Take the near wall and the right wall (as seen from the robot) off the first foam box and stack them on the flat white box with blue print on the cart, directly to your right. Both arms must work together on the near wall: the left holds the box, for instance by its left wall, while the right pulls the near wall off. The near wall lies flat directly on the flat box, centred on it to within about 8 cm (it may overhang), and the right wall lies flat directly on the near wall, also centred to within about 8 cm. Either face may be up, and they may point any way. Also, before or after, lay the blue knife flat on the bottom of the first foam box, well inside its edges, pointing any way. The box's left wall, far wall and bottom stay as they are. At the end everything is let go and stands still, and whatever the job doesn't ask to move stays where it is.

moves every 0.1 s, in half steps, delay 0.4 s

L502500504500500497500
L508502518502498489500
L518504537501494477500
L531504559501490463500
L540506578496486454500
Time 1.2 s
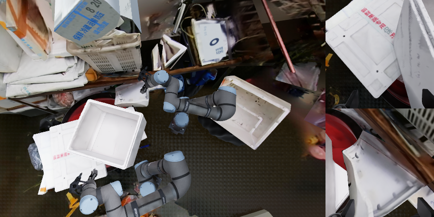C575 R461764365455587520545503589087 L379762204456587522544500590088

L551506593490482445500
L559504603481480443500
L563502607473480446500
L564498602464482453500
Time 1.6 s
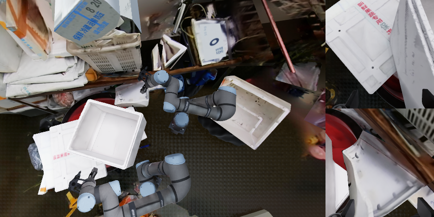C575 R461764365455587520545503589087 L381763208463590522542496591088

L560496596462484461500
L552494580463486473500
L539494561471490482500
L527496539480494490500
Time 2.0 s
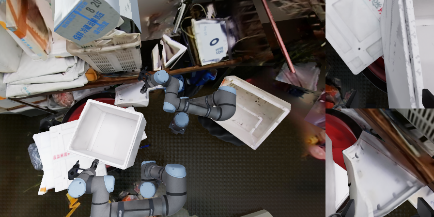C575 R461764365455587520545503589087 L388764219484598514533492594088

L516498525488498495500
L508498512494498498500
L503498505
hold
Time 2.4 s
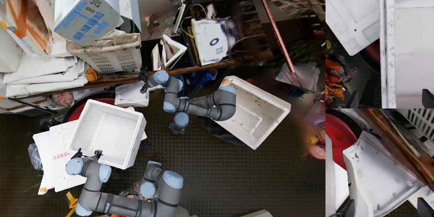C575 R461764365455587520545503589087 L394763229497600499527502596088

hold
R499500499
R495500493497502500500
R488498487494506500500
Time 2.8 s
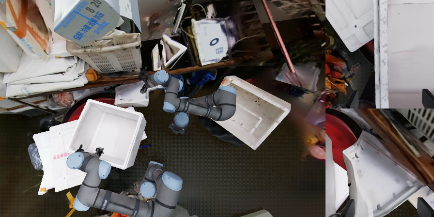C575 R461764365455587520545503589087 L395763232499600495526505596088

R480498477490510499500
R474496466484514500500
R465494455480516498500
R458494444477520499500
R453492432474524496500
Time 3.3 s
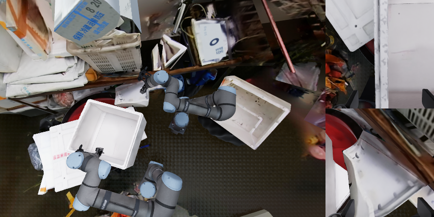C575 R460764364455587520546504589087 L395763232499600495526505596088

R448492422471528496500
R446492413468532493500
R444492403467536492500
R445490393467540489500
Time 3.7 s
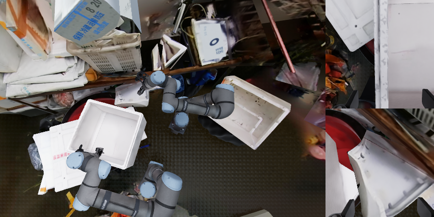C575 R457764360457589516552510585087 L395763232499600495526505596088

R445490384465542488500
R447490376467546486500
R450490370468548485500
R455492364471550482500
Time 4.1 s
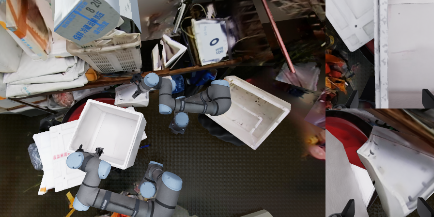C575 R450763350460591510562519576087 L395763232499600495526505596088

R460492358472550480500
R466492355473552479500
R472492350476554479500
R478492350480554477500
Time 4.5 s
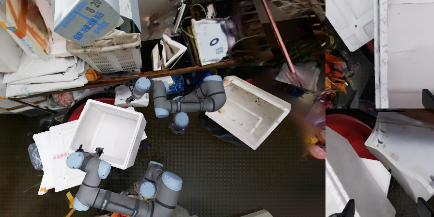C575 R444762335467594504576525560087 L395763232499600495526505596088

R486492349483554477500
R492492352486554477500
R498492354487552478500
R505494358490552478500
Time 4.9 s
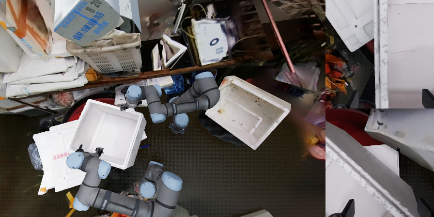C575 R439761318475597499589523539087 L395763232499600495526505596088

R510494365493550478500
R515496372496548480500
R518496377497546482500
R520496387500542484500
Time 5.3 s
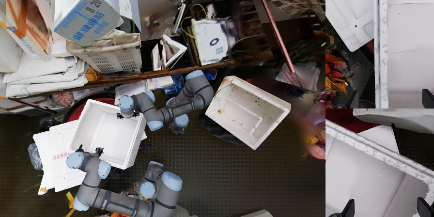C575 R438760300484599497597516516087 L395763232499600495526505596088

R522496397502538486500
R523496408503534487500
R522496421502530489500
R519496434502526491500
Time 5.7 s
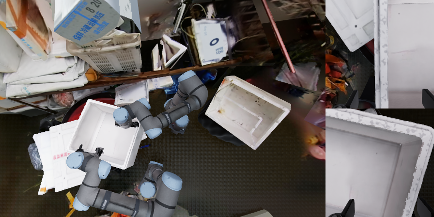C575 R439760285492600497600508496087 L395763232499600495526505596088

R517498448501520493500
R512498462502514494500
R508498475501510496500
R505498486
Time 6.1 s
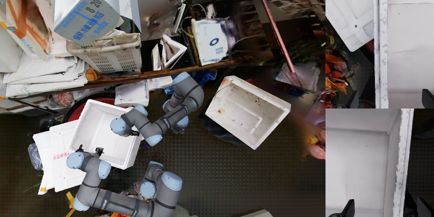C575 R442760273498600499598502481087 L395763232499600495526505596088

R502498491
R501498496
hold
hold
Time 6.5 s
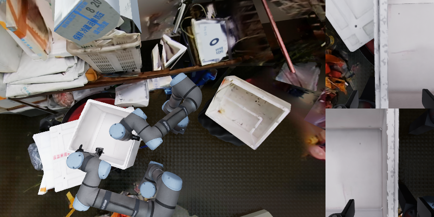C575 R443759268500600500597500474087 L395763232499600495526505596088

hold
hold
R501512499500498500478 L501512499500500500478
R501524499500498500478 L503522497500500500478
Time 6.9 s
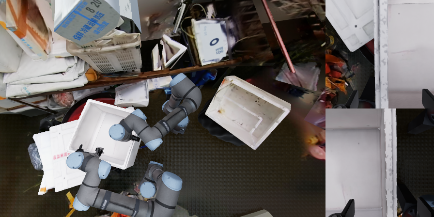C575 R444759268501600500596499473087 L395763232499600495526505596088

R503536497500498500478 L504532496500500500478
R504544496 L505540494
R504548496500500503490 L505542494500500500490
R504548496 L505544494
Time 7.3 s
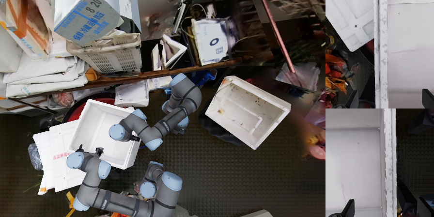C575 R444759267501600500596499473087 L395763232499600495526505596088

R504548496 L505542494
R503540497 L504536496
R504538498 L504534496
R504534498 L504530496
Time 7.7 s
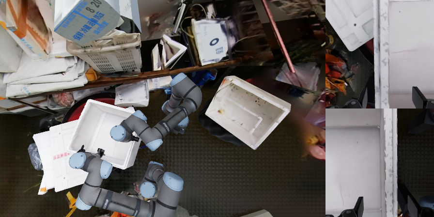C575 R444764267501600500596499474065 L396767231499600495526505596066

R504532498 L504530496
R501530499 L501528496
R501528499500498500500 L501526496
R501526499 L501524496
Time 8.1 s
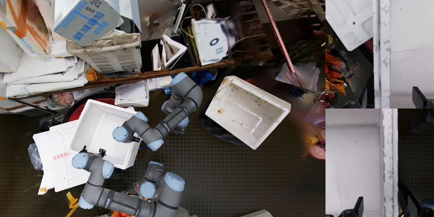C575 R444769266500600500596500473065 L397772230499600495526505596066

R501524499 L503520497
R501522499 L503518497
R501520499 L503516497
R503518500 L501516499
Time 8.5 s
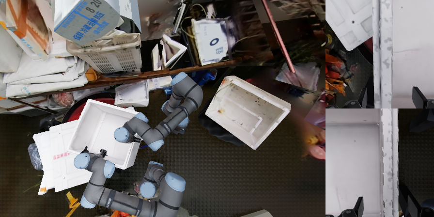C575 R445773266500600500596500473065 L397775230499600495526505596066

R503516500 L500514497
R503516500 L500514497
R503514500 L500512497
R501512499 L501510499
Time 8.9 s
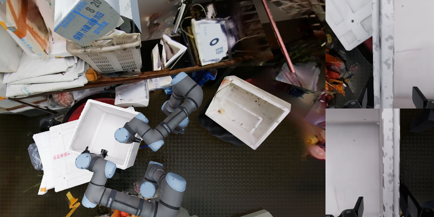C575 R445775265500600500597500474065 L398778230499600495526505596066

R500512500 L501510499
R500510500 L501508499
R500510500 L501508499
R500510500 L499508499
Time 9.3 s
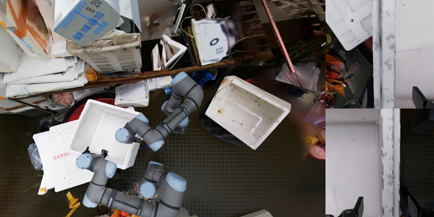C575 R445777265500600500597500474065 L398779229499600495526505596066

R501510501 L499508499
R503510500 L499508499
R503510500 L500508497
R501510499 L501508499
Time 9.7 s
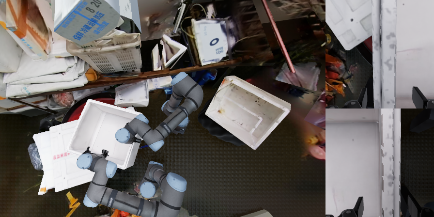C575 R445778265500600500597500474065 L398780229499600495526505596066

R501508499 L501508499
R500508500 L501508499
R500506500 L500506500
R501506501 L500504500
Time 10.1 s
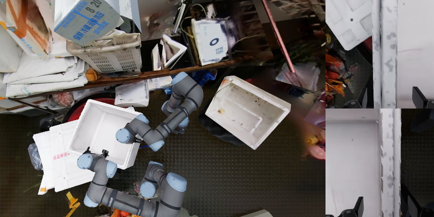C575 R445779265500600500597500474065 L398781229499600495526505596066

hold
hold
hold
hold
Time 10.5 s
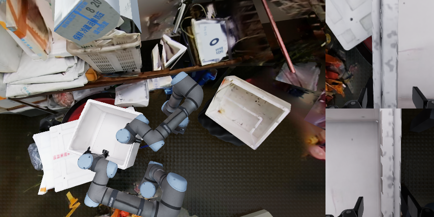C575 R445780265500600500597500474065 L398782229499600495526505596066

hold
R500500500500500500460 L499500499499500499460
R500500500500500500460 L499500499499500499460
R500498500500500500460 L499500499499500499460
R500498500
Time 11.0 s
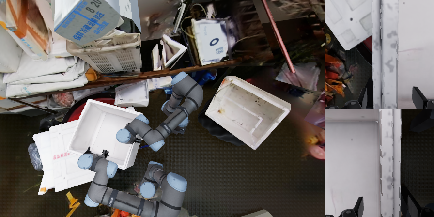C575 R446781265500600500597500474065 L398782229499600495526505596066

R500500500500500500460 L500498500500500500460
R500500500500500500462 L500500500500500500460
R500500500500500500475 L501500501500500500473
R499500499500500500475 L500500500500500500474
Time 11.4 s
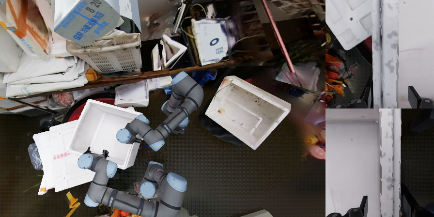C575 R446781265500600500597500474046 L398782229499600495526505596048

R497500500500500500478 L500500500500500500476
R497500500500500500478 L500500500500500500476
R497500500500500500478 L500500500500500500476
hold
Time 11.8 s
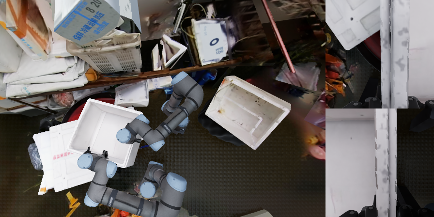C575 R446781265500600500597500474022 L398782229499600495526505596025

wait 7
R500492500
R500486500
R500480500
R500474500
R500468500
R499464499
R500472500
R500480500
R500488500
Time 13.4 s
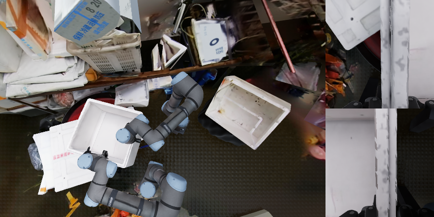C575 R446779265500600500597500474022 L398782229499600495526505596025

R500494500
hold
hold
hold
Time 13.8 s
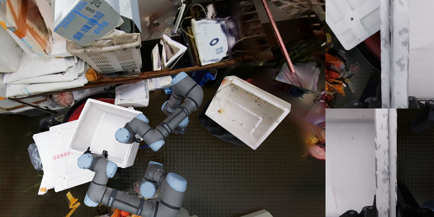C575 R446776265500600500597500474022 L398782229499600495526505596025

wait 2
R504456501
R508412499
R529372494
R550348488
R571338483
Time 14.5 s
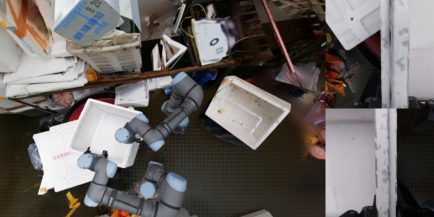C575 R446775265500600500597500474022 L398782229499600495526505596025

R561374485
R571374483
R576372498
R584358510
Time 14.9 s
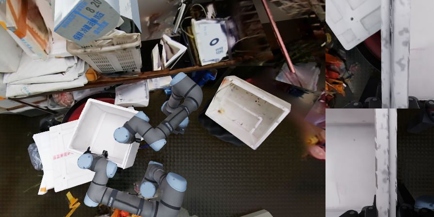C575 R448762264500600500597500474022 L398782229499600495526505596024

R582350537
R577344560
R557382556
R546384575
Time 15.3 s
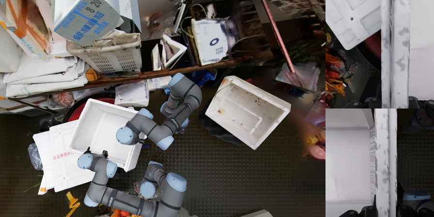C575 R457745262500600500597500474022 L398782229499600495526505596024

R538384590
R535372608
R536362622
R527392596
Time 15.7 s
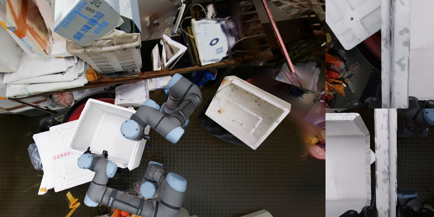C575 R466728268500600500597500474022 L398782229499600495526505596024

R529390600
R530388602
R525412581
R518438558
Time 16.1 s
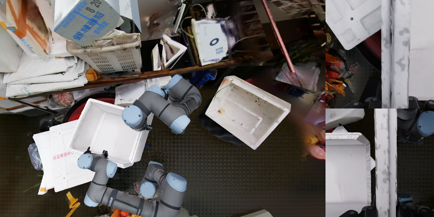C575 R470713280500600500597500474022 L398782229499600495526505596024

R512468535
R507484517
R503494508
R502498504
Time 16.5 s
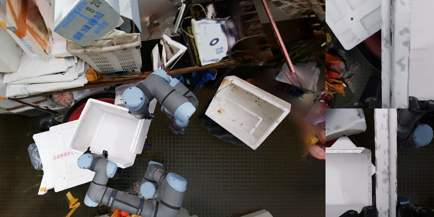C575 R473700291500600500597500474022 L398782229499600495526505596024

hold
hold
hold
R504498511501504501490
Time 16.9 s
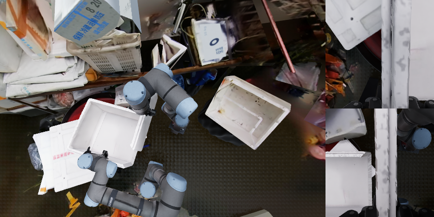C575 R474697294500600500597500474022 L398782229499600495526505596024

R514490539502516504490
R529480582503534508490
R552468634502556515490
R581460681503578521490
R613456720502598528490
R599464678501582523490
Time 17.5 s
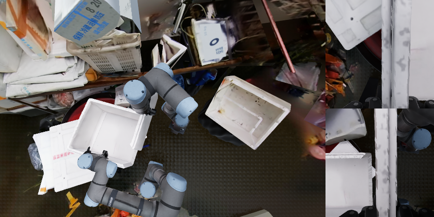C575 R474696296499600501596501472022 L398782229499600495526505596024

R627466692500592527490
R657470700500602530490
R632478659500582524490
R663482668499594528490
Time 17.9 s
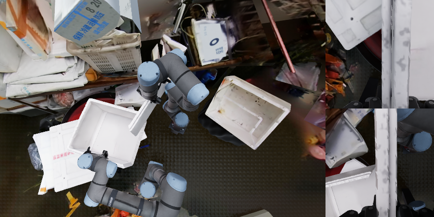C575 R482692315492600503584508446022 L398782229499600495526505596024

R689488667499600531490
R655492629499580526490
R677498629499586528490
R684504618498586530490
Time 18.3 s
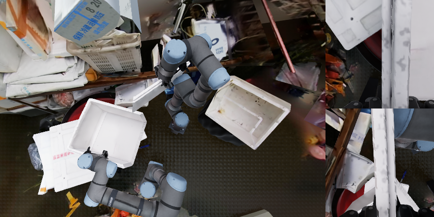C575 R498688338483598508556517419023 L398782229499600495526505596024

R691508607498586530490
R680510590499580528490
R643510565499562523490
R597508541500542516490
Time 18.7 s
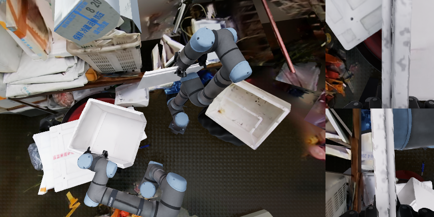C575 R518687356476596516520521404023 L398782229499600495526505596024

R557504523499524510490
R529504512499512504490
R513502506500506503490
R507500504
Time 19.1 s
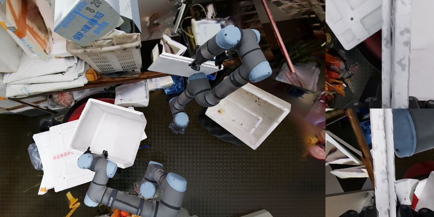C575 R539688367471593524486521403023 L398782229499600495526505596024

hold
hold
hold
hold
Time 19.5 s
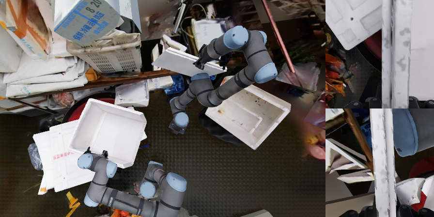C575 R544688369471592526478520404023 L398782229499600495526505596024

hold
R501500499
R502498494500500497490
R505496488502500494490
R507494480502502491490
R508490473503502487490
R509490468505502483490
R508488467506502481490
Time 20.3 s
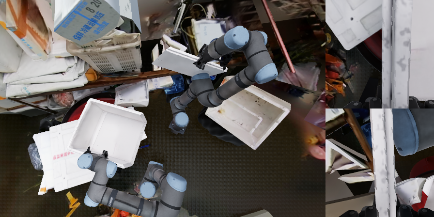C575 R545688369471592526478520405023 L398782229499600495526505596024

R505490467504502480490
R502492470503504476490
R500496476501504474490
R498502485500504473490
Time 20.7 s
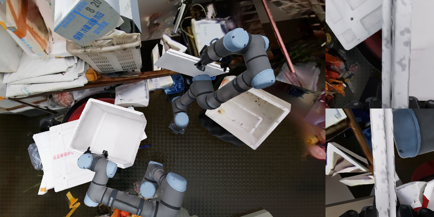C575 R546687366475593528478523405023 L398782229499600495526505596024

R498508496497504473490
R501514508494502473490
R506522521493502475490
R513528533489502477490
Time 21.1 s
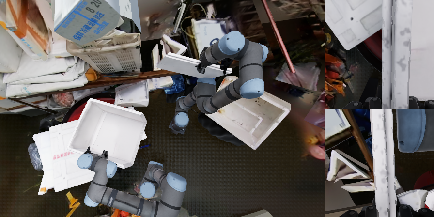C575 R547686363484594530479527406023 L398782229499600495526505596024

R524538545486502480490
R542548558485502481490
R556554566485502484490
R568558565485502487490
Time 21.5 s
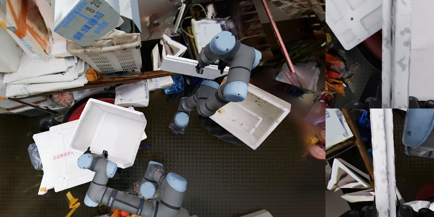C575 R547687363495595529481528406023 L398782229499600495526505596024

R579560562485502490490
R584562556485502492490
R589562550487502494490
R589560541487500497490
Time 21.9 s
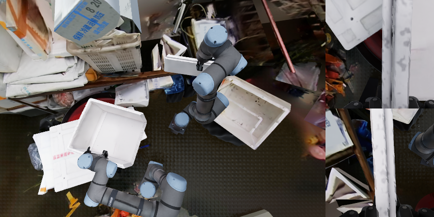C575 R551692368504597524482524405023 L398782229499600495526505596024

R586556533489500498490
R577550525490500499490
R565540517493500499490
R546530511
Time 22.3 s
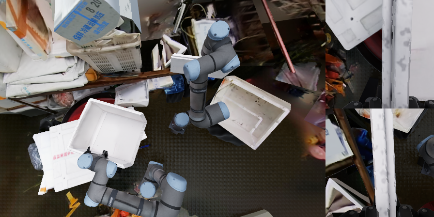C575 R561699375508598518482519404023 L398782229499600495526505596024

R529520507
R516512503
R509508502
R503504500
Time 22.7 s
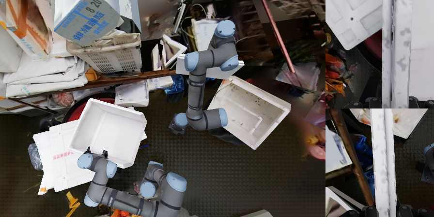C575 R570704379509599514482516403023 L398782229499600495526505596024

hold
hold
R499502504
R497504516
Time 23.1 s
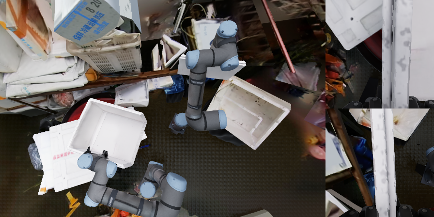C575 R573706379509599514482515403023 L398782229499600495526505596024

R495508536503500503490
R494512558507500504490
R492516584510502506490
R494520609515502508490
R495526632517502507490
R497532652520502507490
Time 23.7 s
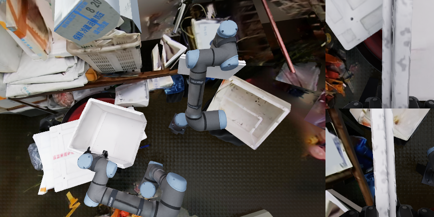C575 R573707381509599514482515403023 L398782229499600495526505596024

R500538669523502510490
R507546682526500510490
R513552693529500510490
R521558700532500509490
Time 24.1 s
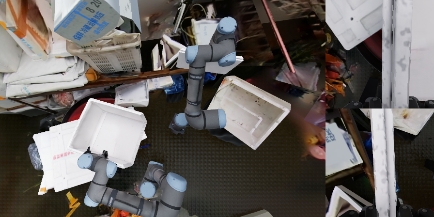C575 R572709393506598520481521404023 L398782229499600495526505596024

R530564705533500508490
R537570706536500508490
R547574704536500508490
R553580699537500506490
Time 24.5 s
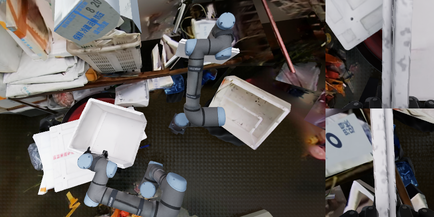C575 R573714414503595530479530407023 L398782229499600495526505596024

R561584690539500505490
R569588679540500503490
R574590664540498500490
R579592650540498500490
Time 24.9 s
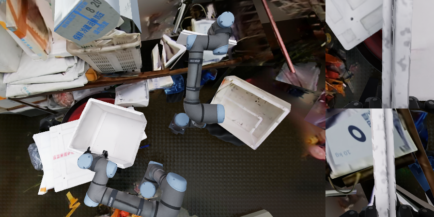C575 R577721439500590544478543412023 L398782229499600495526505596024

R582594634540498498490
R584594617540498498490
R585592600538498496490
R584590583537498495490
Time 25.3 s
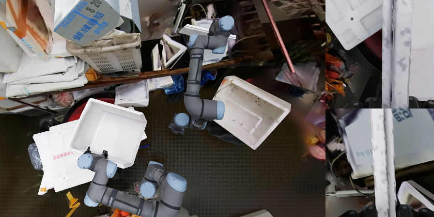C575 R585731461498581558477556421023 L398782229499600495526505596024

R582586567535498494490
R577582552534498492490
R572578540532498491490
R564572527529500491490
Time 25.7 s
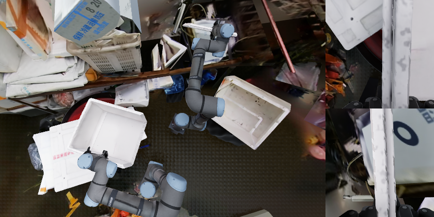C575 R595742476499570571479569431023 L398782229499600495526505596024

R559566518526500491490
R552558511524500491490
R544550504519498493490
R537544501518498495490
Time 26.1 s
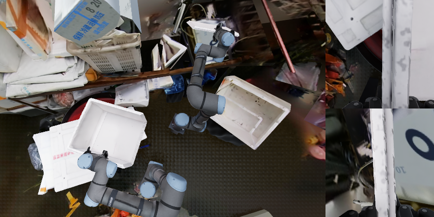C575 R605752483500559580481579442023 L398782229499600495526505596024

R528536498514498496490
R520526499510500498490
R511518499
R506512500
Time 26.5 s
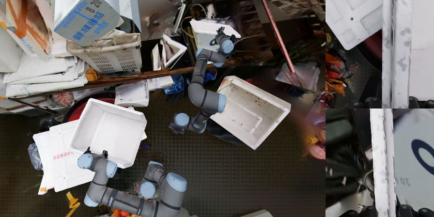C575 R611758485502551586484585450023 L398782229499600495526505596024

R503508500
R500506500
R499506501
hold
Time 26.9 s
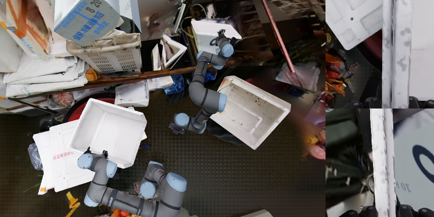C575 R614761484503546589486588455023 L398782229499600495526505596024

hold
hold
hold
hold
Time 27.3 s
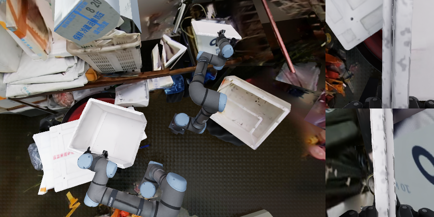C575 R615762484503546589486588455023 L398782229499600495526505596024

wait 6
R499510499
R499522499499498499490
R497534497
R494544498
R494538498
R494538492500500500540
R495540488500500500540
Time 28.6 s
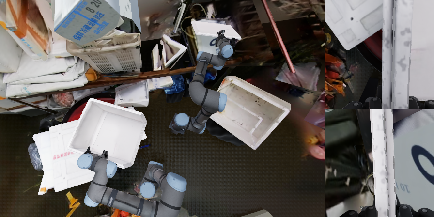C575 R614763485503546589486588455023 L398782229499600495526505596024

R495542482500500500540
R494544479500500500540
R494544476500500500540
R496536480500500500540
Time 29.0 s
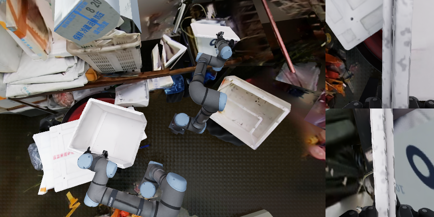C575 R614768484502546589486588454023 L398782229499600495526505596024

R494534479500500500527
R496534478501500499525
R494536476501500499520
R494540473501500499507
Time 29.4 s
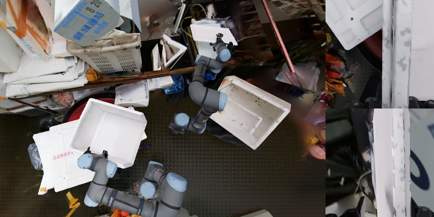C575 R613773482502547588486588454061 L398782229499600495526505596024

R494540473
R494542473
R494542473
R496540475
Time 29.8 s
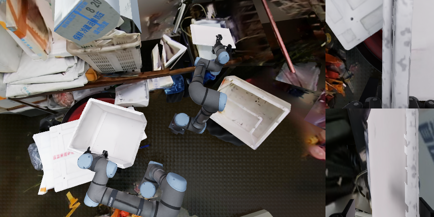C575 R612777480502546589487588454087 L398782229499600495526505596024

R495528469
R496516462
R496506456
R497500452
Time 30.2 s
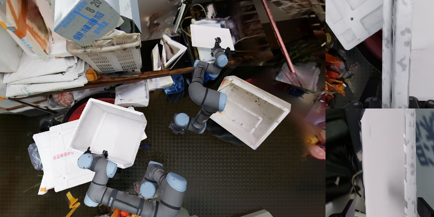C575 R611782477502546589487588454087 L398782229499600495526505596024

R497498449
R497496449
R498496448
R497496452
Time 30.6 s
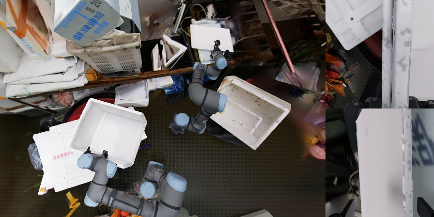C575 R611785473502546589487588454087 L398782229499600495526505596024

R501454442
R504412435
R508374424
R511346419
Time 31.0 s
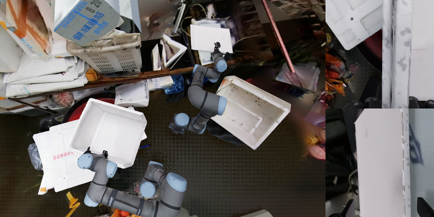C575 R610784467502546589487588454087 L398782229499600495526505596024

R507372437
R506410454
R503448473
R502474486
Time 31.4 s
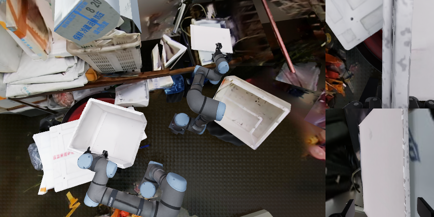C575 R611776460502546589487588454087 L398782229499600495526505596024

R501488493
R501494496
R500496497
hold
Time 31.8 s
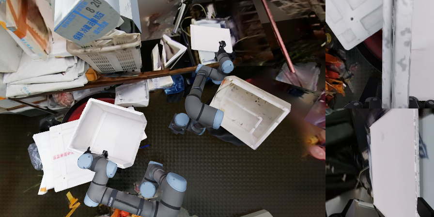C575 R612764454502546589487588454087 L398782229499600495526505596024

hold
hold
hold
hold
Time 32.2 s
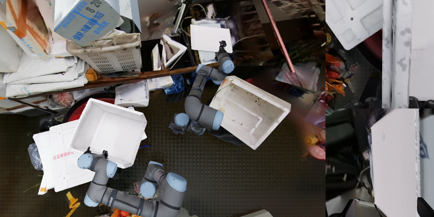C575 R612762453502546589487588454087 L398782229499600495526505596024

R485500502497498503500
R445494505496496510500
R383486506493490520500
R310478500486484531500
R241474485480478541500
R281480482482482535500
R241480458476478540500
R212482424470476543500
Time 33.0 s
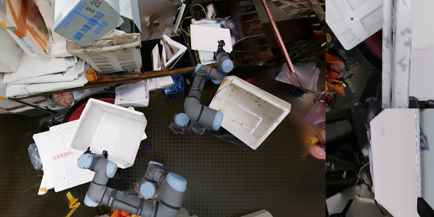C575 R605761454499547588485587453087 L398782229499600495526505596024

R266488432474480536500
R239490397467478537500
R311496415473484527500
R286500380467480532500
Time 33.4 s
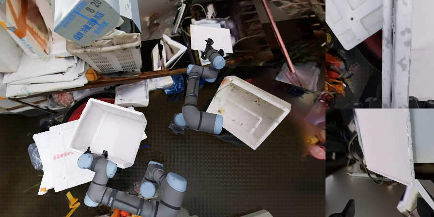C575 R576758452483552584476580445087 L398782229499600495526505596024

R274506342458478532500
R319508367466482526500
R317514336459482525500
R333522320456482523500
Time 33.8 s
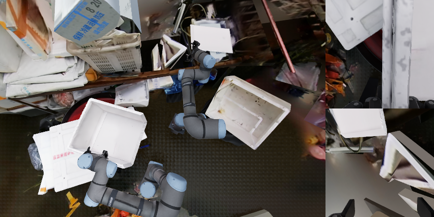C575 R546756442468558575470568434087 L398782229499600495526505596024

R346528305455482521500
R369530307456482517500
R400530329461484511500
R433526371469488508500
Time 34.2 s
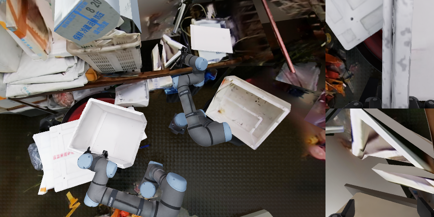C575 R522756425455564562468553422087 L398782229499600495526505596024

R461520415480492504500
R480514450487496502500
R490510475494498500500
R495506488
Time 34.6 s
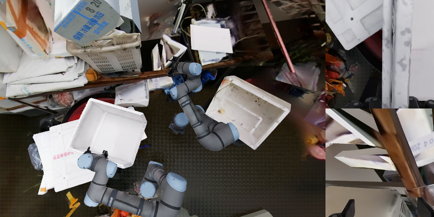C575 R505759402445570546471536411087 L398782229499600495526505596024

R497504495
R500504497
hold
hold
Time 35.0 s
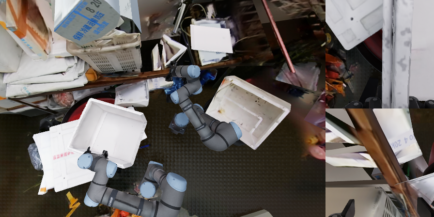C575 R502761394443572540473530408087 L398782229499600495526505596024

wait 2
R492502501496500499500
R465496501489500498500
R423490496477498496500
R372480488464496492500
R320476474452496485500
R272474450443496477500
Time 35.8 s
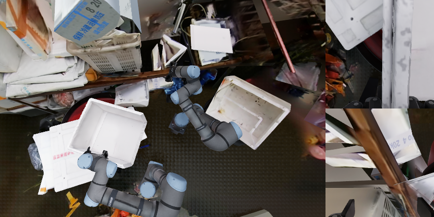C575 R501761394443572540473529408087 L398782229499600495526505596024

R234476417440496465500
R286482425454498470500
R270486392457498462500
R259492356462500456500
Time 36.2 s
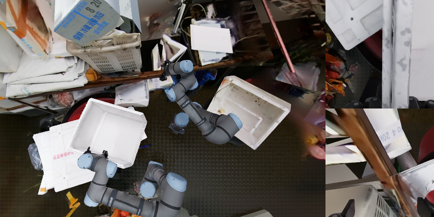C575 R488759393445579529475517405087 L398782229499600495526505596024

R307496377471500464500
R295502340475500456500
R295508306483500453500
R341506338489500461500
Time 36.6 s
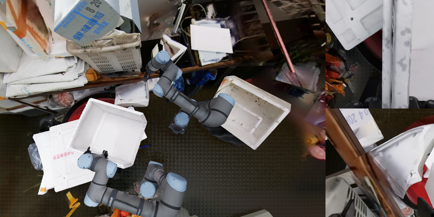C575 R459757383456589509477499403087 L398782229499600495526505596024

R342512310495500458500
R357514296500502457500
R368518287505502459500
R388518297508500464500
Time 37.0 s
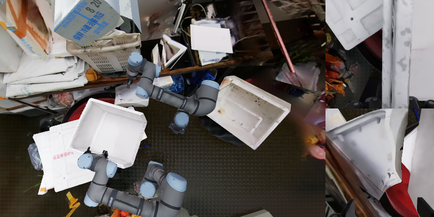C575 R434757365473596498476491403087 L398782229499600495526505596024

R419516338508500473500
R448510390506500484500
R470506434504500490500
R485504465
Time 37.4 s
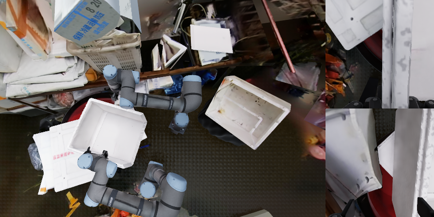C575 R416759342491600497475494403087 L398782229499600495526505596024

R490502484
R494500492
R496500496
hold
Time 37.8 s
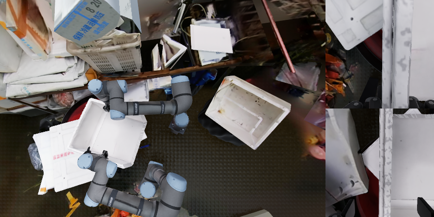C575 R409760326499600500474499403087 L398782229499600495526505596024

hold
hold
R497510500500500500479
R499522501500500500479
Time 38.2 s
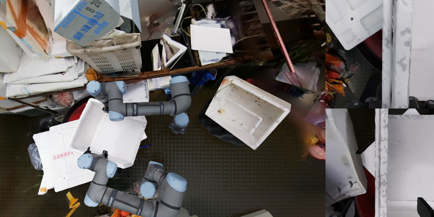C575 R408761325500600500474500403087 L398782229499600495526505596024

R500534503500500500479
R502544504
R502546504501500501490
R502546507
R502544507
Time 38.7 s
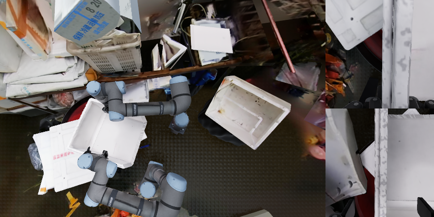C575 R408762325501600500474500403081 L398782229499600495526505596024

R502534504
R502530504
R502528504
R502528504
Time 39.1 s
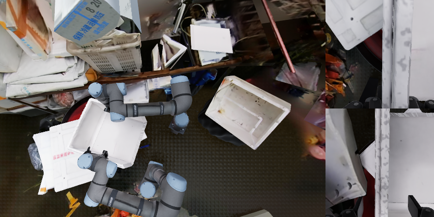C575 R408767325501600500474500403066 L398782229499600495526505596024

R502526504
R502526504
R500524503
R500522503
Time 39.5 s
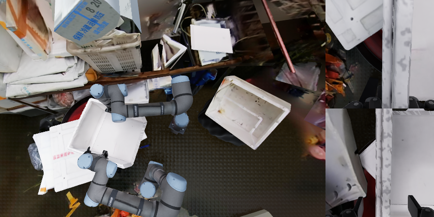C575 R408771326500600500474501403066 L398782229499600495526505596024

R500518503
R500516503
R500514503
R500514503
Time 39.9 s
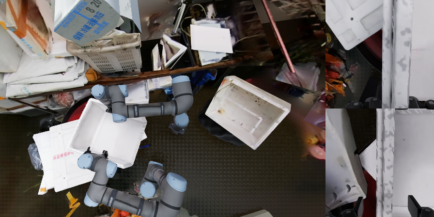C575 R408774326500600500474501403066 L398782229499600495526505596024

R500512503
R500512503
R500510503
R500510503
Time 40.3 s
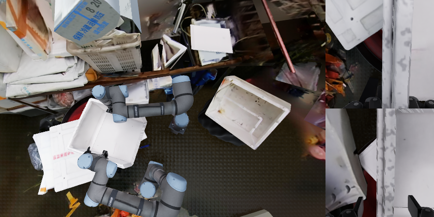C575 R408777326500600500474501403066 L398782229499600495526505596024

R501508501
R501508501
R501508501
R500508503
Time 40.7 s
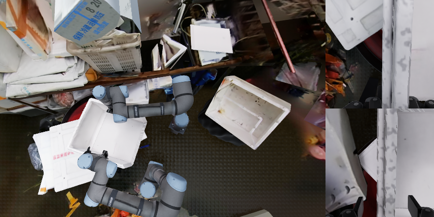C575 R408778327500600500474501403066 L398782229499600495526505596024

R500508503
R500508503
R500508503
R501508501
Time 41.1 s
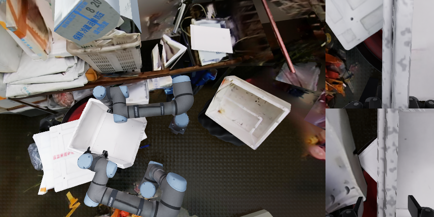C575 R408779327500600500474501403066 L398782229499600495526505596024

R501506501
R501504501
hold
hold
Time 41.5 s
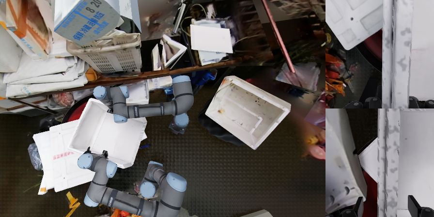C575 R408780327500600500474501403066 L398782229499600495526505596024

hold
hold
R500498500499502501460
R500498500499502501460
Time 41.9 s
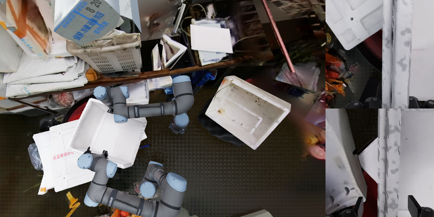C575 R408781327500600500474501403066 L398782229499600495526505596024

R500500500500502500460
hold
R500500500499500499460
R500500500499500499462
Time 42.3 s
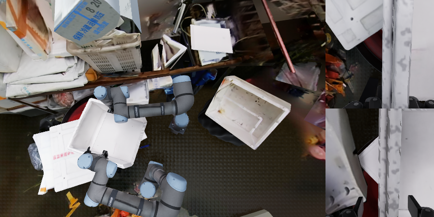C575 R408781327500600500474500403066 L398782229499600495526505596024

R500500500500500500474
R500500500500500500474
R500500500500500500477
R500500500500500500477
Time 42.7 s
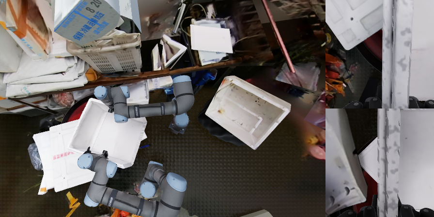C575 R408781327500600500474500404026 L398782229499600495526505596024

R500500500500500500477
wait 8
R500494500
R499488499
R500482497
R498476496
R498470496
R497466495
R497472495
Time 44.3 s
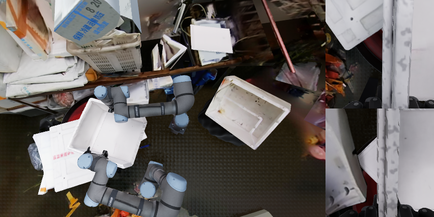C575 R409780327500600500474500404023 L398782229499600495526505596024

R498480496
R499490499
R499496499
hold
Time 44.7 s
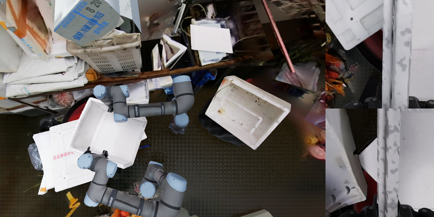C575 R409777327500600500474500404023 L398782229499600495526505596024

hold
hold
R499488501 L500500500500500500538
R500476506 L500498500500500500538
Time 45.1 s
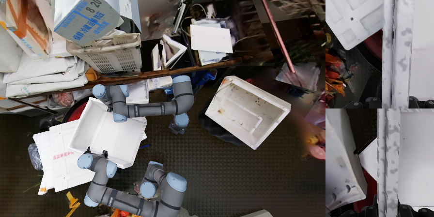C575 R408775327500600500474500404023 L398782229499600495526505596024

R502466510 L500498500500500500538
R505460512 L501498501500500500538
R505456515 L501498501500500500533
R505454515 L500498503500500500518
R505454515501500499490 L500498503501500501505
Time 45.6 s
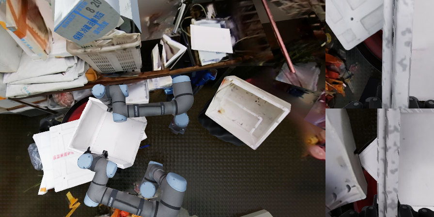C575 R408774327500600500474500404023 L398782229499600495526505596027

R505460512
R508462515 L499494501
R510462519 L499488501
R511462521 L500484500
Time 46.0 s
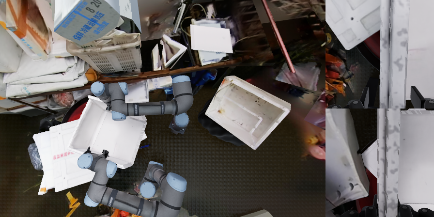C575 R409769328500600500474500404023 L398782229499600494526506596062

R514460523 L500480500
R514460523 L500480500
R516458525 L501478501
R516458525 L500478503
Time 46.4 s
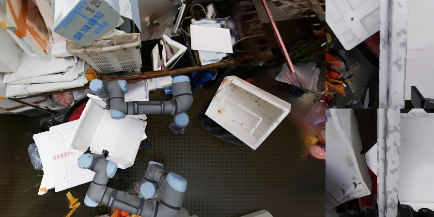C575 R410764330500600500474500404022 L398782229499600495526506596062

R516458525 L500478503
R511468521 L499484501
R529440531 L500442503
R547410544 L501400501
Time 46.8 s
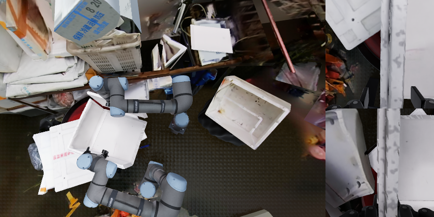C575 R411759333500600500474500404022 L398780229499600495526506596062

R570380551 L487370470
R587358556 L473356436
R572386542 L475388438
R579382538 L467390417
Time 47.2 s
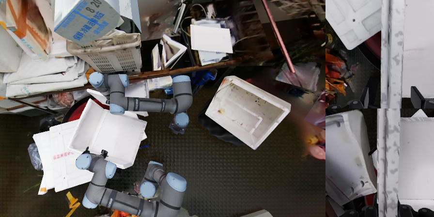C575 R413754336500600500474500404022 L398776229499600495526506596062

R586378533 L462388405
R568402526 L466404414
R549430517 L471420427
R529460510 L478438443
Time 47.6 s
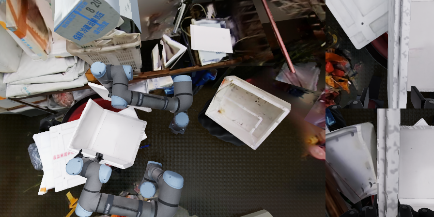C575 R422739342500600500474500404022 L396761224499600495526505596062

R514480505 L483450456
R509492502 L485458463
R504496501 L485462465
L485464468
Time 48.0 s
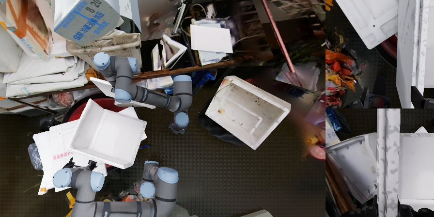C575 R430727345500600500474500404022 L392749213499600495526505596062

L485464468
L488470474
L488470474
L488470474
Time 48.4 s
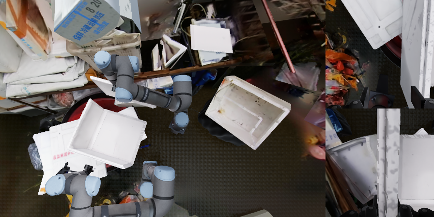C575 R431725345500600500474500404022 L390744208499600495526505596062

L487468472
L487466470
L487466470
L485466468
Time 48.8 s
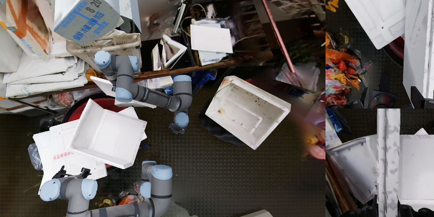C575 R431725345500600500474500404022 L388740205499600495526505596062

L485466468
L485464468
L488470474
L488470474
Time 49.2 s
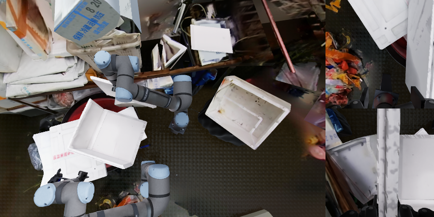C575 R431725345500600500474501404022 L387736201499600495526505596062

L488470474
L488468471
L487468470
L487466470
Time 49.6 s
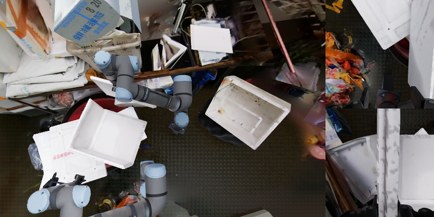C575 R431725345500600500474501404022 L385732197499600495526505596062

L487466470
L487466470
L487466470
L488472474
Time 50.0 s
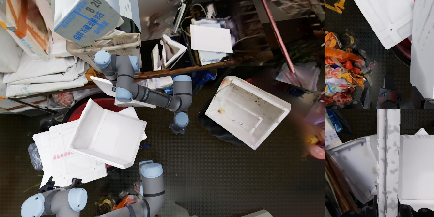C575 R431725345500600500474501404022 L384729194499600495526505596062

L490472475
L489474477
L490474478
L490476478
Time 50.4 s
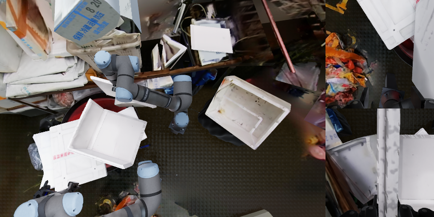C575 R431725345500600500474501404022 L382724190499600495526505596062

L490478481
L490480481
L492480482
L492482485
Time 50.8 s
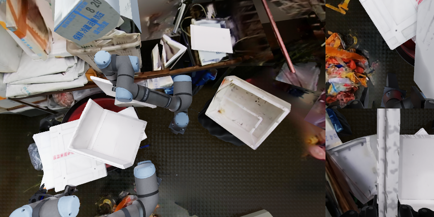C575 R431725345500600500474501404022 L381721187499600495526505596062

L493484486
L494486489
L494488489
L495488490
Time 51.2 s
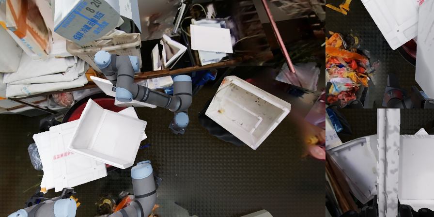C575 R431725345500600500474501404022 L380719185499600495526505596062

L495490490
L497490492
L495492493
L497492495
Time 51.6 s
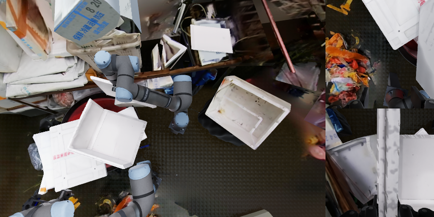C575 R431725345500600500474501404022 L379717183499600495526505596062

L497492495
L497494495
L497494495
L497494495
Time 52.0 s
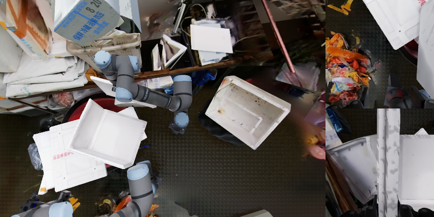C575 R431725345500600500474501404022 L379716182499600495526505596062

L497494495
L496494496
L497494497
L497494497
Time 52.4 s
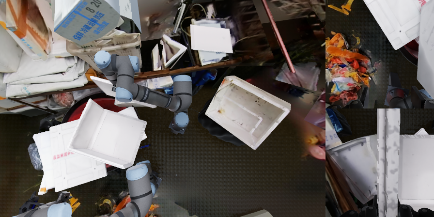C575 R431725345500600500474501404022 L379715181499600495526505596062

L498494496
L498494496
L497496497
hold
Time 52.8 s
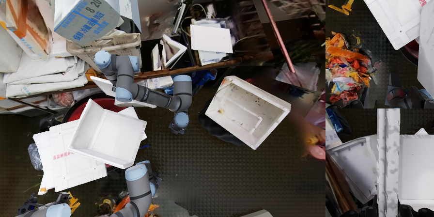C575 R431725345500600500474501404022 L378714181499600495526505596062

hold
hold
hold
hold
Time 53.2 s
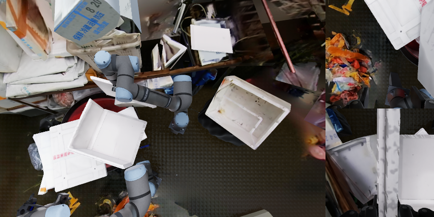C575 R431725345500600500474501404022 L378714180499600495526505596062

R505498507
R517494526500498500490
R540486554
R572478588501494501490
R606466618503492503490
R642458644503490503490
R677452659506488502490
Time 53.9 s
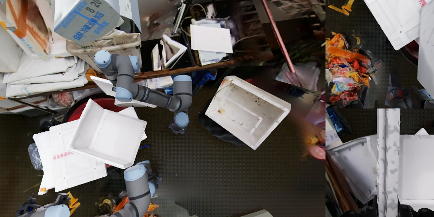C575 R432725346501600500474501403022 L378714180499600495526505596062

R711448663506488502490
R673458624504490501490
R697456615506490500490
R720454604506488500490
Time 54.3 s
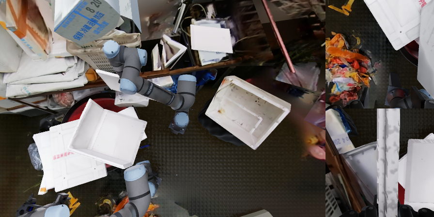C575 R443722359500600501477501403022 L378714180499600495526505596062

R755450598508488499490
R710460571506490500490
R726460553507490498490
R736460532508488497490
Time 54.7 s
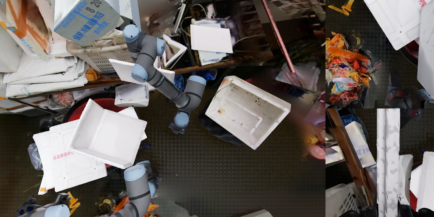C575 R465717377499600503481503402022 L378714180499600495526505596062

R756458513507488495490
R704468504507490495490
R706468485505490494490
R698470469505490494490
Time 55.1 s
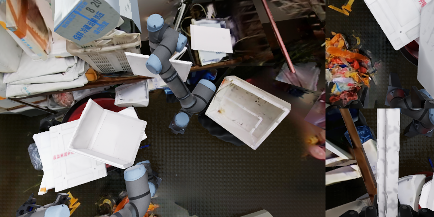C575 R492712387499600506486506401022 L378714180499600495526505596062

R698472454505490494490
R689474443505490494490
R666478436504490493490
R635482441502492494490
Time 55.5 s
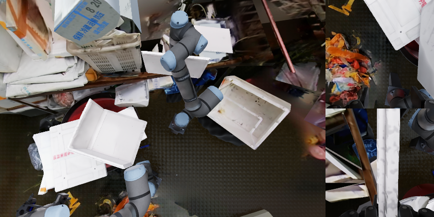C575 R519708388501600508491508401022 L378714180499600495526505596062

R596486452501494496490
R562490466
R535494478
R519496487
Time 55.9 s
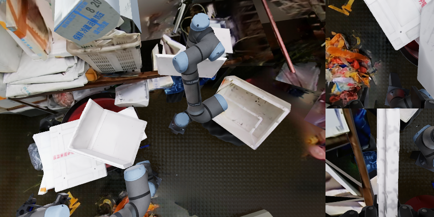C575 R542704383503599510495510401022 L378714180499600495526505596062

R509498492
R507498495
R504498496
R503498497
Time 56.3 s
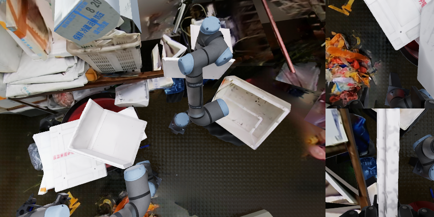C575 R551703378504599511497511401022 L378714180499600495526505596062

R503498497
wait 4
R501500501
R498500511501500501490
R492504527503502503490
R485506548506502505490
R477512571509504508490
R473516591510504509490
R470520612513504512490
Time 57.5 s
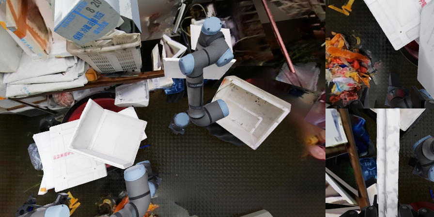C575 R552703378504599511497511401022 L378714180499600495526505596062

R471526632516504512490
R475530649519506514490
R480536664522506514490
R490540678524506516490
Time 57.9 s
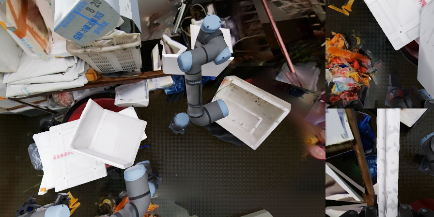C575 R550704385502599514496514401022 L378714180499600495526505596062

R499546689526506515490
R511552696529506515490
R525558701532506515490
R539562703533506514490
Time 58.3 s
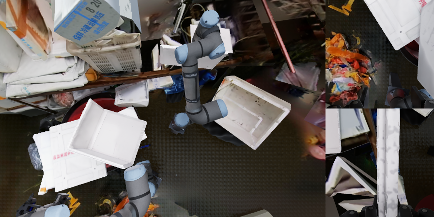C575 R547707402497598522492522403022 L378714180499600495526505596062

R555566701535508512490
R570570695536508511490
R587574686539508508490
R599578675540506506490
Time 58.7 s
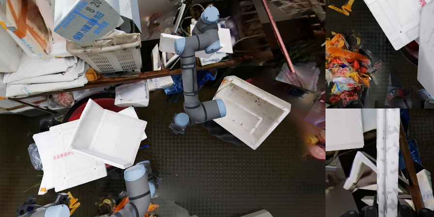C575 R547713426491594534488532406022 L378714180499600495526505596062

R613582662541506505490
R624584647541506502490
R633584631541506499490
R639584612540506498490
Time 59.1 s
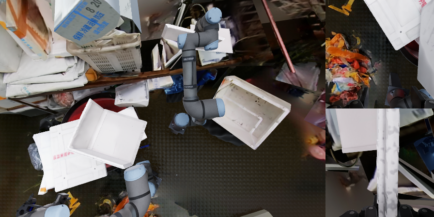C575 R555721449488587548483546413022 L378714180499600495526505596062

R642584593539506495490
R644582576538506493490
R642580559536506492490
R639576542535506491490
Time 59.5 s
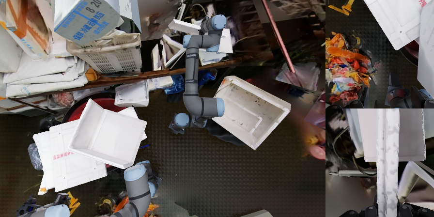C575 R569730468489577562481560422022 L378714180499600495526505596062

R633572527533506489490
R624568514531506490490
R615564503529506488490
R603558495526504488490
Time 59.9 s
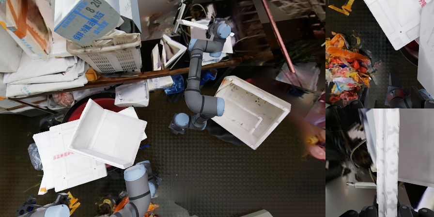C575 R587740478493567574480572434022 L378714180499600495526505596062

R591552490523504489490
R579544487519504490490
R566538486515504492490
R552530487512502492490
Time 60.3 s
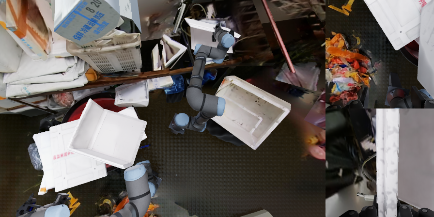C575 R602748481497556583482581444022 L378714180499600495526505596062

R536524489510502495490
R522516493505500497490
R511512496
R504508498
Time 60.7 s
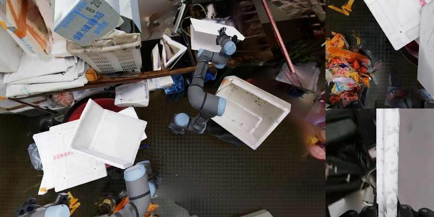C575 R612753479501549587485586452022 L378714180499600495526505596062

R500506500
R500504500
R500504500
hold
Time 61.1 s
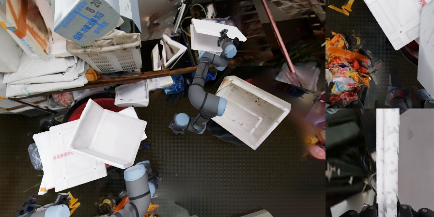C575 R616755478503546589486588455022 L378714180499600495526505596062

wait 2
R497514500
R497526500
R494536500
R494542500
R494538500
R493538493500502500540
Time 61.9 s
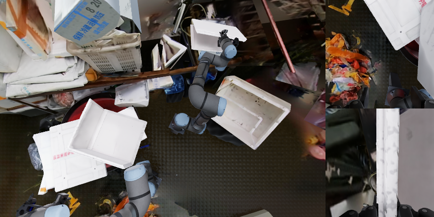C575 R616756478502546589486588455022 L378714180499600495526505596062

R493538486500502500540
R493538481500502500540
R493538475500502500540
R493536472500500500540
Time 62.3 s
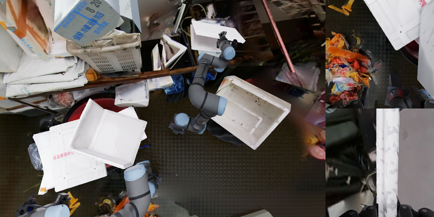C575 R615760478502546589486588455022 L378714180499600495526505596062

R493528478500500500540
R493528478500500500527
R494528476500500500525
R493532475500500500520
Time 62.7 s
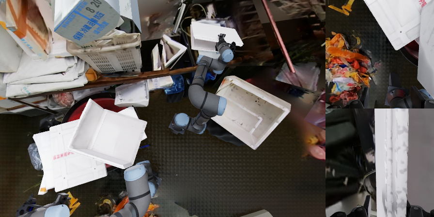C575 R615765476503546589486588455053 L378714180499600495526505596062

R493534472500500500507
R493536472
R491536471
R492536469
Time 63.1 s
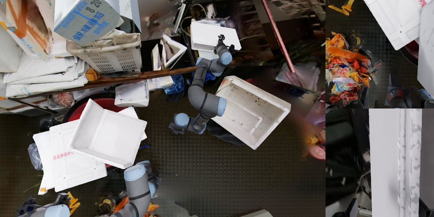C575 R614769473503546589486588454083 L378714180499600495526505596062

R493534472
R494522468
R493512462
R496504456
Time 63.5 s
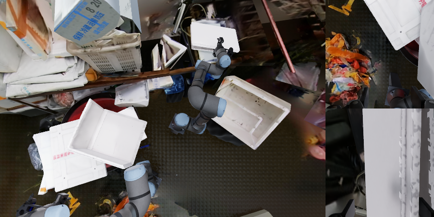C575 R613774470503547588486588454087 L378714180499600495526505596062

R496498454
R496494451
R496494451
R496492451
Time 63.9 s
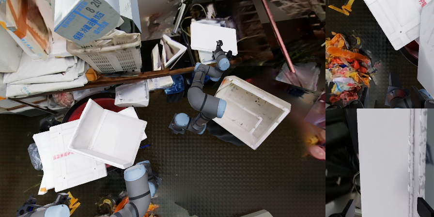C575 R612777466503547588486588454087 L378714180499600495526505596062

R496494454
R501452445
R503410436
R507370426
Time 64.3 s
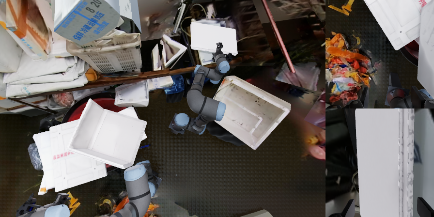C575 R612777461503547588486588454087 L378714180499600495526505596062

R509342420
R507370437
R504406456
R503444473
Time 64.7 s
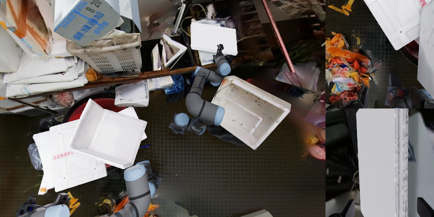C575 R612773454503547588486588454087 L378714180499600495526505596062

R501470487
R501484493
R500490497
R500492497
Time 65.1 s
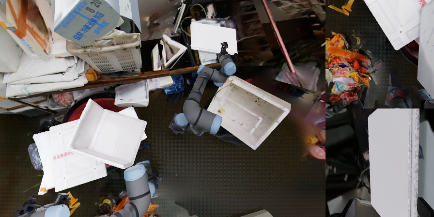C575 R613758447503547588486588454087 L378714180499600495526505596062

R500494500
R500494500
R500494500
R500496500
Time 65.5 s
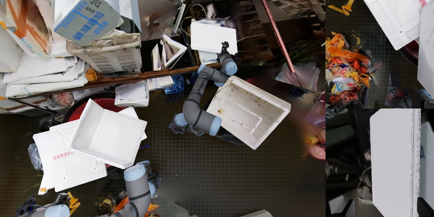C575 R613755445503547588486588454087 L378714180499600495526505596062

R500496500
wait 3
R492496501
R466496505500494497500
R428496509497484495500
R380500512495474490500
R331502510492462488500
R283504503489452482500
R243506489487442478500
R291506486492452482500
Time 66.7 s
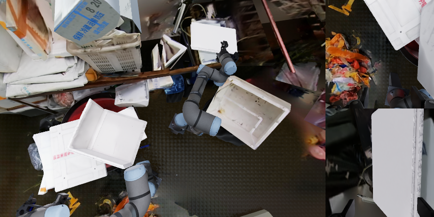C575 R609754446501547589488588454087 L378714180499600495526505596062

R268510466492444479500
R249516443493436475500
R297514449494448479500
R269520424493438475500
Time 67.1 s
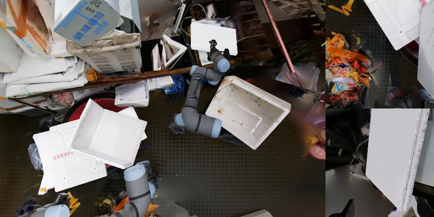C575 R585754447488550586503586450087 L378714180499600495526505596062

R253528393494428471500
R300524409496440475500
R284532376497430470500
R281542346499420467500
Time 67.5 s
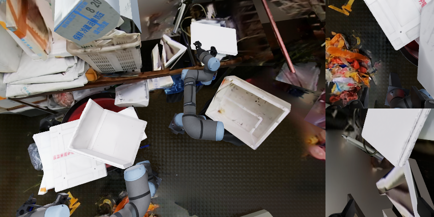C575 R557755442473554579523584450087 L378714180499600495526505596062

R328536372500434473500
R322546342502424470500
R329556316504416469500
R369548349504432474500
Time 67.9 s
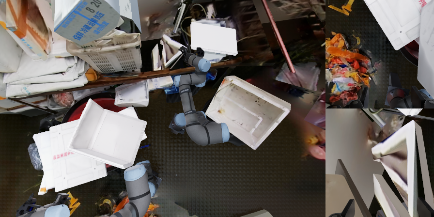C575 R530758430459560569545579458087 L378714180499600495526505596062

R373558324507422471500
R386568309509414468500
R395580287514404467500
R411590275516396466500
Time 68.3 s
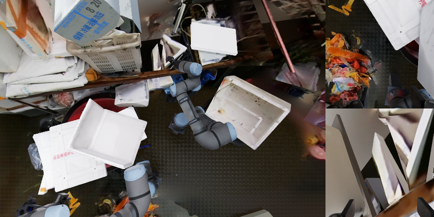C575 R508762412447565554565572476087 L378714180499600495526505596062

R434596279519394466500
R457598291521394468500
R477598312521400470500
R493596333521406473500
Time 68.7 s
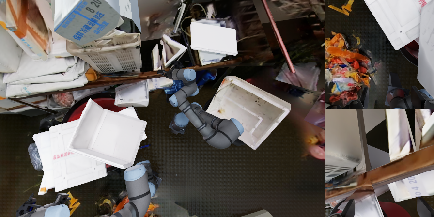C575 R493770389439571536577564504087 L378714180499600495526505596062

R503590358520414478500
R511580382519424482500
R514570406516436485500
R513558428512448489500
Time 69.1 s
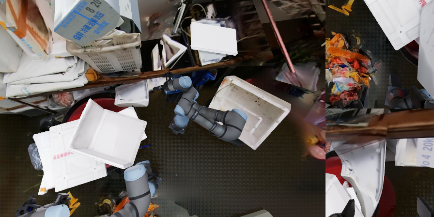C575 R486781363438577515574551543087 L378714180499600495526505596062

R511542451509464492500
R508528470507476495500
R505518483504486498500
R502510491501494499500
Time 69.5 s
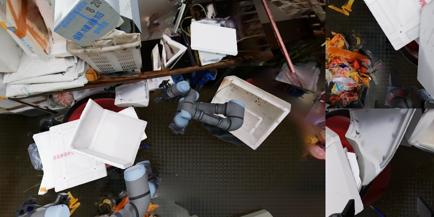C575 R487790348442582501560542569087 L378714180499600495526505596062

R501508496
R500506500
R500504500
hold
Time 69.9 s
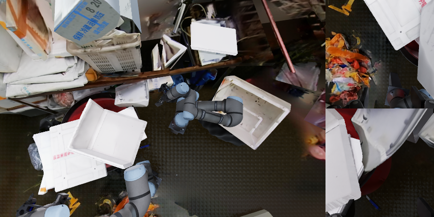C575 R488794343444583497552538577087 L378714180499600495526505596062

hold
hold
hold
hold
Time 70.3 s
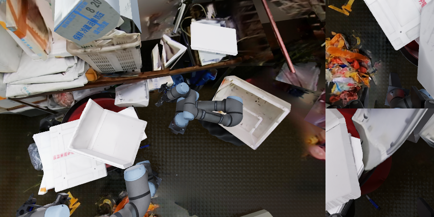C575 R488794343444583496551538577087 L378714180499600495526505596062

hold
R496506496501498499500
R482514484500490494500
R465528464498480490500
R447546440497466482500
R429566408496452475500
R419588377495438469500
R418608345496426462500
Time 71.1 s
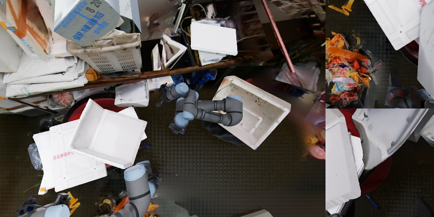C575 R487795342445583496551537578087 L378714180499600495526505596062

R428628313496416456500
R449646286498408451500
R470616329499428462500
R496626317502422459500
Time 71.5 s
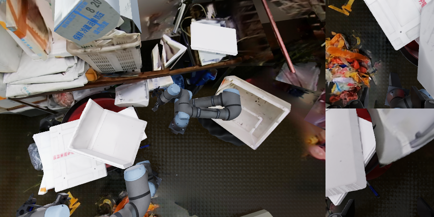C575 R479802332455588485539534585087 L378714180499600495526505596062

R525638309504418456500
R558658292508406448500
R556628334507426458500
R586636336510420455500
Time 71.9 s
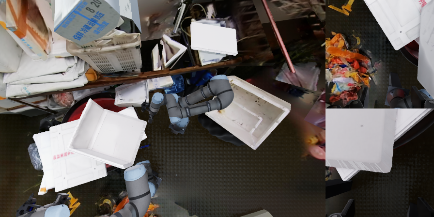C575 R471818310480594472514531594087 L378714180499600495526505596062

R617640347514418454500
R650652355518410449500
R628620392515428459500
R646620410517426459500
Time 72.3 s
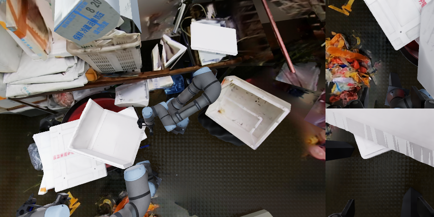C575 R476835287508596472486528595087 L378714180499600495526505596062

R659618432520428462500
R673620450524424460500
R680618472526424462500
R673608495527428463500
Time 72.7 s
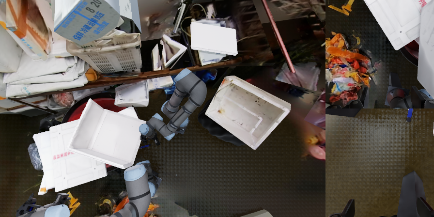C575 R490852270534593485461528588087 L378714180499600495526505596062

R657594513526436467500
R633576524524444473500
R604558528520456480500
R575540524515468486500
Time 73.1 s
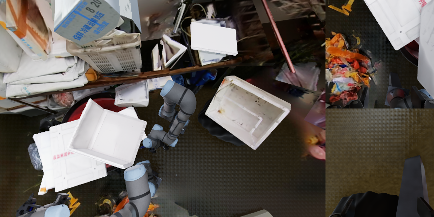C575 R510866263550586507440529575087 L378714180499600495526505596062

R546526517509480492500
R526514510505488494500
R513506503503494497500
R504502501
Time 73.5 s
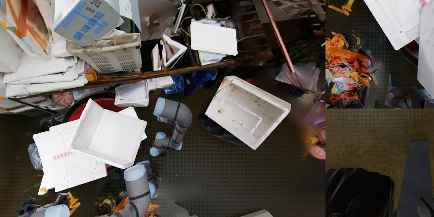C575 R527876265556578528427530562087 L378714180499600495526505596062

R503500500
hold
hold
R497504495
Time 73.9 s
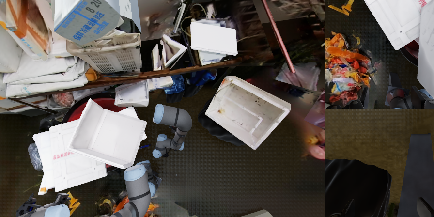C575 R531878267556576534424530558087 L378714180499600495526505596062

R487516488499498507500
R472536475501498514500
R451562456502496525500
R431590439502496537500
R412618422501496547500
R395646404499498558500
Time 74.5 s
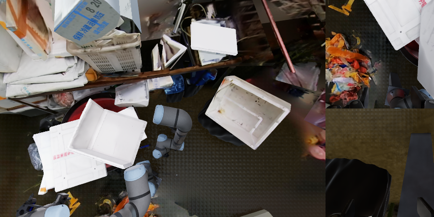C575 R531879267555576535424529557087 L378714180499600495526505596062

R378670390497500567500
R365690381493502574500
R392650405494502558500
R386662402490506563500
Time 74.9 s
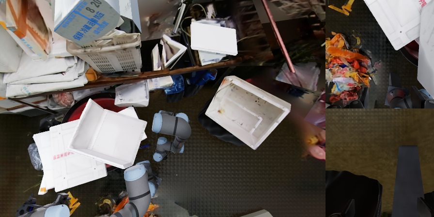C575 R524889260544582537419518556087 L378714180499600495526505596062

R380672400484508569500
R367694393479512578500
R394656414481510563500
R390662419476512567500
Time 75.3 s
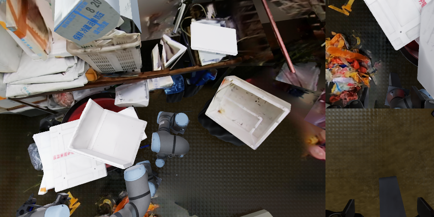C575 R509909248520591535417496556087 L378714180499600495526505596062

R388662428470514570500
R380670437462518576500
R375670448457520579500
R379660468451522580500
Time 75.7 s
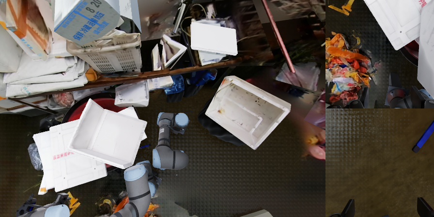C575 R495930236494596529424477560087 L378714180499600495526505596062

R386642490447524576500
R396620512445522571500
R407596530443522564500
R418572545447520557500
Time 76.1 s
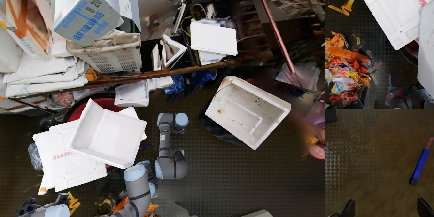C575 R481950228467593517437465569087 L378714180499600495526505596062

R430552553451518550500
R441534555456514541500
R453522550464510532500
R466512539472508523500
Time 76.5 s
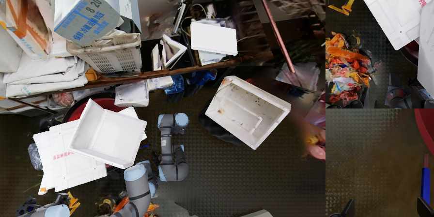C575 R468966229441581502455465582087 L378714180499600495526505596062

R477506525482504514500
R487502515489502509500
R493502507495502506500
R496500502
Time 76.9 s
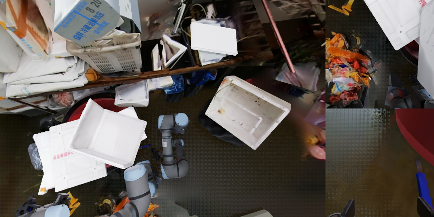C575 R461971235427568493466474590087 L378714180499600495526505596062

hold
hold
hold
R492504509498502496500
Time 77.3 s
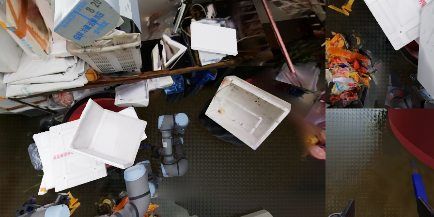C575 R459972238424564490469477592087 L378714180499600495526505596062

R473516540495506485500
R450524581490512472500
R432528616482514463500
R425518636473512461500
R429504635470508468500
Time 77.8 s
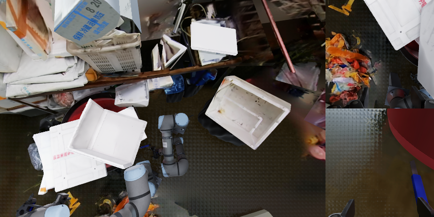C575 R458972238424564490469478592087 L378714180499600495526505596062

R443494610472504478500
R462490576478500489500
R477490544486500495500
R489494522491498498500
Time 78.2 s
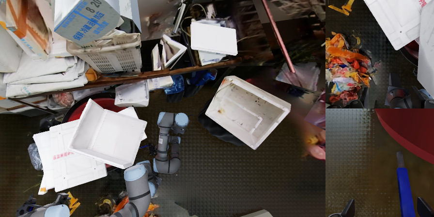C575 R451975250433573490472487595087 L378714180499600495526505596062

R495496509
R497498503
hold
hold
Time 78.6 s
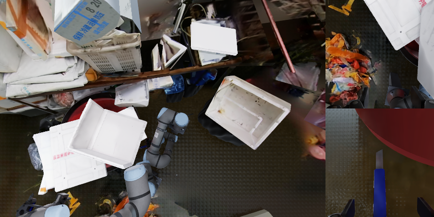C575 R445975261438577484473498596087 L378714180499600495526505596062

hold
hold
hold
R500500500500500500463
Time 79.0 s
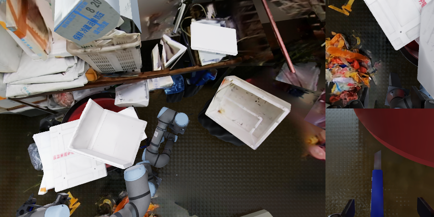C575 R445974262438577482472500596087 L378714180499600495526505596062

R500502497500500500463
R500504497500500500463
R498506496
R498508496500500500475
R500508497500502500490
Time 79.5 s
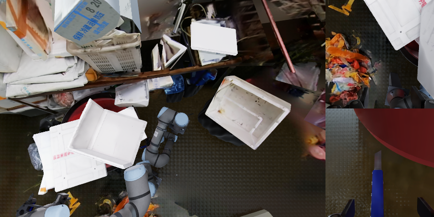C575 R445974262438577482472500596087 L378714180499600495526505596062

R499508499
R499508499
R497508497
R497508497
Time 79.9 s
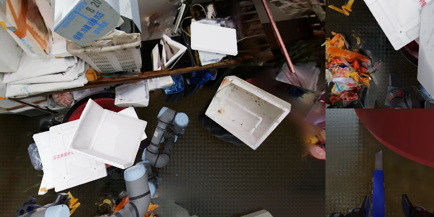C575 R445975261438577482472500596050 L378714180499600495526505596062

R497508497
R497508497
R499508499
R499508499
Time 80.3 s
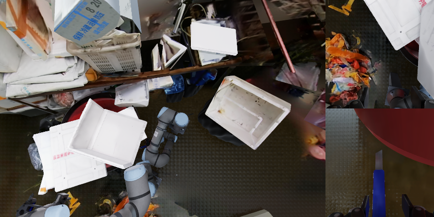C575 R444976261438577482473500596050 L378714180499600495526505596062

R499508499
R497508497
R498508496
R497508497
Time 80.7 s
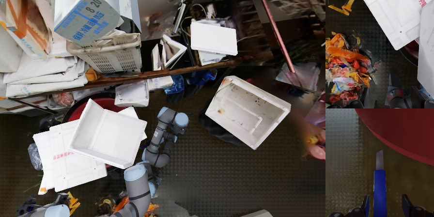C575 R444977260438577482473501596050 L378714180499600495526505596062

R499508499
R499508499
R499508499
R499508499
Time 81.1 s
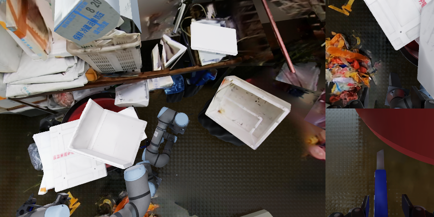C575 R444977260438577482473501596050 L378714180499600495526505596062

R497508497
R497508497
R497508497
R498508496
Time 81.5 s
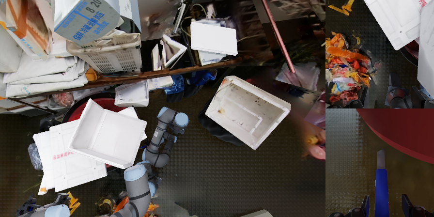C575 R444978259438577482473501596050 L378714180499600495526505596062

R500508497
R500508497
R500508497
R498508496
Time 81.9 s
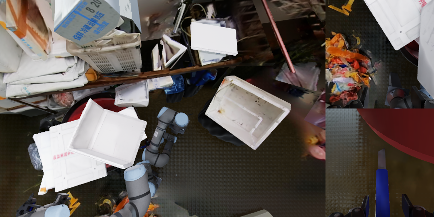C575 R443979259438576482473501596050 L378714180499600495526505596062

R497508497
R497508497
R497508497
R499508499
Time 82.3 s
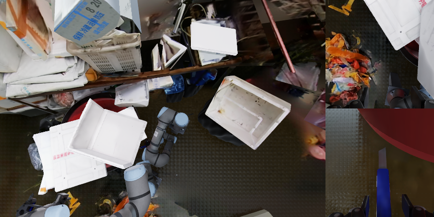C575 R443980258438577482473500596050 L378714180499600495526505596062

R500508497
R500508497
R500508497
R498508496
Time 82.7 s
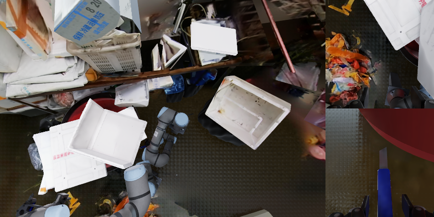C575 R443981258438576482473500596050 L378714180499600495526505596062

R498508496
R497508497
R497508497
R499508499
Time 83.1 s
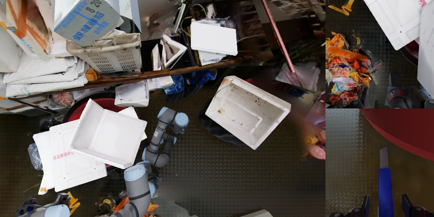C575 R443982257438576482473500596050 L378714180499600495526505596062

R499508499
R500506500
R500504500
hold
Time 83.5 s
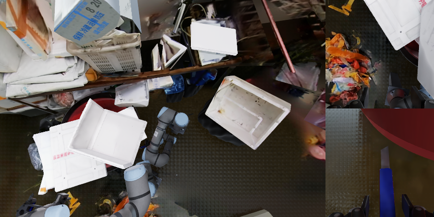C575 R442982257438576482473500596050 L378714180499600495526505596062

hold
hold
R501502501500500500460
R500502500500500500460
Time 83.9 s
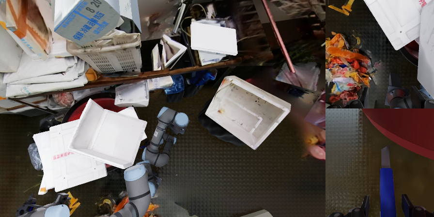C575 R442983257438576482473500596050 L378714180499600495526505596062

R500502500500500500460
hold
R500502500500500500462
R500500500500500500477
R500500500500500500478
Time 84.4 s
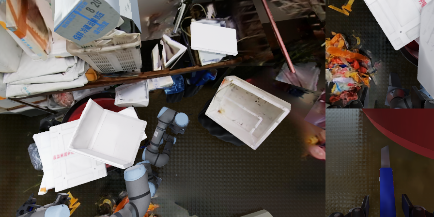C575 R442983257438577482473500596044 L378714180499600495526505596062

R513474485510498506478
R526448470522494514490
R538422457532490521490
R546404445538488526490
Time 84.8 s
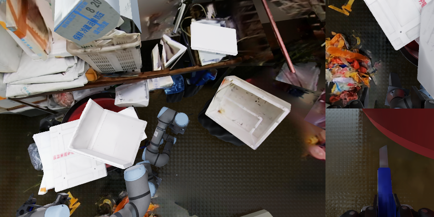C575 R442983257438577482473500596022 L378714180499600495526505596062

R550394440541488529490
R551388439542486531490
R553386437542486531490
R554384439542486531490
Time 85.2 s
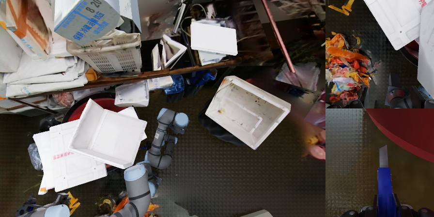C575 R445979254435575487471492595022 L378714180499600495526505596062

R548378452539492516490
R543372466535500499490
R538366481532508485490
R535362491530514476490
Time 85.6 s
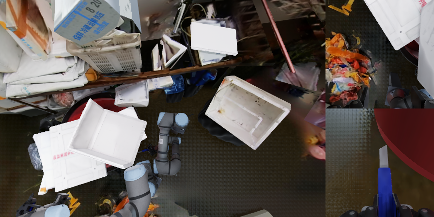C575 R451967247427569496468471591022 L378714180499600495526505596062

R534362498529518470490
R531360501529518467490
R539356508519516461490
R546352514506512454490
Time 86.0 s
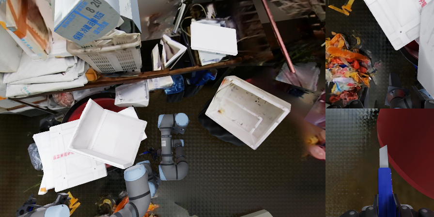C575 R457952242426567506468457584022 L378714180499600495526505596062

R555348519494510449490
R560346523485508447490
R564346524481506446490
R564346524480506445490
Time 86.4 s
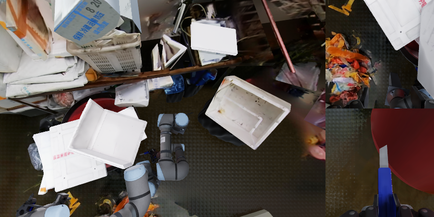C575 R461936241436575519468452582022 L378714180499600495526505596062

R567346524480506445490
R567344524478506443490
R567344524477506445490
R567344524477508445490
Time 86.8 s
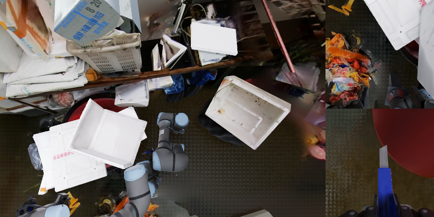C575 R467917243455587518462463585022 L378714180499600495526505596062

R567344524477508445490
R567342524478508446490
R542334519475506465490
R519324512471506485490
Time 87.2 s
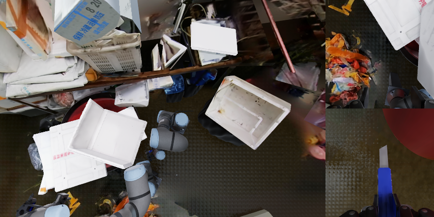C575 R475899246477597510457480588022 L378714180499600495526505596062

R496316507466506502490
R490358505472504507490
R483356504472506513490
R480352504471506517490
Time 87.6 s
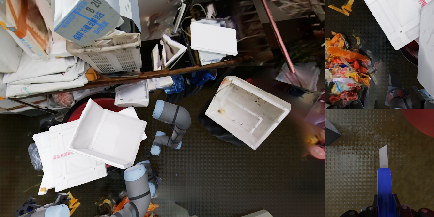C575 R482880248498600502458498591022 L378714180499600495526505596062

R475336504469508520490
R472322502466508523490
R477360501473506519490
R476356503471506520490
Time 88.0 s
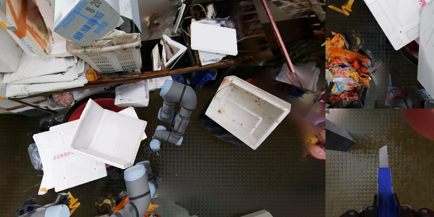C575 R482861249496599489460508591022 L378714180499600495526505596062

R476350503471506520490
R473334503469508523490
R479368503476506518490
R485406502482504514490
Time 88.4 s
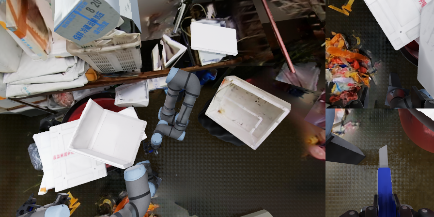C575 R479841249488597477462517591022 L378714180499600495526505596062

R492446501489502506490
R494472500495502503490
R497486500
R499492501
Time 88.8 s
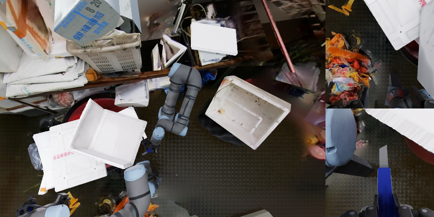C575 R476824249479592467462524590022 L378714180499600495526505596062

R500496500
hold
hold
hold
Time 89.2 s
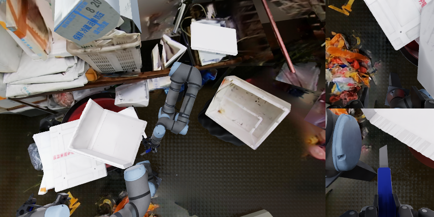C575 R475819249477590464462526589022 L378714180499600495526505596062

R483496498499502504490
R440494498501510511490
R375494502503520521490
R303496518506532532490
R238504546511542542490
R279506545511536536490
R251518579515540537490
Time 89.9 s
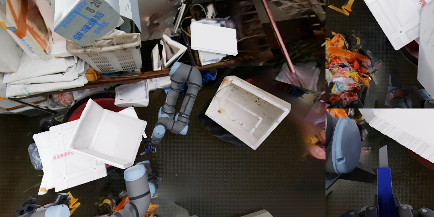C575 R473819249475590464463525590022 L378714180499600495526505596062

R242530616521544537490
R295528602517536529490
R295538629520538529490
R321540636520536526490
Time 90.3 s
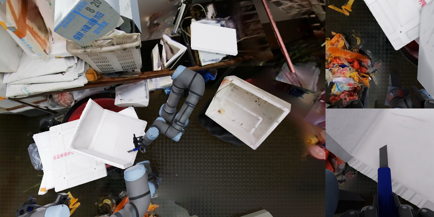C575 R447819252457586472474518595022 L378714180499600495526505596062

R353536624518530522490
R397528593514522515490
R437518559508512509490
R467510532504506504490
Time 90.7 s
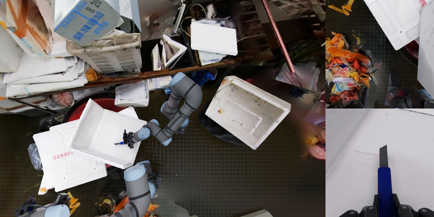C575 R420822264443581487488508599022 L378714180499600495526505596062

R483504517
R492502509
R496500504
hold
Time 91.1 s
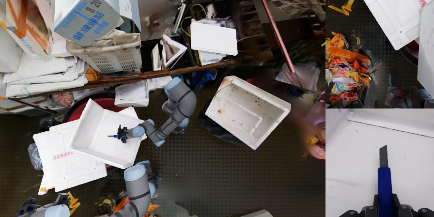C575 R406826276436577498498501600022 L378714180499600495526505596062

hold
R499506501
R499512501
R499518501
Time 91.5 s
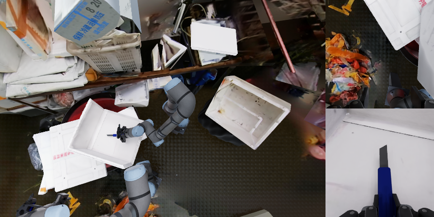C575 R405826278436577499498500600022 L378714180499600495526505596062

R499522501
R500522503
R501522501
R501520501
R501518501
R501516501
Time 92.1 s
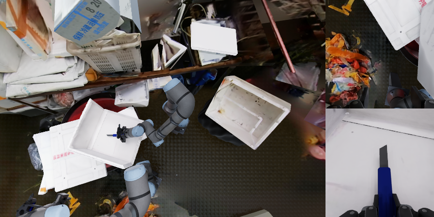C575 R404828278436577499498500600022 L378714180499600495526505596062

R501516501
R501514501
R501514501
R501512501500502500490
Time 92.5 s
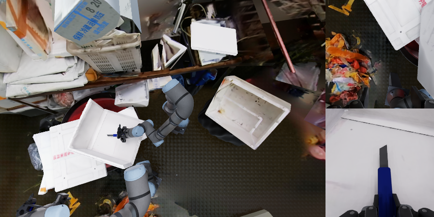C575 R404830278436577499498500600022 L378714180499600495526505596062

R501512501
R500512503
R500510500
R500510500
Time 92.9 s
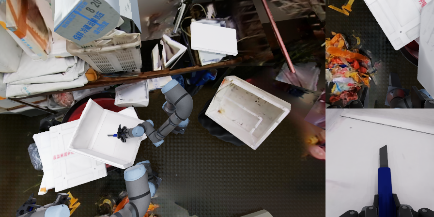C575 R404831278436577499498500600022 L378714180499600495526505596062

R500510500
R501510501
R501510501
R501512501
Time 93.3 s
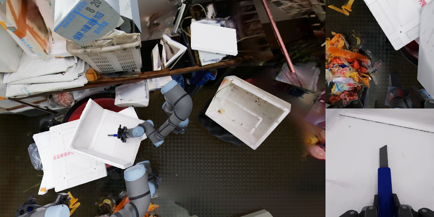C575 R404832278436577499499500600022 L378714180499600495526505596062

R501510501
R501508501
R501506501
hold
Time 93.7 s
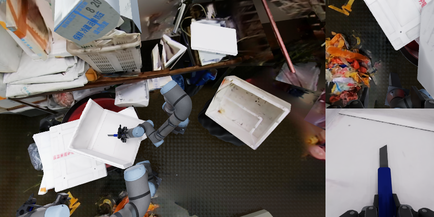C575 R404833278436577499499500600022 L378714180499600495526505596062

hold
hold
hold
hold
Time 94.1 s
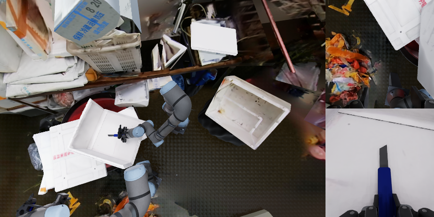C575 R404834278436577499499500600022 L378714180499600495526505596062

hold
R500500500500500500528
R500500500500500500528
R500500500500500500528
R500500500500500500528
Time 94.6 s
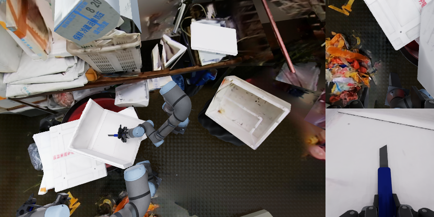C575 R404834278436576499499500600022 L378714180499600495526505596062

R500498500500500500523
R500498500499500501506
hold
hold
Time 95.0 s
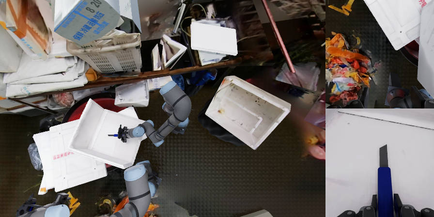C575 R404834278436577499499500600035 L378714180499600495526505596062

hold
hold
hold
hold
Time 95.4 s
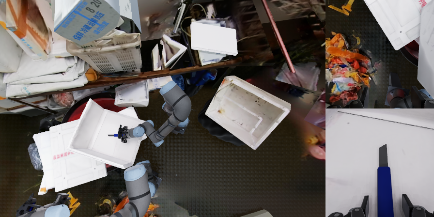C575 R405835278436577499499500600050 L378714180499600495526505596062

hold
hold
hold
hold
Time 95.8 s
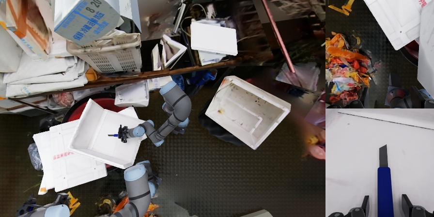C575 R405834278435576499499501600050 L378714180499600495526505596062

hold
R504460498501500499500
R510418498
R527386497501500499510
R541368499501500499510
R555362501501500499510
R564360500500500500510
R568360501
R571360501
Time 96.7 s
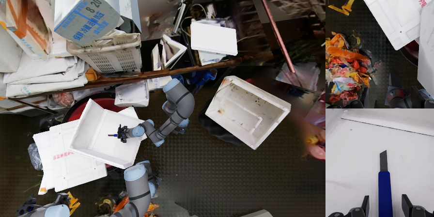C575 R406827278436577499499500600050 L378714180499600495526505596062

R554394502
R538428502
R521458503
R510480501
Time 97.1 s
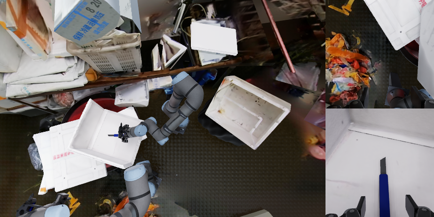C575 R413810278436577499499500600060 L378714180499600495526505596062

R504490501
R500494500
hold
hold
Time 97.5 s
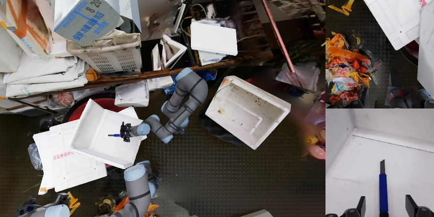C575 R418800278436577499499500600060 L378714180499600495526505596062

hold
hold
hold
hold
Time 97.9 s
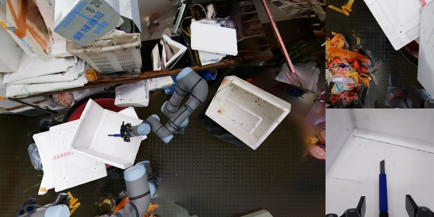C575 R419799278436577499499500600060 L378714180499600495526505596062

hold
hold
hold
hold
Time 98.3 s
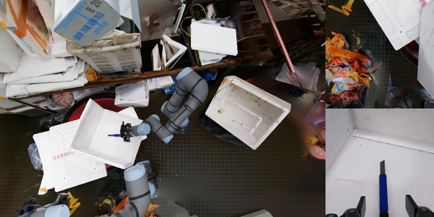C575 R419799278436577499499501600060 L378714180499600495526505596062

hold
hold
hold
hold
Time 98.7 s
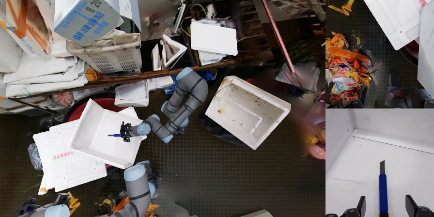C575 R418799278436577499499500600060 L378714180499600495526505596062

hold
hold
hold
hold
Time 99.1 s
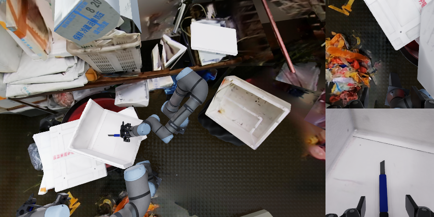C575 R418799278436577499499500600060 L378714180499600495526505596062

done
